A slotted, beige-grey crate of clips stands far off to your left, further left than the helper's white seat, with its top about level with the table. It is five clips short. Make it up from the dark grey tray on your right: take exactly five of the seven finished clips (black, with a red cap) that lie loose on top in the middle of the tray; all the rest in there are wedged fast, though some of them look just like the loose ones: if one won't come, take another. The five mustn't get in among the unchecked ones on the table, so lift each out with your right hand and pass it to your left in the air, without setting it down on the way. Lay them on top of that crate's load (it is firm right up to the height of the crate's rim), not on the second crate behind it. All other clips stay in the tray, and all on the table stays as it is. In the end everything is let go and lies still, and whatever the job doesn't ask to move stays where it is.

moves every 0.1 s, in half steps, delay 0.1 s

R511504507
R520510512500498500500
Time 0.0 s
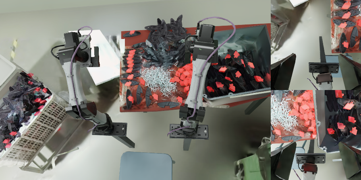C565 R532742384506587549600498490087 L393745393502589545600502492087

R545522525498496500500
R569536538498492502500
R599552548499488504500
R615560552502484504500
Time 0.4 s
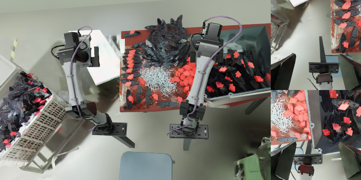C565 R540745386507588546599498488087 L393745393502589545600502492087

R620562546506480503500
R620560540510478503500
R606552529512478501500
R595546523514478500500
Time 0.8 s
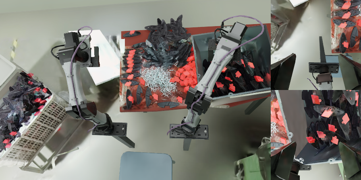C565 R561756390505589546600500490087 L393745393502589545600502492087

R575538517512480501500
R560534513512482501500
R540526513510484501500
R528520511508486503500
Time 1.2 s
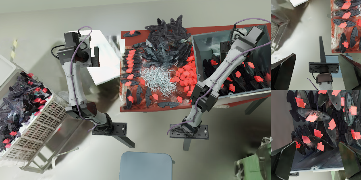C565 R575761390503587549600499495087 L393745393502589545600502492087

R514514512506490503500
R505512511507492505500
R501506510504494503500
R499506508505494505500
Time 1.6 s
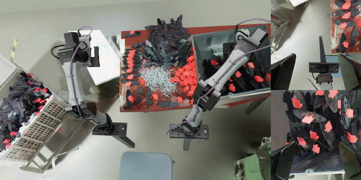C565 R577763391502586551600498498087 L393745393502589545600502492087

R499506506505496505500
R499506506503496506500
R499506506
R499506504
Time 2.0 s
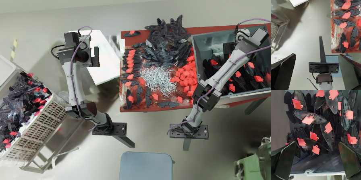C565 R577763391501586552600499500087 L393745393502589545600502492087

hold
R498496500
R500496500
R500496498
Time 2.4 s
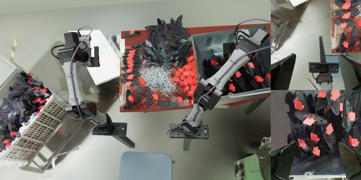C565 R577764392499586552600501501087 L393745393502589545600502492087

R500496498
R500496498
R500496498
R500496498
R500496498
R500496498
R500496498
R500496500
R500496500
R500496500
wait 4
R498506498498494496479
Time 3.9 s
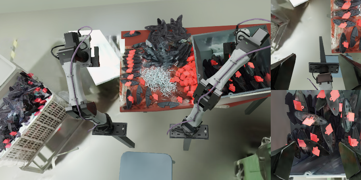C565 R578764392499585552600501501087 L393745393502589545600502492087

R496510500495488495479
R494522503490470487486
R493534505486456482500
R489550507477438477500
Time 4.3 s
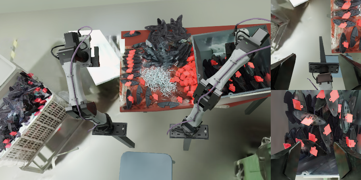C565 R578764392499585552600497507066 L393745393502589545600502492087

R487564510473426475500
R487574510469418476500
R491574507469416476500
R489572505469412478500
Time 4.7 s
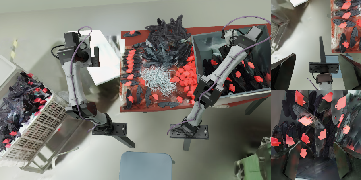C565 R576771396493590543590488541066 L393745393502589545600502492087

R487570508471412479500
R486568504472416483500
R486566502474422487500
R488560497475434491500
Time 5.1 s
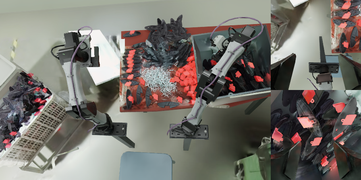C565 R574780399486595529565486575066 L393745393502589545600502492087

R489554495477444493500
R489544491479458496500
R489536489482468498500
R490528485484478500500
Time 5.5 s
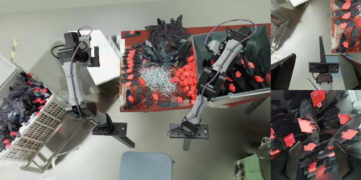C565 R573786400484597520544489589066 L393745393502589545600502492087

R490522485486486500500
R490518485486492500500
R490518485486494502500
R490518485486494502500
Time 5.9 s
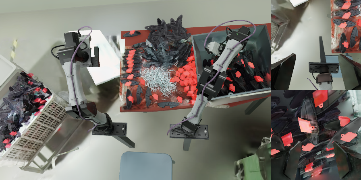C565 R573787400484597519539489592066 L393745393502589545600502492087

R490518485486496502500
R490516487488496501500
R493512489492498501500
R497506492
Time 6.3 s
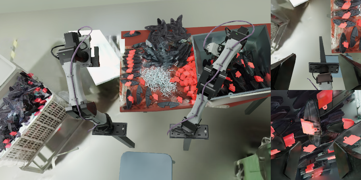C565 R572789399483598514537493593066 L393745393502589545600502492087

R497504492
R497504494
R498504496
R498504496
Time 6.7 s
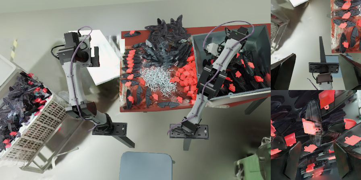C565 R572789399484598513536494593066 L393745393502589545600502492087

R498504496
R498504496
hold
hold
hold
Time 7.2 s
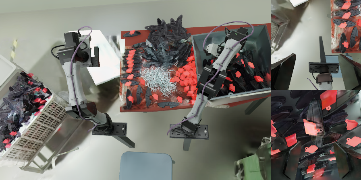C565 R572790398483598512536495593066 L393745393502589545600502492087

hold
R496508502498500502500
R490518501495500505500
R484538502489498507500
R480556500485498510500
R480560498483498512500
R484552498485500510500
R490536499491500507500
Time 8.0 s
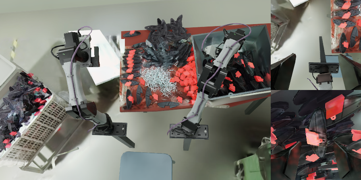C565 R569797398478597505535503594066 L393745393502589545600502492087

R490528499493500505500
R492518499495500505500
R494516501
R494512501
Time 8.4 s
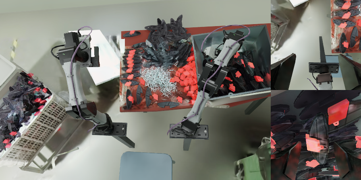C565 R568800398476597502534506594066 L393745393502589545600502492087

R494508501
R496508500
R496508500
R496508500
R496504500
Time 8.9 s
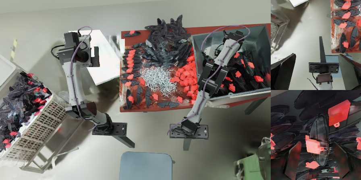C565 R568801398476597501534507594066 L393745393502589545600502492087

hold
hold
hold
hold
R498498500500502500460
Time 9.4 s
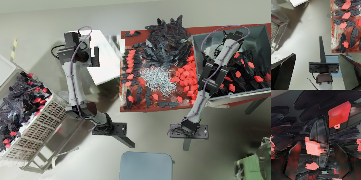C565 R568801398476597501534508594066 L393745393502589545600502492087

R498498500500502500460
R498498500500502500460
R498498500500500500460
R500498502500500500460
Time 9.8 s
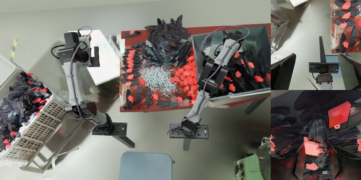C565 R568801398476597501535508593045 L393745393502589545600502492087

R500498502500500500460
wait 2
R502486504504500498490 L501502506502498498500
R504474503507500495490 L503504510503496496500
R509452505513502492490 L507508521507492491500
R511430507519502490490 L512510533512488486500
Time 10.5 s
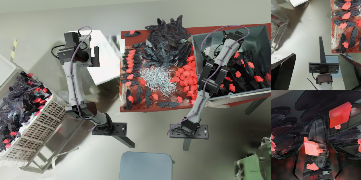C565 R567801398475597500535508593045 L393746393502589545600502493087

R515378508530506484490 L518510546520484481500
R517330510540510479490 L521510556525482477500
R484298518549524488490 L526504563531478470500
R446296523551538502490 L529494569536476467500
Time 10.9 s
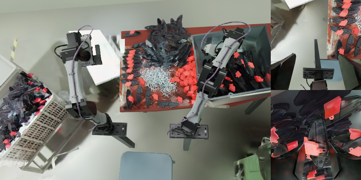C565 R568789400481598510537498593045 L395752399504588547600495500087

R402330522543546525490 L531486571542476465500
R374362525537550540490 L529482571544476462500
R363400537530550551490 L529480569544476460500
R371418546527550553490 L529474569543478458500
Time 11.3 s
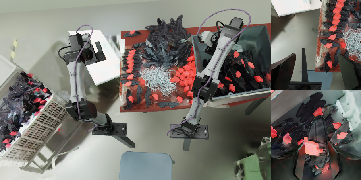C565 R556767403477592531556486582045 L399757407511581557597480510087

R388432560526550551490 L530472565541480459500
R400442573528550547490 L530466561541482459500
R407454584528548547490 L529464555541484459500
R410458592528546547490 L528460551541486459500
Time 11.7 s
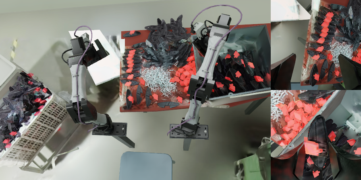C565 R537763409463584540575502566045 L403761415517572568591462518087

R411458598530542547490 L528456547541488459500
R411454599530540547490 L529454543541490459500
R407450596530538549490 L529452537541492459500
R405444594530536551490 L528448531541494459500
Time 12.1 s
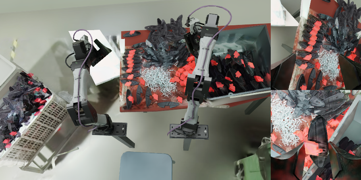C565 R523766419454575547585521548045 L406764420524560576580444520087

R402442587529532553490 L527444525539496459500
R402436585529528553490 L526442519539498459500
R398432575527524555490 L528442513539500459500
R393428567527522557490 L529442505537500459500
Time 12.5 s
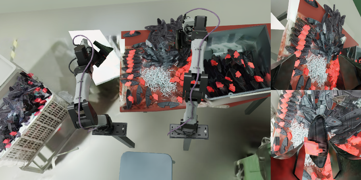C565 R507770427446565553584543532045 L410765422530548582567428517087

R392426556525518559490 L528440499537502459500
R391420548523516560490 L528438495538504461500
R390410536522512562490 L527438487536506461500
R390404526522508562490 L528438480536508463500
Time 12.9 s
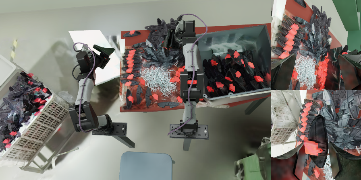C565 R489773431436554556572566519045 L414766421537535586552415512087

R389400512518504562490 L527438473534510464500
R389396501516502565490 L528438468534512464500
R390392487514498565490 L526440465532512466500
R390392477512496565490 L525442461531514470500
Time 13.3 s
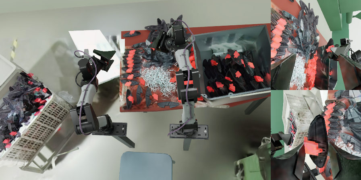C565 R471774430426540554552585508045 L418766417543522588536407505087

R393388465510492563490 L523442459529514474500
R394384459508488564490 L521442459529514476500
R402388456507486560490 L519446459528512478500
R408394457507486556490 L517452462524512483500
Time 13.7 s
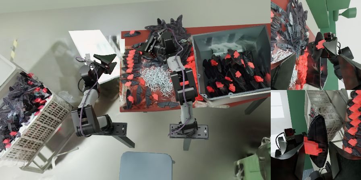C565 R453771424416526548528596496045 L421765411549510586523403499087

R419408466508488547490 L514454464522510485500
R425424477509490539490 L510454469521510489500
R445442493512496529490 L509458473519508492500
R460450505517500522490 L507462477517506494500
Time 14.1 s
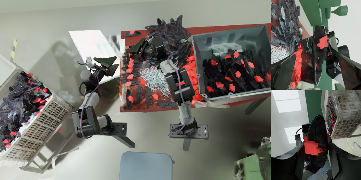C565 R438765417409513540510599489045 L423764407553504585515401495087

R484446514522504517490 L506466483516504496500
R496442517526506515490 L504468485516504498500
R502438518530508512490 L503468490514504500500
R502438518530508512490 L503470490514504500500
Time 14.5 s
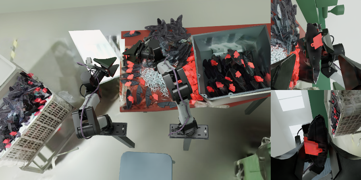C565 R434766416408512537507599484045 L423763406553501585513401493087

R502438518530508512490 L503472490512502501500
R502438518529508510490 L501474492512502501500
R502442516529506510490 L501478492510502501500
R501450512525504509490 L501486494506502501500
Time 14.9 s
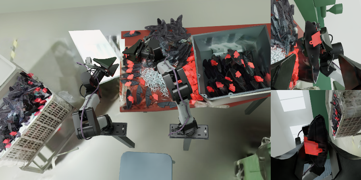C565 R434764417408510539505599487045 L423761405554498584513401489087

R503460506521504507490 L500494496
R502470502517502506490
R502478500511502505490
R502486498506500501490
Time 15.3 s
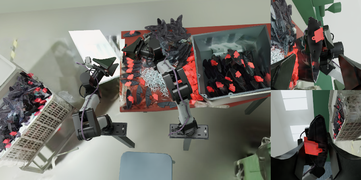C565 R434760418409504541502600495045 L423759405555496583513402487087

R502492498
R502496498
R502496498
R502496498
R502496498
R502496498
R501496496
R500496496
R500496496
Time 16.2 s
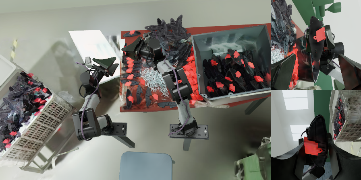C565 R434759418409502541501600497045 L423759405555496583513402487087

hold
hold
R500504500
R500506500
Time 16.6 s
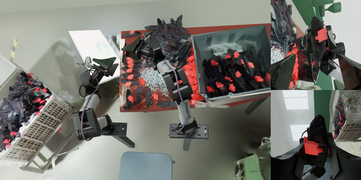C565 R434758418409502541501600497045 L423759405555496583513402487087

hold
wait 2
L515502508496506497500
L532502516493512495500
L554500526491520495500
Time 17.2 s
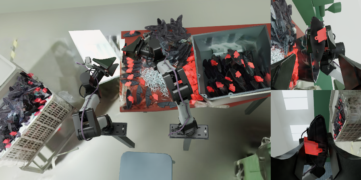C565 R434758418409503541502600497045 L424759405555496583512402487087

L571494534491526495500
L562484531498522496500
L547486524498516498500
L528490515500508498500
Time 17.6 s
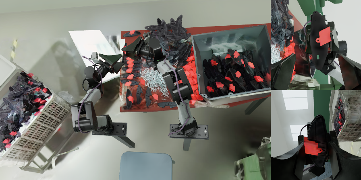C565 R434758418409503541502600497045 L433760408564499576509401491087

L517492510
L511494509
L509496511
L509496511
L509496509
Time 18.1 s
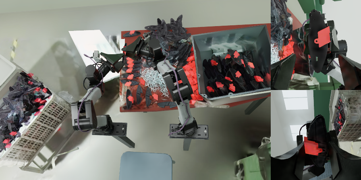C565 R434758418409503541502600497045 L434760409566499575509401491087

L507492507
L503490506
L500492504
L500496502
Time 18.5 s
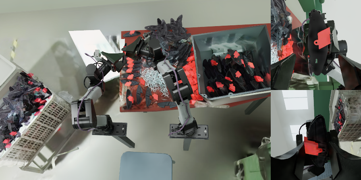C565 R434758418409503541502600497045 L435759409567499574508401492087

hold
hold
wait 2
L500498500502500502460
L500498500502500502460
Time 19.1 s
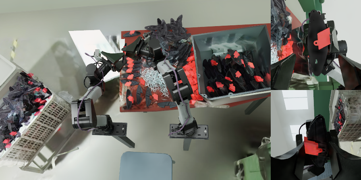C565 R434758418409503541502600497045 L436759409567499574508401492079

L500498500502500500460
L500498500502500500460
L500498500502500500460
L500500500500500500469
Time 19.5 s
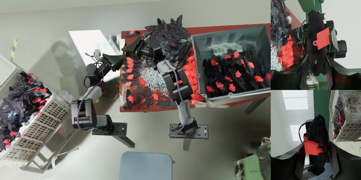C565 R434758418409503541502600497045 L436759410567499574508401491032

L500500500500500500469
L500500500500500500469
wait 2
R500500500500500500516
R500500500500500500516
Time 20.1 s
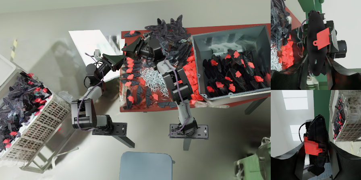C565 R434758418409503541502600497045 L436759410567499574508401491032

R500500500500500500515
hold
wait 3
R514500498500502500506 L485500510500496502490
R528500497500506500506 L472500520500490502490
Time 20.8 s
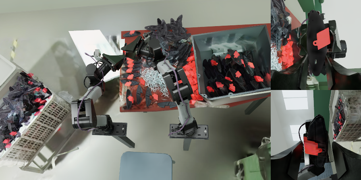C565 R434758418409503541502600497061 L436759410567499574508401491032

R557500505503514494500 L439498548503478506490
R589502515504522487500 L408496572503468512490
R619498538511528476500 L373496598504456520490
R635502552514532468500 L356498610505450526490
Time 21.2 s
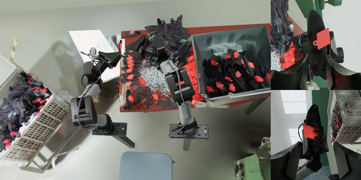C565 R443758421412504547504600499065 L427757417560498580511401489032

R640514561513532458500 L342510610500448530490
R641518567513530454500 L335522605496448533490
R643510563512526450500 L328528594492448535490
R648510554512526448500 L323532586488450538490
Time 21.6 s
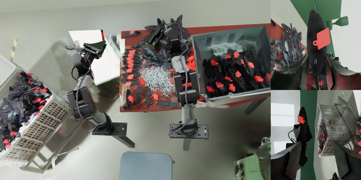C565 R466758433423514563522597505065 L404754435538499592527404488032

R652514542507522445500 L317536573487450538490
R655522531501520445500 L312540563485450538490
R657524519497516444500 L308548548481452539490
R660532509493514444500 L305550540476452537490
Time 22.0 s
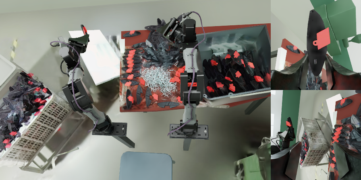C565 R491754442438525574546588510065 L376754448514504599545411498032

R661544494487510445500 L303552524474454537490
R659554483481508446500 L302554514472454538490
R657558465478506448500 L300560498468456536490
R653552451476502451500 L299562488466456536490
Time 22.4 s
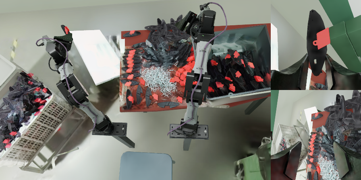C565 R518751444454537581570571507065 L346757454489510599559421515032

R649546435474498453500 L301566472462458535490
R644544426474496453500 L304570460460460533490
R636546409470494455500 L308574445457460529490
R631548397467492458500 L311578434457462527490
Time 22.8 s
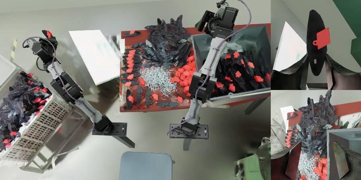C565 R544750438469549581586551502065 L316761453466517592567435537032

R623546388465488460500 L317584422455462524490
R616546381465486464500 L322586413452464522490
R608552374462484466500 L331590400452466520490
R603556369460482467500 L336592391450466516490
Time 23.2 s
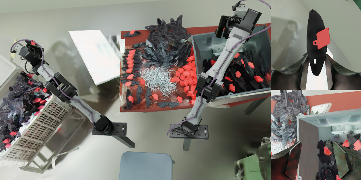C565 R567749424482562577596528499065 L287768444446524581566452558032

R604566375458480467500 L344600380449468512490
R606578378454478467500 L351602373449468510490
R607602404452480470500 L364610363448470506490
R608622424450482472500 L372616359450472502490
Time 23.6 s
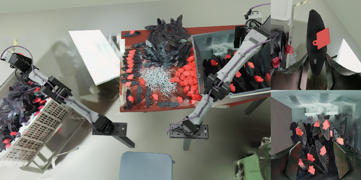C565 R588753408495573568600505502065 L262777429431531565558471576032

R589644441449482482500 L383622353451474498490
R579650450450484488500 L393628350453474496490
R555644457453486498500 L414630359457478491490
R538634461458488503500 L432628369460480489490
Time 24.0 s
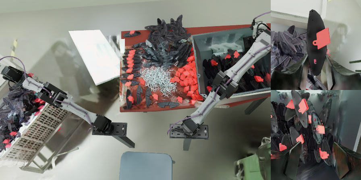C565 R604771402501586551599493509065 L242790409421539548547487587032

R518614466465490510500 L453616393468484486490
R504600467469492514500 L467606411474488485490
R496580470473496513500 L482586434480492486490
R486566467476498515500 L489574445484494488490
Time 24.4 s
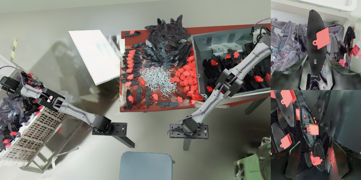C565 R609786401500591541599493515065 L233803396419546537540496592032

R482548470482498514500 L497556458487496490490
R480538472484498514500 L498542466489496491490
R479538474484500516500 L500534470491498491490
R479538474484500516500 L500534470491498491490
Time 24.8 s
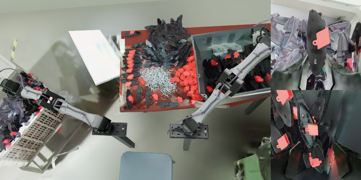C565 R610789401500592538598493516065 L232807393419548535539498592032

R479538474486500516500 L501538472491498491490
R479536474486500516500 L502540469491498491490
R481532476486500514500 L503538473493498491490
R486522482489500509500 L502528480495498493490
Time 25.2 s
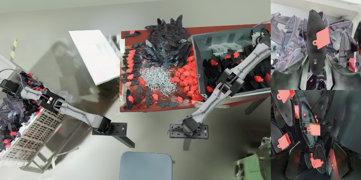C565 R609791399497593535599497516065 L232808392420549534539499592032

R492512487495502505500 L503520490495498495490
R497500494 L504510500
R500492498 L503498506
R509474507507500493500 L499486508
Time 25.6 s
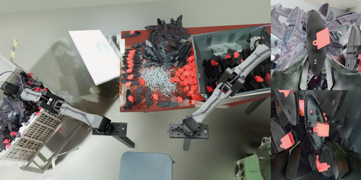C565 R606797396490595529599505516065 L233813388422554532538500593032

R511472509507500491500 L499484508
R509472509507500491500 L497486506
R507478507505500493500 L497488504
R505480505505500495500 L496488502
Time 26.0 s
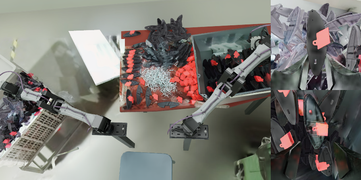C565 R607796397491595530599504516065 L232813388421553532537500593032

R505484505 L500494502
R502486504
R502492504
hold
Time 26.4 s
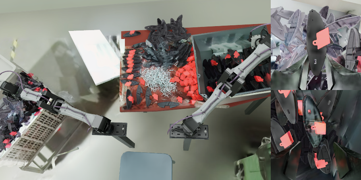C565 R607794397494595532599501516065 L232811389421552532537500593032

hold
R498504500
R498506500
R498506500
R498506500
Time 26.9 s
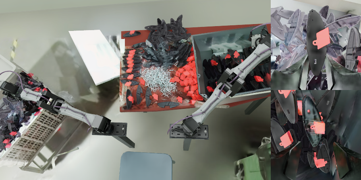C565 R608793397494595532599500516065 L232812389421553532537500593032

R498506500
R498506500 L498492502
R496506499 L498492502
R498506500 L498490502
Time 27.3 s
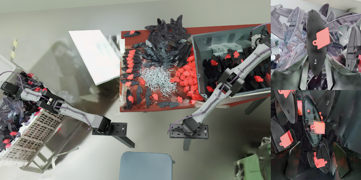C565 R608793397494595532599501516065 L233813388421553531537500593032

R496516502497498504500 L498502502
R494526503497498504500 L500512502500500500490
R491546509493496507500 L504534500500500496490
R485574510490494513500 L504548500499500494490
R488570514491494511500 L506558499497500492490
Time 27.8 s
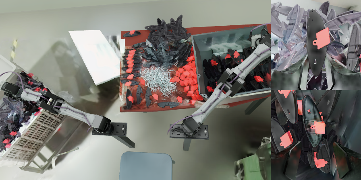C565 R608793397494595532599501516065 L233815388422554531537500593032

R490578513489494511500 L506566499497500492490
R490576515491494511500 L508572499497500490490
R488570518491494509500 L508576497497500490490
R490554517495494507500 L508572499497500490490
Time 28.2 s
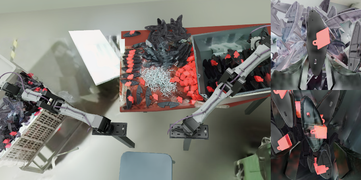C565 R607799397490595529599505516065 L234817388423556531537500593032

R492542517497494504500 L508566499497500492490
R494536515497496504500 L506556499499500492490
R494536513497496504500 L506548499
R494538513497496504500 L504546500
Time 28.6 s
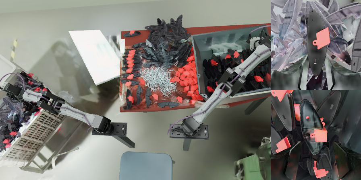C565 R607800398491595529598505517065 L234821388424557530537500593032

R489540509495496507500 L504544500
R491536507495496507500 L504544500
R493526507497496504500 L504542500
R496508502 L504534501
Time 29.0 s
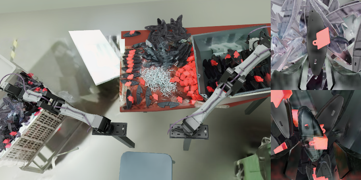C565 R607805400488595527598507518065 L234823388424558530537500593032

R496492497 L504522500
R496490497 L506520499
R496492497 L506518499
R496492497 L506518499
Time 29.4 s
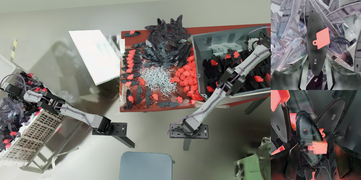C565 R607806400488595527598507519065 L234824388424557531537500593032

R496492497 L508516497
R498492496 L510516497497500494490
R498492496 L510516497497500494490
R498492496 L510514497497500494490
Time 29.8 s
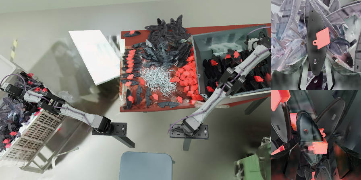C565 R607806400488596527598507519065 L233824388423557531537500593032

R498492496 L510514497
R498492496 L510514497
R498492498 L510514497
R498492498 L510514497
R498492498 L510514497
R498492498 L510514497
R500492500 L510514497
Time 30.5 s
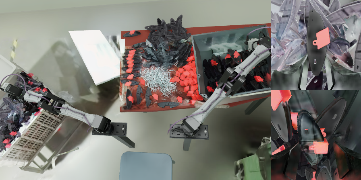C565 R606806400487596527598508519065 L233824388423557531537500593032

R502494500 L510514497
R502494502 L510514497
R504496503 L510514497
R506496503 L510514497
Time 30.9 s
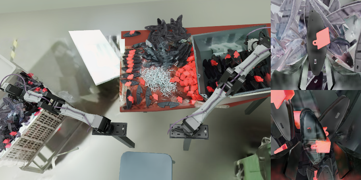C565 R606806399486596526598509519065 L233824388423557531537500593032

R506496503 L510514497
R504500503 L510514497
R505502505 L510514497
R504502503 L510514497
R504502503502502498460 L510514497497500494517
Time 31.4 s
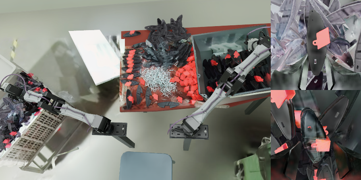C565 R606805399487596526598508519065 L233824388423557531537500593032

R504502503502502498460 L510514497497500494517
R504500503502500498460 L510514497497500494515
R504500503502500498460 L510514501
R502500504500500498460 L510512501
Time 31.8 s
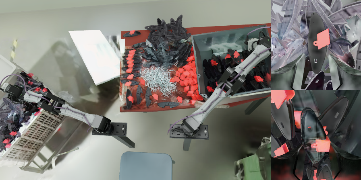C565 R606805399487596527598508519044 L233824387423557530536500593048

R502500502500500500460 L510512501
L510512501
R504502501 L510512501
R504510500 L510512501
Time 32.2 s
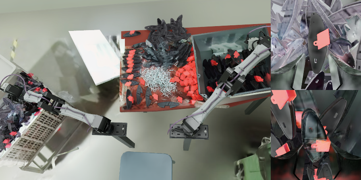C565 R606803400487595528598507519044 L233824387423557530536500593048

R505504495498500498490 L508498503498502498500
R498510486494500501490 L504484503500502500500
R498492484496500499490 L505450511500504504500
R503466488501502494490 L504414518503504510500
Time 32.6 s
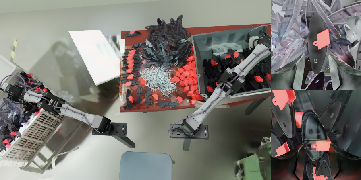C565 R606803400488595529598507519044 L233824387423557530536500593048

R509404491514502482490 L513362537506508515500
R511364491521504477490 L519310558509510523500
R500330496529506476490 L539280590515516526500
R488316499538510479490 L553252618524522531500
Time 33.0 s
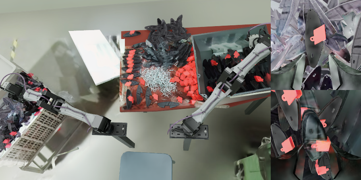C565 R606793400493594533598501518044 L237822389425560530538500593048

R443332511540512497490 L567244635536524532500
R404346520540514515490 L576248642546526529500
R369378534539514536490 L585264637551524524537
R353404546536514548490 L588276630555524521537
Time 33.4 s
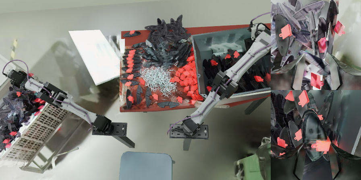C565 R600767400501586550599492511044 L253806407431559542548494587055

R340440576533512556490 L600282625557524519522
R347452603533512556490 L608280622561526519500
R358462622535514554490 L617274617562526517500
R367466631535514552490 L622270612564526514500
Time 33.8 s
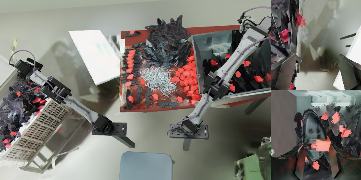C565 R577759410484578561599516506044 L273797423441557557556479580084

R368470627533514552490 L631274601564528512500
R368464625534512550490 L638280592564528510500
R361462616532508550490 L647292579563530504500
R356456608530506551490 L652296572563530502500
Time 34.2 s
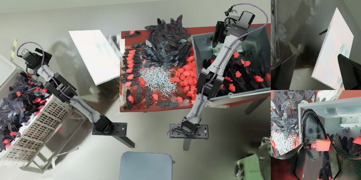C565 R555762427468567567591541503044 L296786436453552571562462568084

R350454595529502553490 L658302559561530501500
R345454583527498553490 L665306548560532499500
R341454564523494556490 L670310536560532495500
R337450552521492556490 L670314526560534493500
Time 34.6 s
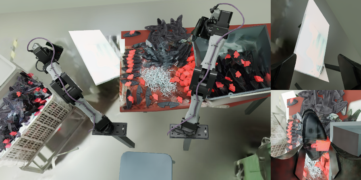C565 R531764440454554570578562504044 L323778442470548583564446554084

R333448533517488556490 L673322513559534489500
R331444521515486557490 L674330503557534487500
R331442501513482555490 L676338489555536485500
R331440484511478555490 L677344478552536484500
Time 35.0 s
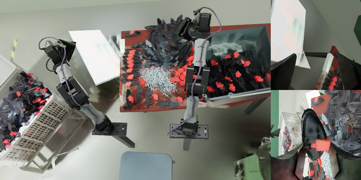C565 R504766444438540567558581506044 L351772442490542590561431539084

R335438466507476554490 L675352464552538482500
R339436453504474552490 L672358455550538478500
R343436437500470550490 L668368443547540476500
R348438426500468548490 L665374433545542474500
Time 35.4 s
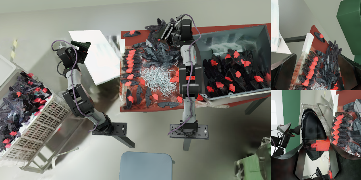C565 R477766440422527557536593505044 L379768436511536593554419525084

R357440417497468545490 L661384420543542475500
R364440410495468543490 L656392410541544473500
R381440416497472539490 L640400408539542473500
R396442422498474534490 L626406410537540475500
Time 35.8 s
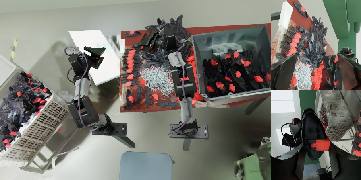C565 R453765428410515541516599498044 L404767422534530589541410514084

R416448442501482526490 L603410421536534478500
R430458456503486522490 L586412427536530481500
R449472476504492516490 L564412444537524485500
R463484490503498510490 L551414453535520490500
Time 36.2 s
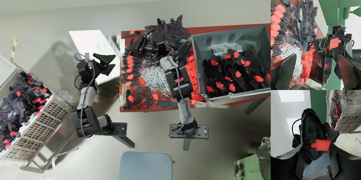C565 R438760419405506531505600496044 L419768410550525583530405510084

R480494500505502507490 L533414470536516496500
R489498507505502505490 L520414481536512498500
R495498511504504503490 L513414488538508501500
R495502511504504503490 L511418491536506502500
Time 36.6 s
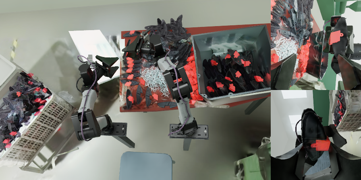C565 R435758417404504528503600495044 L423767407555522580526404509084

R495500511504504503490 L509420491537506504500
R495500511506504503490 L509420491537506504500
R495500511506504503490 L509426491535506504500
R497498506504504503490 L505442495529504503500
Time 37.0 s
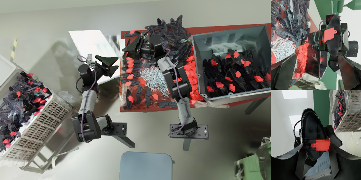C565 R435759417404503529502600496044 L424763406556518581526403503084

R497494504 L502460500518502502500
R498494500 L500478504510500501500
L499488504506500501500
L498490502
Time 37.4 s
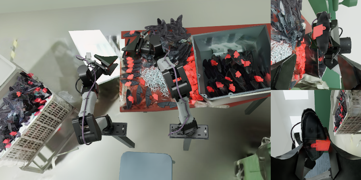C565 R434758418405501530501600498044 L425758405558511581526404494084

L498494502
L498496502
L498496502
L498496502
L498496502
L498496502
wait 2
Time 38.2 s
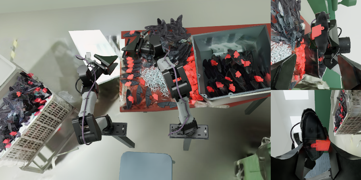C565 R434758418405501530501600498044 L425757405558510581526404493084

hold
hold
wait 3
L507502507496502499500
L514500512496504497500
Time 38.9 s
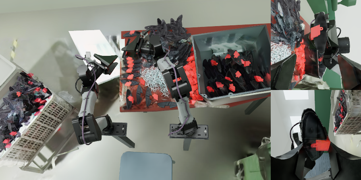C565 R434758418405501530501600498044 L425757405558509581526404492084

L533500524489510495500
L549508534483516492500
L553514534483518494500
L550520526483516494500
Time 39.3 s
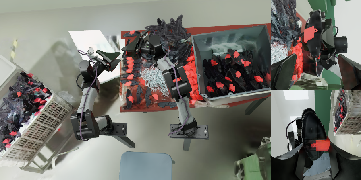C565 R434758418405501530501600498044 L430754409564510577525404491084

L538522515488512497500
L529518510490508497500
L515516508492504499500
L507514507492502499500
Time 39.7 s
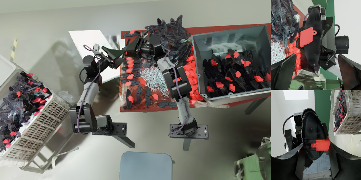C565 R434758418405501530501600498044 L436755411569511572523403493084

L503516508492500499500
L503518506492500499500
L505522505490500497500
L503522506490500499500
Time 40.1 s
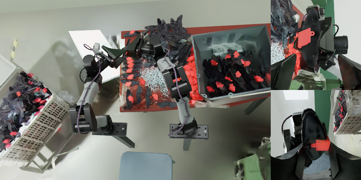C565 R434758418405501530501600498044 L436755411569511571523403493084

L502518504492500499500
L502510502
L502504500
L500504500
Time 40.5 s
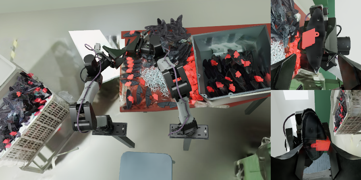C565 R434758418405501530501600498044 L437756412570513571523403495084

L498504500
L498504500
hold
hold
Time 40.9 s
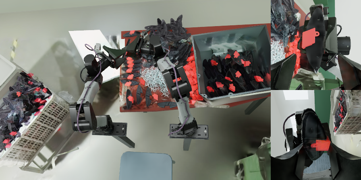C565 R434758418405502530501600497044 L437757412570513571523403496084

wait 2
L500502500500500500460
L500502500500500500460
L500502500500500500460
L500502500500500500460
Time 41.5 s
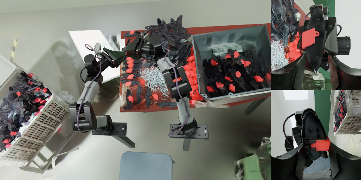C565 R434758418405502530501600497044 L437757412570513571523403496042

L500502500500500500462
L500494498504500500474
L500494498504500500474
L500494498504500500474
L500494498
L500494500
R500500500502500500517 L500494500
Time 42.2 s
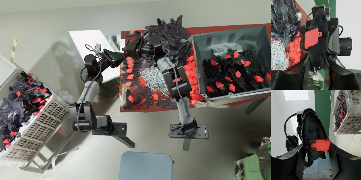C565 R434758418405502530501600496044 L437758412569515571523403498027

R500500500502500500517 L500494500
R500500500502500500515 L500494500
hold
hold
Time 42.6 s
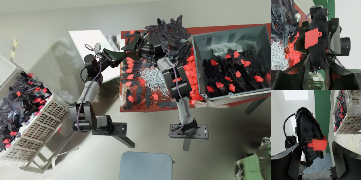C565 R434758418405502530501600497060 L437757412569513571522403496027

L500504496
L500504496
R516498500500504498505 L487502506500496502490
R532498500500506498505 L471500514500490502490
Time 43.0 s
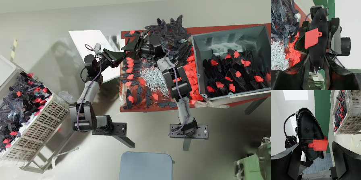C565 R434759418405502530501600497060 L437757412569513571522403496027

R570496512507518489500 L436500538503478506490
R602488524514528484500 L405498560505468511490
R634488544523538471500 L369496584510458519490
R644494557530542462500 L351494601514454529490
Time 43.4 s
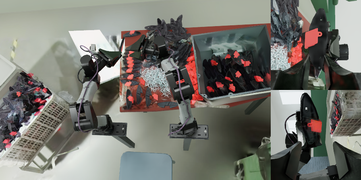C565 R443759419407506537506600500064 L428757416562514578524403498027

R638508558528540452500 L335496605512450535490
R634520554525536445500 L327500600511450539490
R631518546525530441500 L321508588505450542490
R632504540527526438500 L316516579501450542490
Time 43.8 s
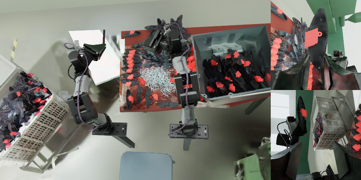C565 R465761427419518556528595510064 L403756431538514591537407499027

R634496526526520434500 L311522565497450543490
R635492514522516433500 L307526556495452543490
R635492500518512431500 L304528544491452543490
R633494488514508432500 L301530534489454544490
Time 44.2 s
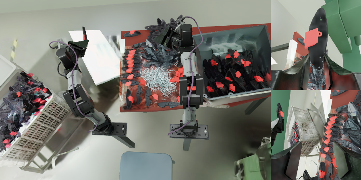C565 R485762432434533568557581516064 L375757441512517598553415508027

R632494472510502430500 L299532521485454544490
R630492462508500431500 L298536511483454542490
R626488446504494431500 L298540496479456541490
R623486437500492432500 L299542486477456541490
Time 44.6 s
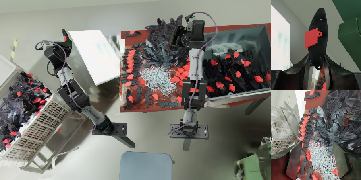C565 R505762430449548571580557519064 L345760444486520597564427524027

R620482425496486434500 L299546474475458539490
R617484415492484434500 L302548464472458538490
R611484404488480437500 L307552451470458534490
R606486394485476439500 L309554441468460532490
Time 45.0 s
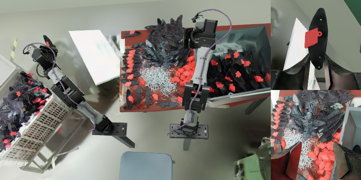C565 R524760422463562569593529523064 L315765441462523590568442544027

R599484387483472442500 L314558428465460528490
R594484382479470444500 L315562420463460527490
R588484376475466447500 L323568407461462525490
R583484373474464449500 L331572400460462521490
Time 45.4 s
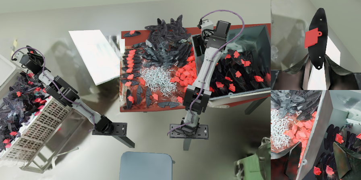C565 R540759409476576561594505532064 L287771430441526577565458563027

R579490371470460453500 L340578391460464517490
R577496372466458456500 L343582384460464515490
R584508377463456460500 L352588377459466513490
R589520384461454460500 L359594370459466509490
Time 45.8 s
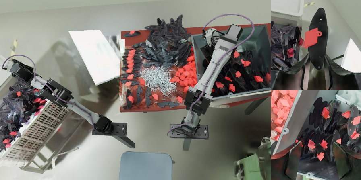C565 R554759393486587548586487549064 L263779415426530561555474579027

R600548393455454465500 L373602366460468505490
R605572401450452470500 L381606365460468501490
R592600412447456482500 L402610375464472498490
R575618420448458490500 L415610383467476496490
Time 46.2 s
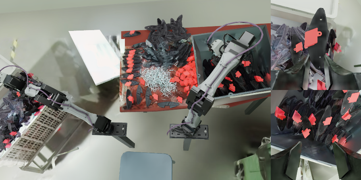C565 R570764380497595532572479567064 L243792396417534543542488590027

R549608440457466497500 L438604405473482491490
R535592459469472498500 L450594421477486491490
R523568477482482498500 L467576442483490492490
R516554484486490500500 L478564454485492492490
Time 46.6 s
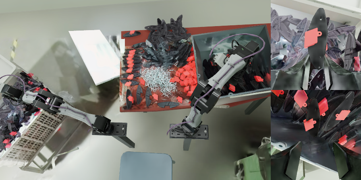C565 R576779372496599514559492580064 L234804383414539532533495594027

R512536486490496501500 L486548469487494494490
R510524487490500501500 L489536477489496495490
R506520485490502503500 L489532479489496495490
R504520483491502505500 L491530479491496495490
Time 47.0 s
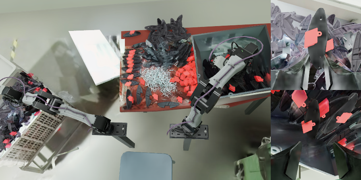C565 R578782372497599513555491583064 L233807380414541531532497595027

R502520482489502505500 L491530479491496495490
R500520482489502507500 L491534479491496495490
R500518484491504507500 L494532481491496495490
R496512486493502505500 L498526484494498497490
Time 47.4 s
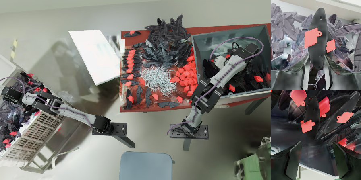C565 R579784371497599511555493583064 L232808379414542529531498595027

R495504489495502505500 L501512490
R493500491
R493498493 L500496502
R493498495 L500496504
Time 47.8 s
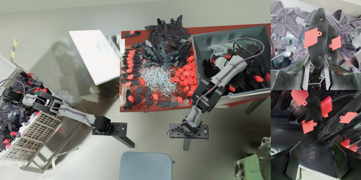C565 R579785370496600509556495583064 L232811377414544527531500595027

R496498497 L500496504
L500496504
L500496502
R500498502 L500496502
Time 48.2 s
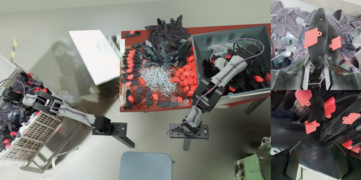C565 R578785369494600508556497583064 L232811377414544527531500595027

R502498504 L500496502
R502496504 L500496502
R502496504 L500496502
R502496504 L500496502
R502496504 L500496502
R502496504
R502496502 L500496502
L500496502
L498494502
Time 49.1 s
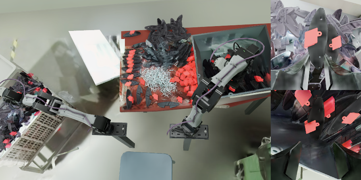C565 R578785370495600508556497583064 L232812377414544527531500595027

L498494502
L498494502
R498512500496500502500 L500510502500500498490
R498524498495500505500 L504526501499500494490
R494546499489498511500 L506550499497500490490
R490560497486498516500 L510572499497500488490
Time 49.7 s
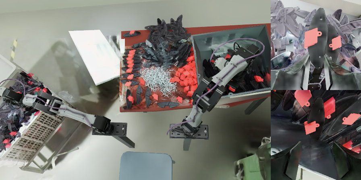C565 R578786370493600507556498583064 L232812377414544527531500595027

R487560496484498516500 L512582499496500486490
R485552496486498514500 L512586499496500486490
R485540494489498511500 L512576499496500486490
R485534494491498509500 L512566499497500488490
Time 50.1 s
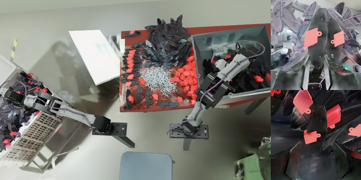C565 R578794370486599500556508582064 L233818377416547527531500595027

R487526494493498507500 L508550499497500490490
R487520494495498505500 L508542499497500492490
R487516494495498505500 L506538499499500492490
R487514494497498504500 L506538499497500492490
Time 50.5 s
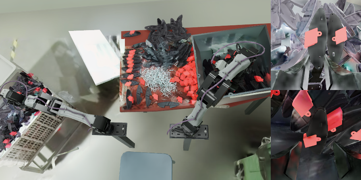C565 R578796369485599498556510582064 L233821377417548527531500595027

R487514494 L506538499497500492490
R487514494497498504500 L506538499499500492490
R489512495 L506532499499500494490
R494508499 L502514502
R496504500 L502506502
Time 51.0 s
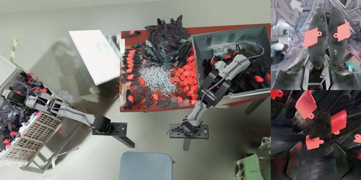C565 R577797368483599497556512582064 L234825377418550526531500595027

R498504502 L502506502
L502506500
L502506500
L504506500
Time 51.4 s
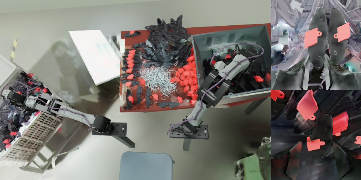C565 R576798368483598496555513582064 L234825377417550526531500595027

L504506500
L504506500
L504506500
L504506500
L504504500
L504504498
L504506500
L504504500
L504504500
L504506498
L504504498
L504504500
R500500500500500500460 L504506500500500498522
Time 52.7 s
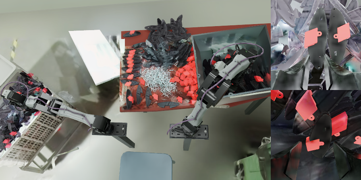C565 R577798368483598496555513582064 L233825377417550526531500595027

R500500500500500500460 L504506500500500498522
R500500500500500500460 L504504500500500498520
R500500500500500500460 L504504498
R500498500500500500460 L504504498
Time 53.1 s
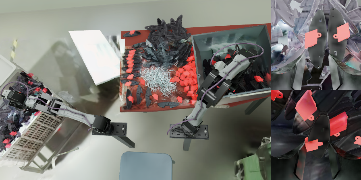C565 R577798369483598496555513582043 L234825377417550527531500595047

R500498500500500500460 L504504498
R500498500 L504506498
R500498500 L504504498
R500500500 L504506498
R502486500503500496490 L502490500500500500500
R502474502505500493490 L498476500500500502500
R506452503511502489490 L497442506501500508500
R509430505516502484490 L496406513504502514500
R509380507525506477490 L508356531506504519500
R509336509531508472490 L514308547509508527500
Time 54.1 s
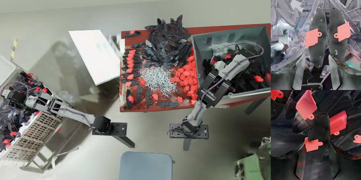C565 R577796369485599498556510583043 L235825376418551526530500595048

R473318527540524481490 L531276585518514532500
R430326541542536497490 L541256620527520537500
R384362555543544519490 L562274644538524534500
R359386564545548535490 L577302652546528527500
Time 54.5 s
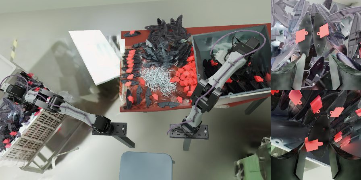C565 R576772376498598517562487578043 L243809385419549531535498594048

R360414572544552543490 L589328648553530520537
R371428578544554547490 L594334644557532517537
R384440593544554549490 L601330637558532517522
R396446607546552549490 L607316636562532517500
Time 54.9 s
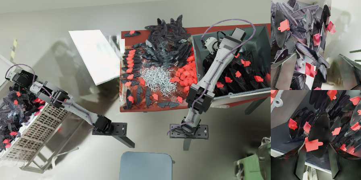C565 R557764386486594532578490562043 L260802405427548548545481587084

R404452621547550551490 L617310631564534514500
R402458625545546553490 L624308628566536512500
R400460625541542557490 L635314616565536508500
R397458627542538559490 L642322608563538504500
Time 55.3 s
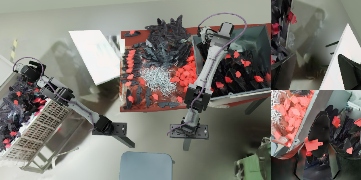C565 R542763401476585547590502543043 L281793421438542566553460575085

R392456626538532564490 L651328594563538500500
R390456622534528566490 L656330586562540498500
R385454615531524569490 L662334573560540497500
R382458609525518572490 L665336564560542495500
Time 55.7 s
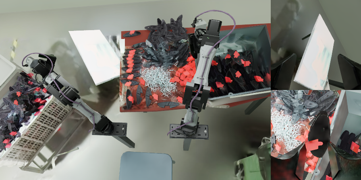C565 R526763416464571560593523529043 L306786433455536582556440557085

R377462598519514574490 L672340552557542491500
R374460590517508574490 L674342539557544489500
R370456572513504575490 L678348525553544487500
R369448562511498575490 L681352514553546486500
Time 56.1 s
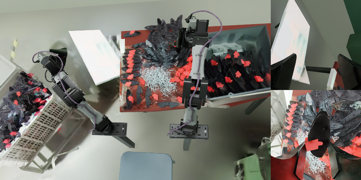C565 R507765427449557564583551522043 L333780439476530592552424538085

R366444545507494576490 L683358500550546482500
R367442532503490576490 L684364490548548480500
R367442512499484573490 L682372474544550479500
R365438500497480571490 L681376462543550477500
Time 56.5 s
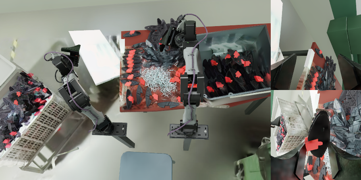C565 R487766432433541562562576517043 L361774438499523597541411521085

R367438484492474567490 L677382448539552475500
R368438472488472566490 L676388436537552473500
R372440457485468562490 L668394423533554474500
R375442447483466558490 L665402413531554472500
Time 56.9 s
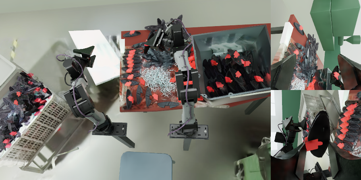C565 R465765430418525551535593511043 L388770430525516596524403510085

R384444444482464553490 L648410409529552474500
R392444443484466546490 L634416407527550477500
R408448453488472538490 L608422414526544481500
R419452462494476531490 L591424422526538485500
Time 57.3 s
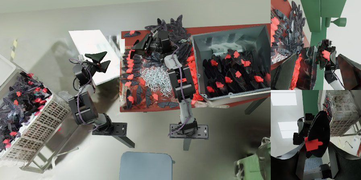C565 R445764422407513535513599499043 L410768417548510587506401508085

R443456477501484522490 L571428435527532491500
R458460489506490517490 L556432445528526495500
R480454498512494513490 L538434461530518500500
R492452503516496512490 L525436473531514504500
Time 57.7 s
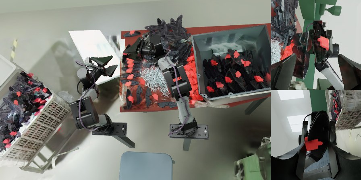C565 R435765417404508527506599490043 L419767409559506581497401510085

R499450506517498510490 L518438482531510506500
R499450506519498510490 L516438484531508508500
R499452506517498510490 L514440486531508508500
R499452506517498510490 L514440486531508510500
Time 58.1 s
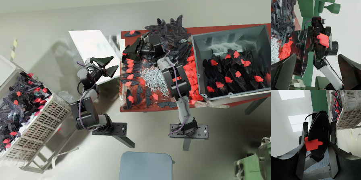C565 R434764417404508526505599490043 L420766408560505580495401510085

R500458504517498508490 L511446489529506509500
R502472500513498506490 L507458493523504507500
R502484498508498503490 L502472500517502504500
R502492498 L500482502510500503500
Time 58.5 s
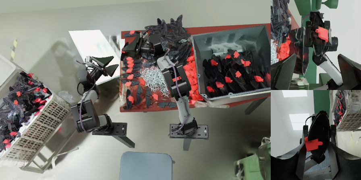C565 R434759418404503526502600496043 L422761406563499578498400500085

R502496498 L499490504506500501500
L499494504
L499496504
L499500504
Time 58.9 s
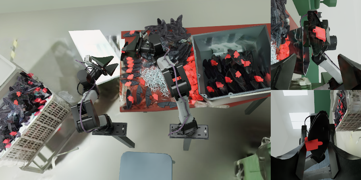C565 R434759418403502526501600498043 L422759406563496578499400496085

L499502504
L499504504
L498504502
L498506502
L498506502
L498506502
L498506502
L498504502
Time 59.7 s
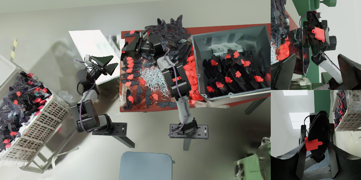C565 R434759418403502526501600498043 L422758406563496578499400496085

hold
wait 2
L515500506500506502500
L531500510500512504500
L555500518500520504500
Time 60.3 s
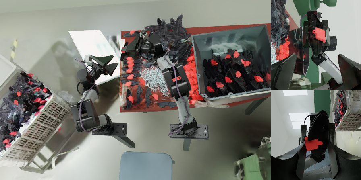C565 R434759418403502526501600498043 L423759407564496577499400496085

L565504520499524504500
L555508519499520504500
L540508515499514504500
L521508506500506504500
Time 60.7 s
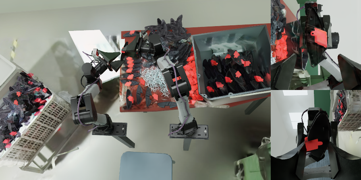C565 R434759418403502526501600498043 L432758410573497568499400497085

L510508503
L502510500
L502508502
L502508502
L500508502
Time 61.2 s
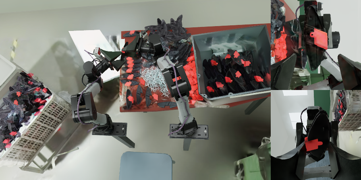C565 R434759418403502526502600497043 L434758410575497566499400497085

L500508502
L500508500
L500506500
L500506500
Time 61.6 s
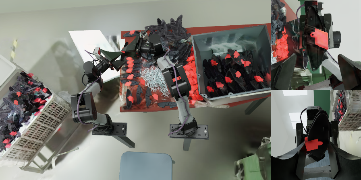C565 R434759418403502526502600497043 L434758410575497566500400496085

L500504500
hold
hold
hold
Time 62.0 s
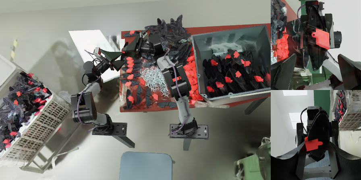C565 R434759418403502526502600497043 L434759410575498566501400497085

hold
L500500500500500500460
L500500500500500500460
L500500500500500500460
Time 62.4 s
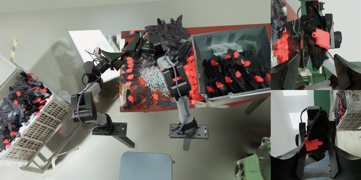C565 R434759418403502526502600497043 L434759410575498566501400497057

L500500500500500500460
L500500500500500500462
L500500500500500500473
L500500500500500500473
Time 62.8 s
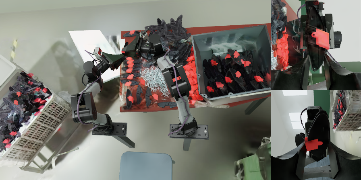C565 R434759418403502526502600497043 L434759410575498566501400497028

L500500500500500500473
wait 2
R500498500500500500518
R500498500500500500518
R500498500500500500516
hold
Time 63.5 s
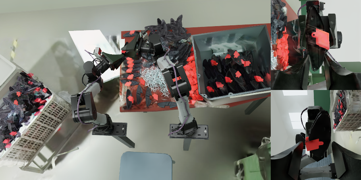C565 R434758418403502526502600498059 L434759410575498566501400497028

hold
R500504500
R500504500
R512504501498504500500 L487500506500496500490
R522504501498506498500 L471500514500490500490
R547504508500514496500 L436498538503478506490
R575508519501522492500 L407496560507466509490
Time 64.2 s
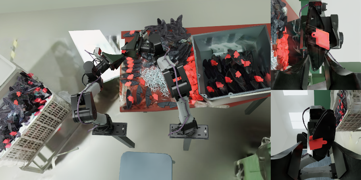C565 R435757418403502526501600499060 L433759411574498567501400497028

R604512542508532483500 L370498586508452515490
R616520560511538474500 L353498599511446521490
R622534574514540464500 L337498601511442527490
R623540582513542458500 L328500596510442531490
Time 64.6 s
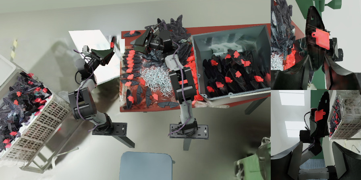C565 R450754424409505540508600505060 L415759423558500581509401494028

R623536580516538454500 L321506584506442534490
R624530572518536449500 L318508577502442536490
R626528559516530446500 L313514565501442538490
R629528551513528444500 L307516556497444539490
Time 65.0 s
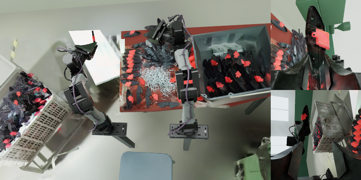C565 R470755437421518559529595511060 L388759437533504594526404495028

R631528536509524442488 L303520540495444539490
R630534526505520441488 L300522530491446539490
R630538512501516439492 L300524514489448540490
R631540504498512438500 L299524506485448540490
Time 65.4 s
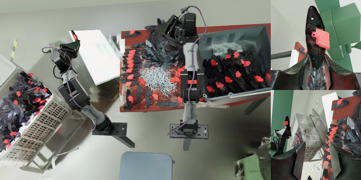C565 R491752444436530571555583514048 L359761444507509599543410506028

R632548492492508438500 L299528490483448540490
R633552482489506439500 L300528480479450539490
R632560472483502440500 L300530466477452539490
R633570464477500440500 L301532456474452537490
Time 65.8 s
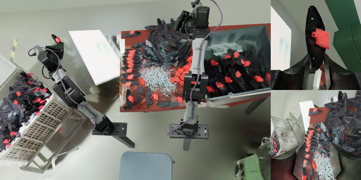C565 R511748443452542577577562514048 L330764444481516597556421524028

R631576452473496441500 L305536441470454536490
R628580444469494441500 L310538431468454534490
R625580432465490444500 L315540418465456530490
R624576424463488444500 L317542407465456528490
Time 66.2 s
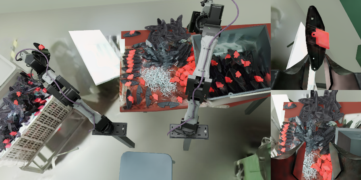C565 R531747436469556576592537511048 L301769437457522588561435546028

R621574417461486446500 L324544397463458527490
R620574411457484447500 L331548388461460525490
R620576409455480449500 L340550379460462521490
R620578409453478449500 L345552370458462519490
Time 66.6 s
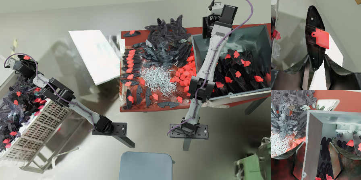C565 R549748425485570570599510512048 L275775423438529573557453567028

R626592414450478450500 L356556362458462515490
R632600423449478448500 L363560356457464513490
R635616447452482450500 L375566348457466509490
R635630465454486451500 L380572343459466507490
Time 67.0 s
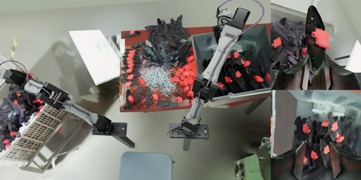C565 R568753413502582558597484519048 L253783405425536555547471583028

R620650477454488457500 L392578340458468503490
R612658490459490463500 L402584341460468501490
R590652497466492470500 L420586353466472498490
R575640501473494475500 L433584365471476495490
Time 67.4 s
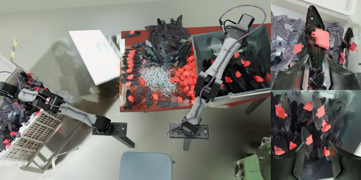C565 R582768408515589543591470529048 L237794382417543536534489593028

R555622501479496480500 L450578389477480495490
R540612501482498486500 L459568408483484494490
R530596500485498492500 L472552433487488496490
R522584499487500496500 L478538450492490497490
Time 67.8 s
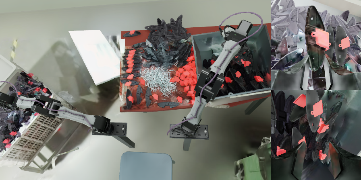C565 R587780408523590537587465533048 L230806368417550524526497596028

R516572498488500497500 L485522463496492499490
R512568497486500500500 L486512471496492500490
R509562495486500502500 L486506471498492502490
R507562495486500502500 L486506471498494502490
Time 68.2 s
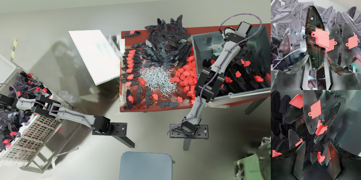C565 R589782408525590537586462533048 L229809366417552522526499597028

R507562495486500504500 L489508473498494502490
R505562495486500504500 L489508473498494502490
R503558494488500503500 L489506475498494502490
R501538492492500503500 L490504483
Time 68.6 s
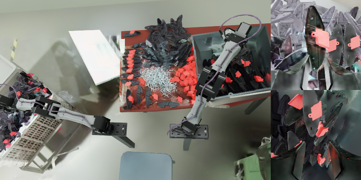C565 R590787408525591534586464535048 L229810364417552521524499597028

R502512498 L493498493
R504494501 L494492501
R502494502 L497490504
R502494500 L497488506
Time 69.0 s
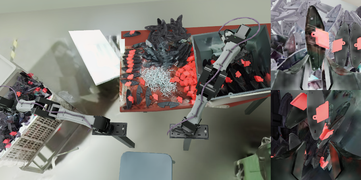C565 R590791407524592531587465536048 L228812362417553519522500597028

R502494500 L497490504
R500494500 L497490504
R500494500 L499492504
R500494500 L499494504
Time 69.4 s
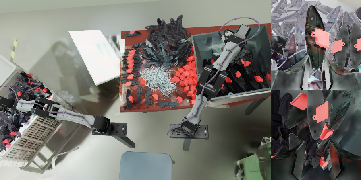C565 R590791408524592531587465536048 L228811362417552519522500597028

R500494500 L500494504
R500496500 L500496502
R500494500
R500496500
R500496500
R500496500
R500496500
R500496500
R500496500
R504506503498500500500 L502514502500500498490
R507516507496498500500 L504530500499500494490
R512536513492498503500 L508552499499500490490
R514560512489498505500 L512576497497500488490
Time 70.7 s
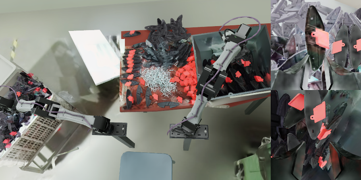C565 R591790409525591533586464535048 L228811362416551519522500597027

R511570509487500508500 L514584498496500486490
R506566503487500508500 L514584496496500486490
R506546503491500505500 L514574496496500486490
R507534505492500503500 L514564496499500488490
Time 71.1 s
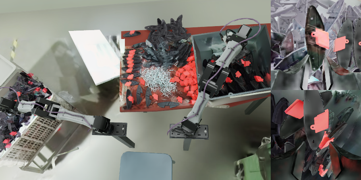C565 R592798410522593528587468537048 L228818362418554519523500597027

R504528501494500503500 L510550497499500490490
R502526498494500503500 L510540497499500492490
R499524494494500503500 L508536499499500492490
R500524496494500503500 L508534501499500494490
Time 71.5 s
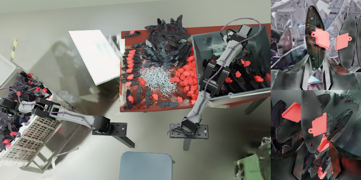C565 R593798411522593528587468537048 L229821361419556519523500597027

R498524496494500503500 L508534501499500494490
R498524496494500503500 L508534499499500494490
R498522496494500503500 L508532497499500494490
R498516496 L506524499
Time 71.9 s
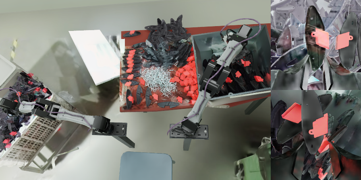C565 R593800411521594527587469537048 L229823361420557518523500597027

R500508496 L504512501
L502502502
hold
hold
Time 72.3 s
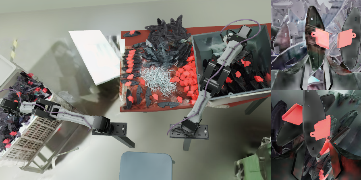C565 R593801411521594526588470538048 L230825361420558518523500597027

R498500498498498500460 L502500500500500498522
R498500498498498500460 L502500500500500498522
R498500498500500500468 L502500500500500498520
R498500498500500502469
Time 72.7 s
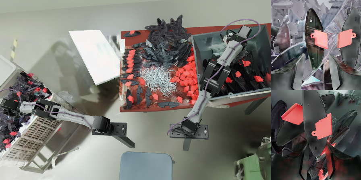C565 R593801411521594526587470538031 L230825361420558518523500597048

R498500498500500502469
R498500498500500502469
hold
hold
hold
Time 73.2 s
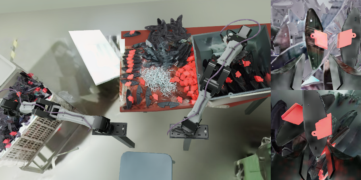C565 R593801411521594526587470538031 L230825361421558518523500597048

R498490498502500500490 L500486502500500502500
R498478498 L496470502500500504500
R498460496506500497490 L495430509503500512500
R496442497509500495490 L492390517504502518500
R496402497515500492490 L505338540507506523500
R493364495521500489490 L516286563508510531500
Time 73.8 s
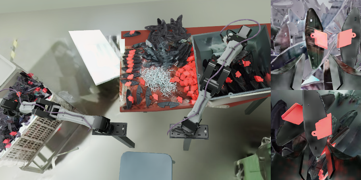C565 R593801411521594526587470538031 L230824361421558518523500597048

R482322500530502496490 L539276608518516532500
R473294509536504502490 L556292644528522529500
R431306514539506519490 L576342664537524522500
R386334508537508538490 L587386669542526513500
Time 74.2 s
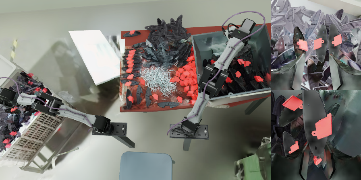C565 R593781411523591535587465534031 L236799376417549527530498595048

R346374509533508556490 L599412665547526504536
R324394513532510565490 L602406661551528504536
R316416543534512566490 L612390656555528503521
R317426565539516568490 L620372655559528505500
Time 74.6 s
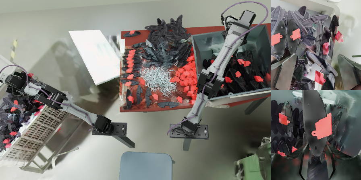C565 R577765414506588546595480525031 L252798401424547545541482589084

R329434583540520566490 L629366647561530503500
R338442594542522563490 L636366643561532501500
R347448601542522561490 L647376631558532495500
R352448605542520561490 L656382622557534491500
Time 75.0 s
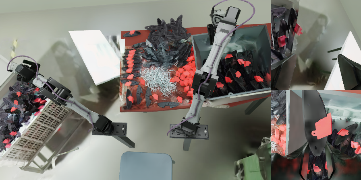C565 R553763424486582555599507514031 L271791423434540563550461577084

R351442603542518561490 L667386611555534487500
R351436597542516563490 L672386602555536485500
R345432585542512563490 L678386589554538483500
R340426578540508566490 L683384578552538482500
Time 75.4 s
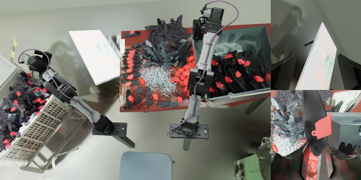C565 R532767436471572563594534505031 L296786440449534579555442560084

R339420564538504566490 L689388564550540478500
R339416554536500566490 L694388553549540476500
R339414534532498567490 L700392538547542474500
R339410522528494567490 L703394526545544470500
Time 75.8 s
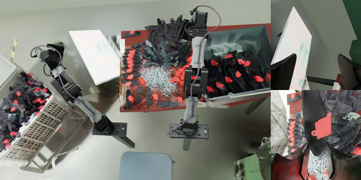C565 R509770443455558568580560502031 L324781451469527591553425540084

R339406502526490567490 L703396509543544469500
R342402489524486568490 L703398499540546467500
R343402469518482568490 L705402481536546465500
R344398457516478569490 L706406469534548464500
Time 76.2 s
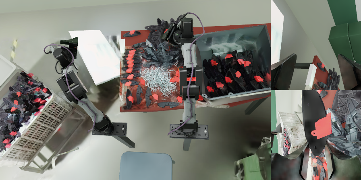C565 R486771442440544567560580501031 L355776455492519598544413521084

R345398438512474567490 L704410451532550462500
R348398424510472567490 L698412440529552460500
R356396413508470564490 L692416424525552461500
R364396406506468562490 L689418412521554459500
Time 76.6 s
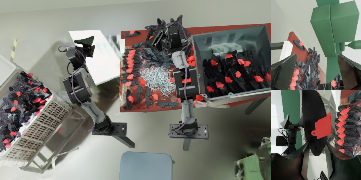C565 R463772434424530558534594497031 L385772450518512598527404507084

R378394412507468556490 L675422402517552462500
R393398416508470549490 L659426396516550464500
R409406435511476541490 L631434399514544468500
R423422449510480533490 L609440406513540472500
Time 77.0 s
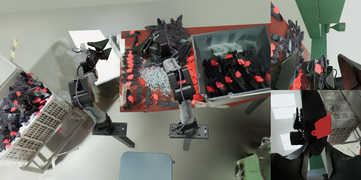C565 R445767423413515547513599493031 L411768439542505591509400502084

R442436467511486523490 L583446419511532478500
R455454481510490517490 L566450427512526482500
R473464491510494513490 L544452444513518488500
R481466496511496511490 L527456456513512492500
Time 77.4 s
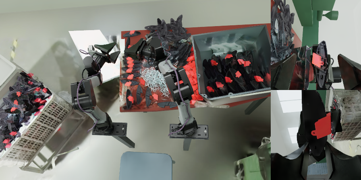C565 R436763419410509542506599492031 L423766430554501584498400502084

R485460496515496510490 L518460466514510496500
R485456496517496510490 L516464466514508498500
R485456496517496510490 L514466468514508498500
R485458496517496510490 L514466468514506498500
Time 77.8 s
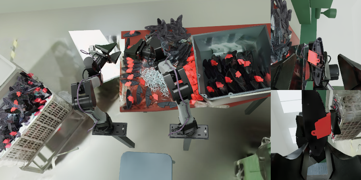C565 R436763419409508541505599491031 L424764429555499583496400502084

R487462496515498508490 L513470474512506499500
R494472497513498506490 L510478483508504499500
R498482500508500503490 L505492493
R500488500 L502504498
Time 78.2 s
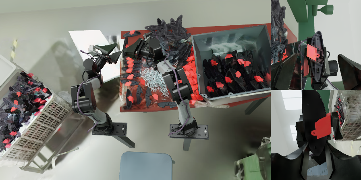C565 R434759418409503541502600496031 L425760426557494582495400495084

R500494500 L500506500
L498506500
L498504502
L498504502
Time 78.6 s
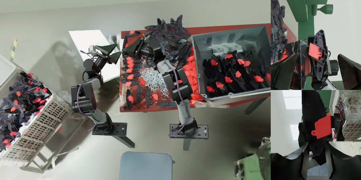C565 R434758418409502541501600498031 L426760425558494582495400495084

L498504502
L498504502
L498504502
L498504502
L500504502
hold
hold
L498504502
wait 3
L509502505500502502500
L517500510502504502500
L536496518502510504500
L550492528504514503500
L551492534506514503500
L546496533506512503500
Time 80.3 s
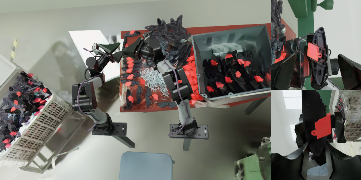C565 R434758418409502541501600498031 L432759427562493578495400495084

L531500526504508503500
L523496521506506503500
L512494517506502503500
L506496515504502503500
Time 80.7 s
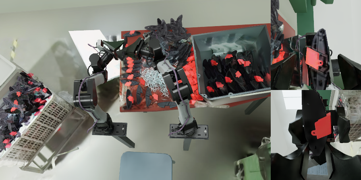C565 R434759418409502541501600498031 L437759429566493574495400495084

L504498514504500503500
L502498514504500503500
L502500514
L502500514
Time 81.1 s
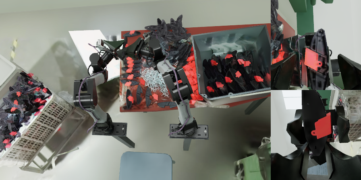C565 R434759418409502541502600497031 L437759429567492574495400494084

L501500510
L501502506
hold
hold
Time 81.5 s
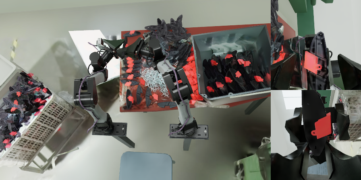C565 R434759418409502541502600497031 L437758430567492574496400493084

hold
hold
hold
L500500498500500500460
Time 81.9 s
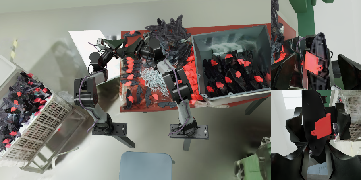C565 R434759418409502541502600497031 L438759431567492574496400493084

L500500498500500500460
L500500498500500500460
L500500498500500500460
L500500498500500500460
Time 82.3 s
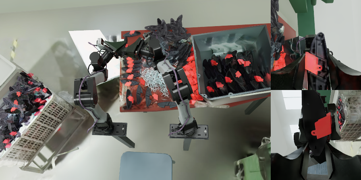C565 R434759418409503541502600497031 L438759431567492574496400493043

L500500498500500500460
L502500498500500500460
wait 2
R502498500500500502530
R500498500500500502530
R500498500500500502527
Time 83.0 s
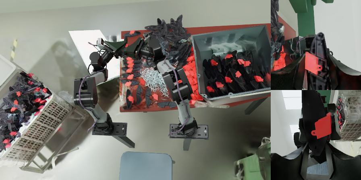C565 R434759418409503541502600497045 L438759431567492574496400493043

hold
hold
hold
hold
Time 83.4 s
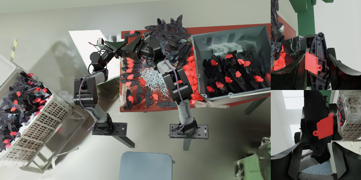C565 R434758418409502541501600498060 L438759431567492574496400493043

R514504500498502498509 L485500508500496500490
R528504499498506498509 L470500516500492502490
R561506509499514492506 L436504538503480506490
R587502522503520488500 L404504558505470509490
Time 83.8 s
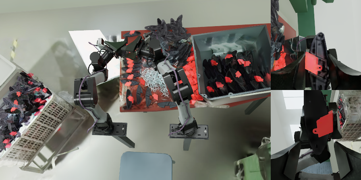C565 R435758417409502541501600498068 L437759431566493574497400493043

R621504552507530477500 L367506579506458517490
R637518568506534467500 L344512592507450525490
R644532575503532459500 L328518592506444530490
R647534579503532455500 L321526586504442534490
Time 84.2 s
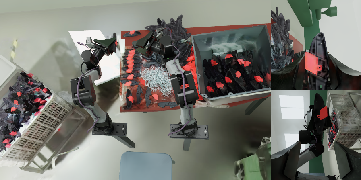C565 R454756424417506555509600503068 L418759441552495585507401489043

R648524575504528451500 L315532573500442536490
R651522566504526449500 L310532563499444538490
R656524554502522447500 L305532550495444539490
R662530543498520448500 L302532542493444541490
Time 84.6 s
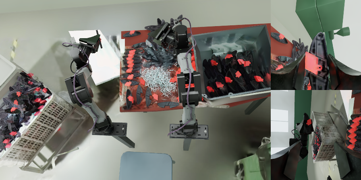C565 R478755437430518569530595506068 L391763451527500596527404492043

R665536528492518449500 L302534526489446542490
R667544518486516449500 L301538516485446542490
R666554504480512450500 L299540500483448542490
R664562492476510451500 L299540490479448541490
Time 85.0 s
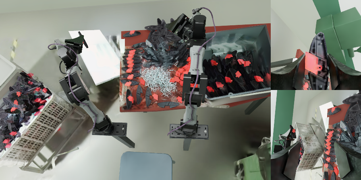C565 R504750442445528578553584507068 L362766454501507600546411506043

R662564472472506453500 L299540474477450541490
R660560456471504457500 L302538466473452540490
R656556439469502459500 L305538451471454540490
R652554425469500461500 L307540441468454538490
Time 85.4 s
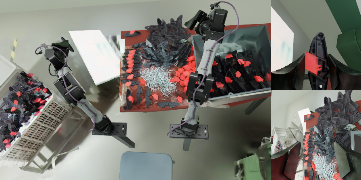C565 R531749441460542582573569500068 L333771451476515596559424527043

R642554410467496464500 L312544426466456534490
R637552401466494466500 L317546418464456533490
R630554389464492468500 L321546407461458529490
R622554380462490470500 L327544400459460527490
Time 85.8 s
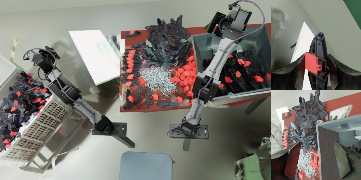C565 R556748430475554581586551494068 L306776440453523586563440550043

R615562371458488473500 L333546389457462525490
R611564368459486475500 L340548380457462523490
R610580376455486475500 L349554371456464519490
R611594384455488477500 L354556365456466516490
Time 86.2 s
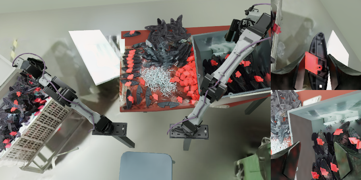C565 R578749414488565575595530489068 L282781424436531570558459571043

R610620408453490480500 L362560358453466512490
R608638428451492482500 L367562353455468510490
R596654446454492487500 L379568352456470505490
R583664456457494491500 L387576351458470501490
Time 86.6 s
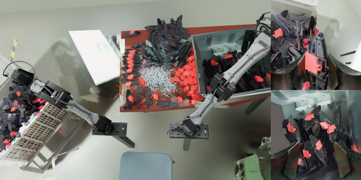C565 R597761404499578563598512487068 L261788403424539552548479585043

R558658461461494497500 L405580363462474499490
R546652468468496500500 L418582375467476496490
R531634476474496503500 L437576399475482493490
R522618479478498505500 L448570418481484494490
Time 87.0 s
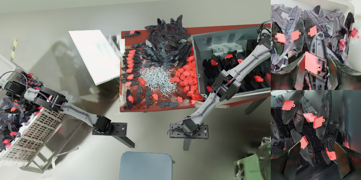C565 R605779400501587550599506487068 L248799384419547536537494593043

R512596480483498506500 L460554440487488496490
R506582483485498508500 L468544456492490497490
R502562484489498507500 L476528469494492499490
R500550486489498509500 L479516474496492500490
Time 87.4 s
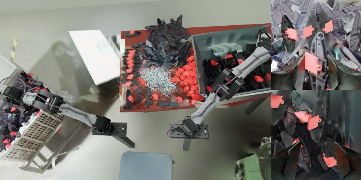C565 R607788399503589546599504487068 L244807377420552530534498594043

R496546484489498511500 L481510476496492500490
R494542485489498511500 L481508478498492502490
R494542485489498511500 L483510478498492500490
R494542483489498511500 L483514478498492500490
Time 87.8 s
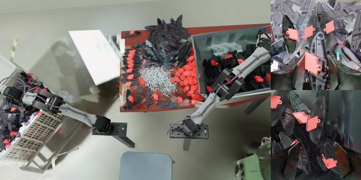C565 R607789399503589546599504487068 L243807376420552529534499594043

R494538485491500511500 L485512480498494500490
R494526485493500509500 L490508485
R494512487495500507500 L495502493
R495502491 L498496500
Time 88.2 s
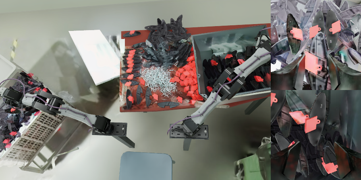C565 R608794398500590544599506488068 L242809373419553526531500595043

R493500493 L500496504
R496498497 L500498504
R498496500 L500498504
R500496502 L500498504
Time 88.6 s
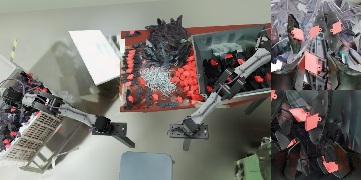C565 R607794397498591542599508488068 L241809373419553526531500595043

R500496502 L500498504
L500498504
L500498504
L500498504
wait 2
R497510504498500502500 L502514502500500498490
R493522509 L504528500500500496490
R490540517495500507500 L506550499497500492490
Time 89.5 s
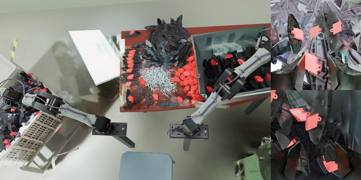C565 R607794397498591542599507488068 L241809373419553526531500595043

R489556522493498509500 L510570497497500488490
R489560522493498509500 L510568497497500488490
R487550526495498507500 L508556497497500490490
R491530523499498504500 L506536499
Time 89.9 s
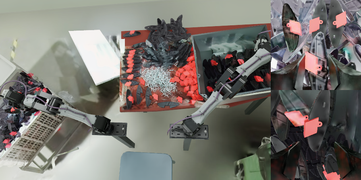C565 R607802398494592539599511489068 L243818373422557525531500595043

R491522523 L504526500
R492516517 L504518500
R492508515 L504516500
R494504515 L502514500
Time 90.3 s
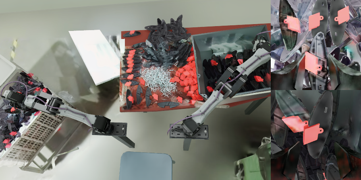C565 R606805399493592538599512489068 L243821373423559525531500595043

R494504515 L502514498
R494504515 L502514498
R494502515 L504514500
R494504513 L504514500
R494504513 L502512500
R497504506 L504510498
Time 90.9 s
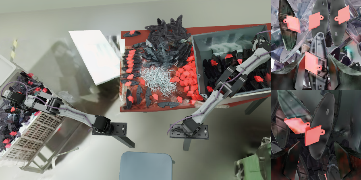C565 R605805400492592538599513489068 L243821373423558525531500595043

L504510498
L504508500
L502504500
hold
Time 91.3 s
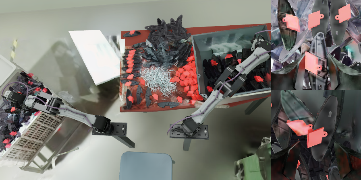C565 R604805401492592538599513489068 L243822372423559525531500595043

hold
hold
hold
hold
R500502502500498500460 L500498500500500498514
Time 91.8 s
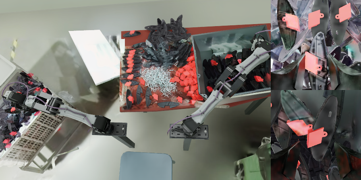C565 R604805401492592538599513489068 L243823372423559525531500595043

R500502502500498500460 L500498500500500498512
R498500500498498500460 L500498500500500498511
R498498498498500500460
R500498498498500500460
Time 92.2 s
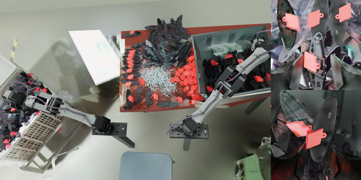C565 R605806401492592538599513489042 L243823372423559525531500595055

R500498498498500500460
hold
hold
R501486494500500498490 L498482502500500502500
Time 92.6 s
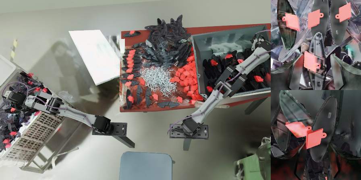C565 R605806402492592538599513489042 L244823372423559525531500595055

R503472494501500496490 L495468505502500504500
R503448492505502493490 L497430510503502512500
R503424492509502491490 L496390519506502517500
R507372489514502486490 L515340538509506525500
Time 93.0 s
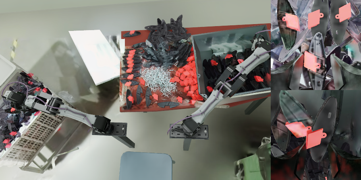C565 R605806402492592538599513489042 L244822372423559524531500595055

R509320489522502481490 L534292560512512531500
R485278494530504484490 L565286601520518528500
R449268496535502494490 L584306631525524521500
R391286499534500512490 L608358644529526509500
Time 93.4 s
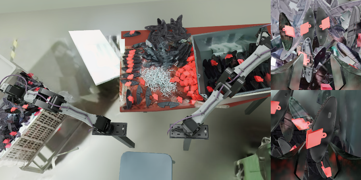C565 R608789403499589546599507489042 L249802381420552531536500593055

R352312506534500528490 L624404644532526496500
R324350528531502541490 L638428636533528488530
R307374556532502546490 L643424630534528484530
R307410586530504549490 L650412623536530483518
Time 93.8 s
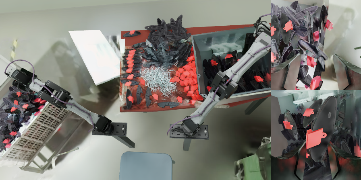C565 R591766405490580559598519490042 L266793404427549547549490587075

R324432608530508545490 L657402618538530481500
R341446620531512541490 L668406608538530477500
R352450623535514536490 L674414602535530474500
R351446615535514536490 L682422591533530470500
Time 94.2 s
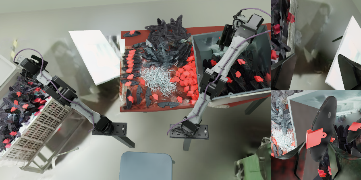C565 R562765421470572562589544491042 L288785423439548563559474576084

R348438609539512536490 L687428580530530468500
R343430598539510536490 L694430567528530466500
R337430586537508538490 L697430559526532465500
R331426567535506542490 L701428546524532463500
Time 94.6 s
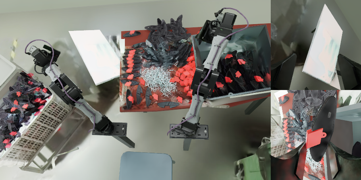C565 R536769435459562567578562490042 L315780437457549576565458564084

R329424553536504544490 L702430536523532461500
R327420531534500548490 L706434519519532457500
R323412520532498550490 L707436511517532456500
R322406498531494553490 L707438497515534456500
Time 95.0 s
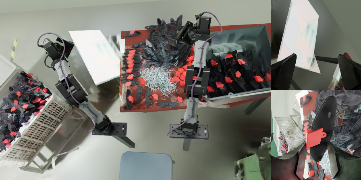C565 R507772441447551568562578491042 L344774445479549585566443549084

R320402482529492553490 L708442487511534454500
R326398461525488555490 L708444471508534453500
R330394446523486558490 L707444461504534451500
R338390431521484558490 L705446443500534450500
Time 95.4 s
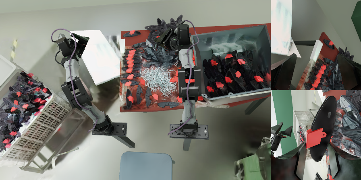C565 R477774437432537563542590492042 L374770446503548588561430537084

R343388418517482558490 L699448433498534450500
R359386419517482556490 L682452423494532452500
R376384423516484552490 L667456419492532455500
R402390441517490544490 L638460423491526459500
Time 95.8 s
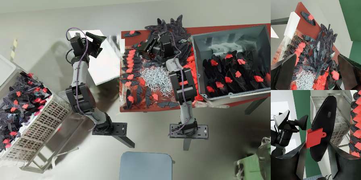C565 R450772425418523553521597490042 L403765440527547584551419529084

R418398458517494538490 L618466423491524463500
R443414481518502530490 L590470433492520471500
R464434498515506522490 L573472439493516475500
R485450510514510514490 L549474452498512480500
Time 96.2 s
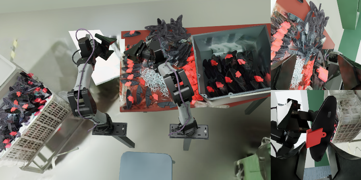C565 R436764417411510545507599492042 L419763433542547578543414528084

R498458514513510510490 L533478460498508486500
R501452512515510510490 L522478467501506490500
R501450510515510510490 L520478469501506492500
R501450510517510510490 L520478469503506492500
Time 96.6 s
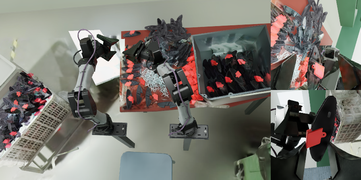C565 R434765417412509546505599490042 L422763431545547576540413529084

R501450510517508510490 L520476469503506492500
R501454506515506508490 L517478476503506494500
R500460502513504506490 L510484487503504496500
R500468500511502505490 L505496493
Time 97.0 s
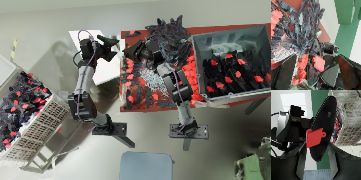C565 R434762418413506549503600494042 L424759428547544576539412527084

R500472498508502503490 L502504498
R500478498506500501490
R501480496
R501482496
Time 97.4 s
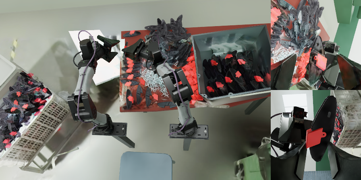C565 R434761419413503550502600496042 L425760427549544575538412527084

R501488496
R502496498
hold
R500506498
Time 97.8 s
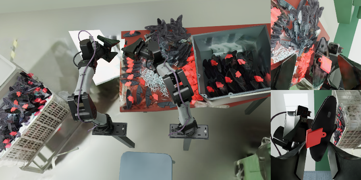C565 R434758419413502550501600498042 L425760427549544575538412527084

R500506500
R500506498
R500506498
R500506498
R500506498
R500506498
R500506500
R500506500
R500504500
hold
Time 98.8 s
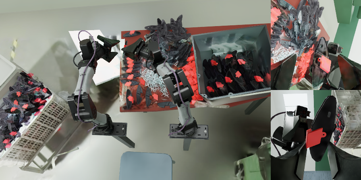C565 R434758419413502550501600498042 L425760427549544575538412527084

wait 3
L502500504501500496500
L505502507503500492500
L513504510506502483500
L522504513507504477500
L526500515509506475500
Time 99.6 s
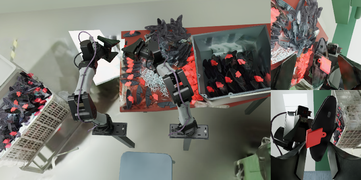C565 R434758419413502550501600498042 L425760427550541576535410526084

L526498515511508472500
L520500514507508477500
L516506512504506481500
L511504511501504488500
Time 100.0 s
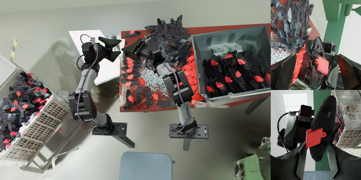C565 R434758419413502550501600498042 L428760428555532577525406521084

L507506509501504492500
L505510507
L503516506
L503520506494502497500
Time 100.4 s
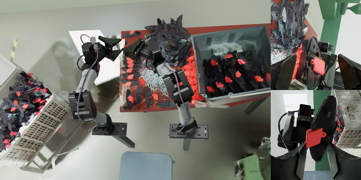C565 R434758419413502550501600498042 L429758429557528577522404518084

L500518504494502499500
L511514507496504499500
L521508507498506500500
L534506512498510500500
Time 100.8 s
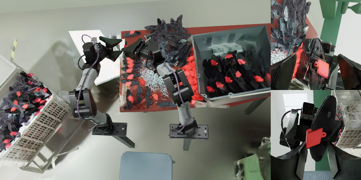C565 R434758419413502550501600498042 L430761430558530576522405521084

L542502515498512500500
L534492518502510500500
L526480519504506501500
L514474514506502501500
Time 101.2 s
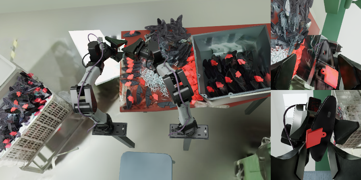C565 R434758419413502550501600498042 L436766430563533571523406524084

L506472513508500501500
L499476512506500501500
L497476512506498501500
L499476512506498501500
L499476512506498501500
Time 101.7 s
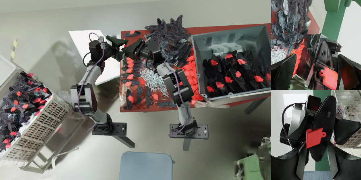C565 R434758419413502550501600498042 L437765430564533570523405523084

L499480510
L499490508
L499498504
hold
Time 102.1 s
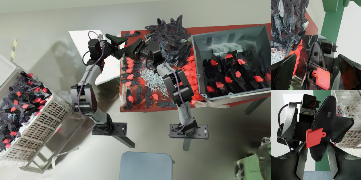C565 R434758419413502550501600498042 L438762432564530571523405520084

L498504502
L498504502
L498504502
hold
L498502500498500500460
L498502500500500500460
L500502498498500500460
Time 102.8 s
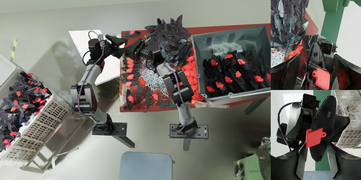C565 R434758419413502550501600498042 L438762432564530571523405520057

L498504498498500500460
L498504498498500500460
L498504498498500500460
L498504498498500500460
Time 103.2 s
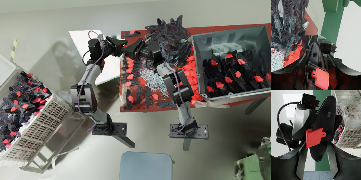C565 R434759419413503550502600497042 L438762432564530571523405520042

hold
hold
R500500500500500502519 L498504498
R500500500500500502519
R500500500500500500517
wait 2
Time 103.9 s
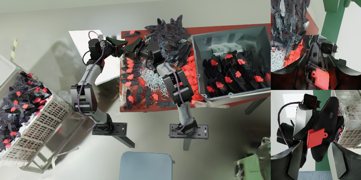C565 R434759419413503550502600497059 L438763432563532570523405522042

L500496502
L500496502
R513500494500502500500 L487496510504496501490
R527498491500504500500 L474496519504494501490
R562502480499508492500 L443496541507486505490
R595502470500510486500 L411494561509478511490
R621504471503508473500 L377494578514472518490
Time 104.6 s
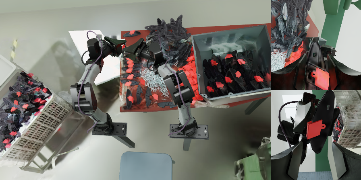C565 R438759417415504552503600497059 L433763435560532573523405523042

R627518468502500466500 L357494582515468524490
R612534464495490462500 L342500578514466529490
R597552454489484461500 L337506570510466531490
R576550448486480467500 L334510559508466533490
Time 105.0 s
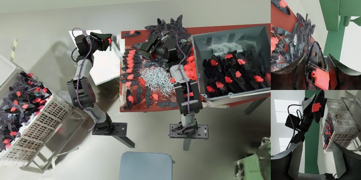C565 R459755416419511558516599503059 L410762448543532585528406521042

R562530448489478473500 L331512551506466535490
R547506452494478483500 L327514539504468536490
R537494455496478486500 L325514532502468536490
R525494459497482492500 L321516520499468538490
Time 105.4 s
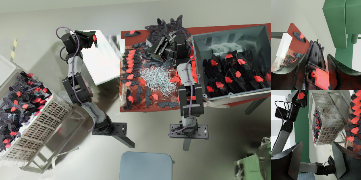C565 R470759413419523553529596502059 L382763457521533592538411524042

R518496464495484495500 L320518512497468539490
R510496469496488499500 L321520500494470537490
R505494475496490500500 L320520492492470537490
R501492478496492500500 L320522480490470535490
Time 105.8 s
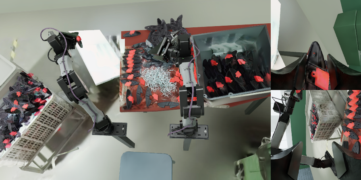C565 R473760410417526549532595503059 L353765459498535594548418532042

R502490480496494500500 L323522471488470536490
R502488482496494502500 L326524461486470536490
R502488484496494502500 L325524453484470536490
R503488488 L328526442482472534490
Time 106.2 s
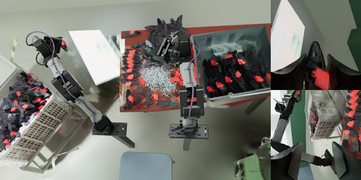C565 R473760409416527548532595503059 L324768454476537590555429544042

R501494492 L329526434480472533490
R501498494 L334528424480472531490
L338528415477472529490
L344532408475472527490
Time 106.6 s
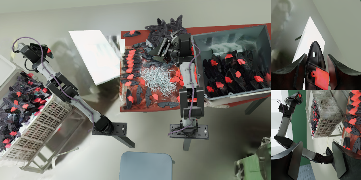C565 R473758408415526546531595502059 L297770444456538581556441558042

L347532402475472525490
L354536393473472523490
L359538386472472522490
L364542378470474520490
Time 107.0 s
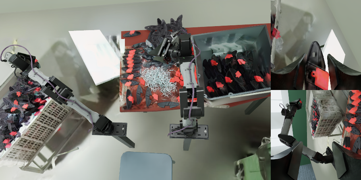C565 R473759407415527546531595502059 L272774428440540569553455572042

L370542373470474518490
L377546366470474516490
L385550363469474514490
L394554358469474512490
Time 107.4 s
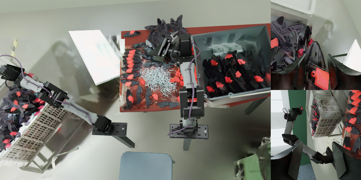C565 R473759407415527546531595502059 L251779408427542554544469584042

L400556355469474510490
L407562350468476506490
L413564345468476506490
L425574346470476502490
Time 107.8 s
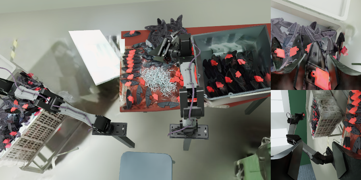C565 R473759407415527546531595502059 L235786385418544538533483593042

L433582347472476499490
L447584365475480495490
L457584380479484494490
L472578407483488492490
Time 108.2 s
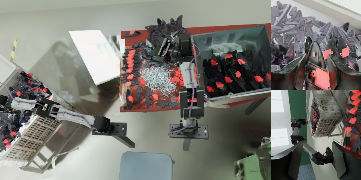C565 R473758407415527546531595502059 L224797362415547522521494597042

L481572426487490494490
L490556449489492493490
L494546465493496495490
L495528478496498499490
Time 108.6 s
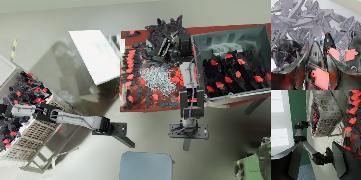C565 R473758407415527546531595502059 L222807351416552515516498599042

L496518484
L496514486
L497514488
L497514488
L497514488
L497514488
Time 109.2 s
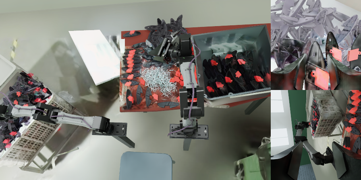C565 R473758407415527546531595502059 L221808350416552514516499599042

L497514492
L498514496
L498512500
L498506502
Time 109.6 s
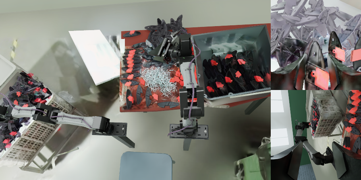C565 R473758407415527546531595502059 L221810349416553513515500599042

hold
L498494502
L498494502
L500496502
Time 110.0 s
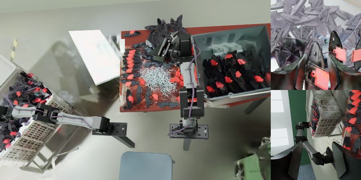C565 R473758407415527546531595502059 L221811349416552513515500599042

hold
hold
L502496502
L500496502
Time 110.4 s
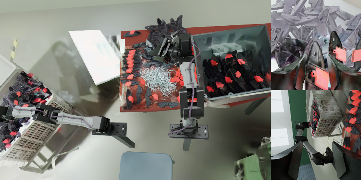C565 R473758407415527546531595502059 L221811349416552513515500599042

L500494502
L500492502
L500492502
L500492502
L500494502
L500494500
L500504500500500498490
L500512500
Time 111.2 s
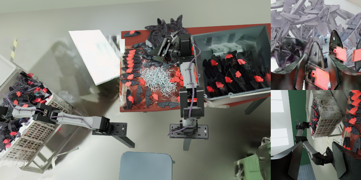C565 R473758407415526546531595502059 L221812348416553513515500599042

L504534500499500494490
L508556499499500490490
L508568499497500488490
L510576499496500486490
L510572499499500488490
L510554499499500490490
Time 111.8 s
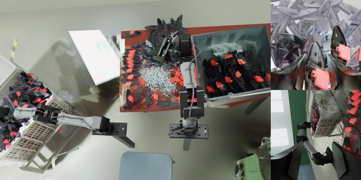C565 R473758407415526546531595502059 L222818348418556513515500599042

L508536499499500492490
L508538499499500492490
L508538499499500492490
L508536499499500492490
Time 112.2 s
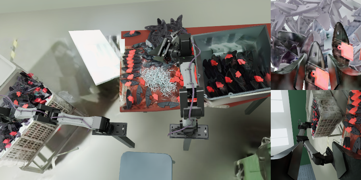C565 R473758407415526546531595502059 L222821348419557512515500599042

L508532501499500494490
L508530499499500494490
L508530499499500494490
L506528499499500494490
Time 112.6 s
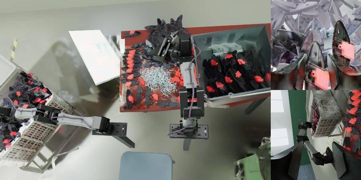C565 R473758407415526546531595502059 L223822348419557513515500599042

L506526499
L506526499
L504518500
L502506498
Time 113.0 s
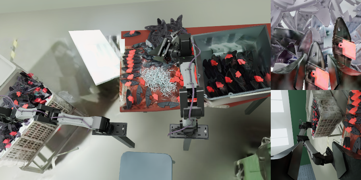C565 R473758407415526546531595502059 L223824349420559513516500599042

hold
hold
L502500498500498498514
L502500498500498498512
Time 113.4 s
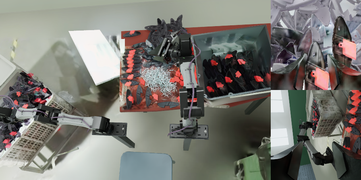C565 R473758407415526546531595502059 L223825349420559513516500599042

L502500498500498498511
L499500488
L499500488
L499500488
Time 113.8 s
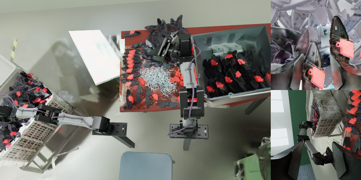C565 R473758407415526546531595502059 L224825350421559514516500599053

L499500488
L499500488
L497486490500498502500
L495474493499498504500
L498444502501500508500
L501414510501502512500
L518384530502504514500
L530356551502508518500
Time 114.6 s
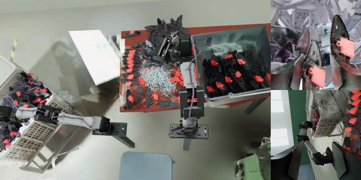C565 R473758407415526546531595502059 L225825349421561512516500599052

L541338574505514524500
L543322591508518531500
L551328605510522531500
L559344608510522531500
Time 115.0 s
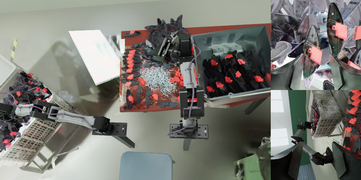C565 R473758407415526546531595502059 L235817351423563512516502599052

L562370593509522527500
L562390579509520525500
L550400566509516523500
L546406561509516523500
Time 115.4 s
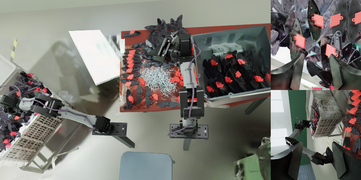C565 R473758407415526546531595502059 L246809359423561517522502597052

L531406557509514523500
L525408553511514523500
L512408549511512523500
L508414547509512521500
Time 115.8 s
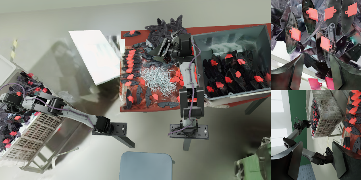C565 R473758407415526546531595502059 L251808361423561518524502597052

L504416546509512521500
L504418546509512521500
L506418546508512519500
L506420546508512519500
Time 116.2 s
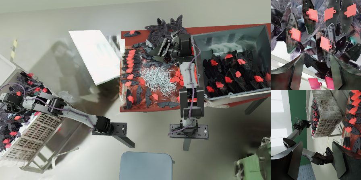C565 R473758407415526546531595502059 L251807361422560519524502597052

L503422542508510517500
L500436530508508515500
L497462512505504509500
L500492502
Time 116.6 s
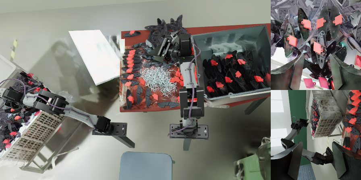C565 R473758407415526546531595502059 L251797367418552523527501596052

L504512500
L506516499
L502512498
L502510498
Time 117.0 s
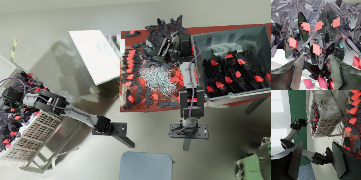C565 R473758407415526546531595502059 L251796367417551524528501596052

L502510498
L502510498
L502510498
L502510498
L502510500
L502510500
L502510500
L502510498
L502508498
L502510500
L502508500
L502508500
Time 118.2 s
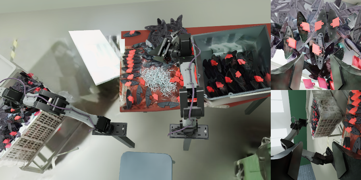C565 R473758407415526546531595502059 L252796367418551524529501596052

L500508498
L500506498
L500506500
L500506500
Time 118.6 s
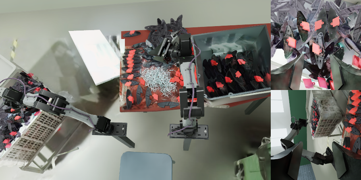C565 R473758407415526546531595502059 L252796367418552524529501596052

L500504500
L500504500
L500504500
L500504500
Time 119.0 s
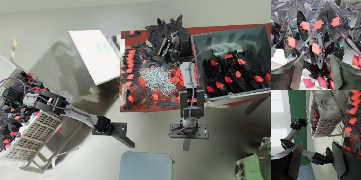C565 R473758407415526546531595502059 L252796367418552524529501596052

L500504498
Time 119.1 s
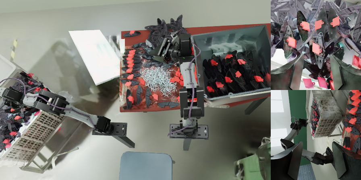C565 R473758407415526546531595502059 L252796367418552524529501596052

done
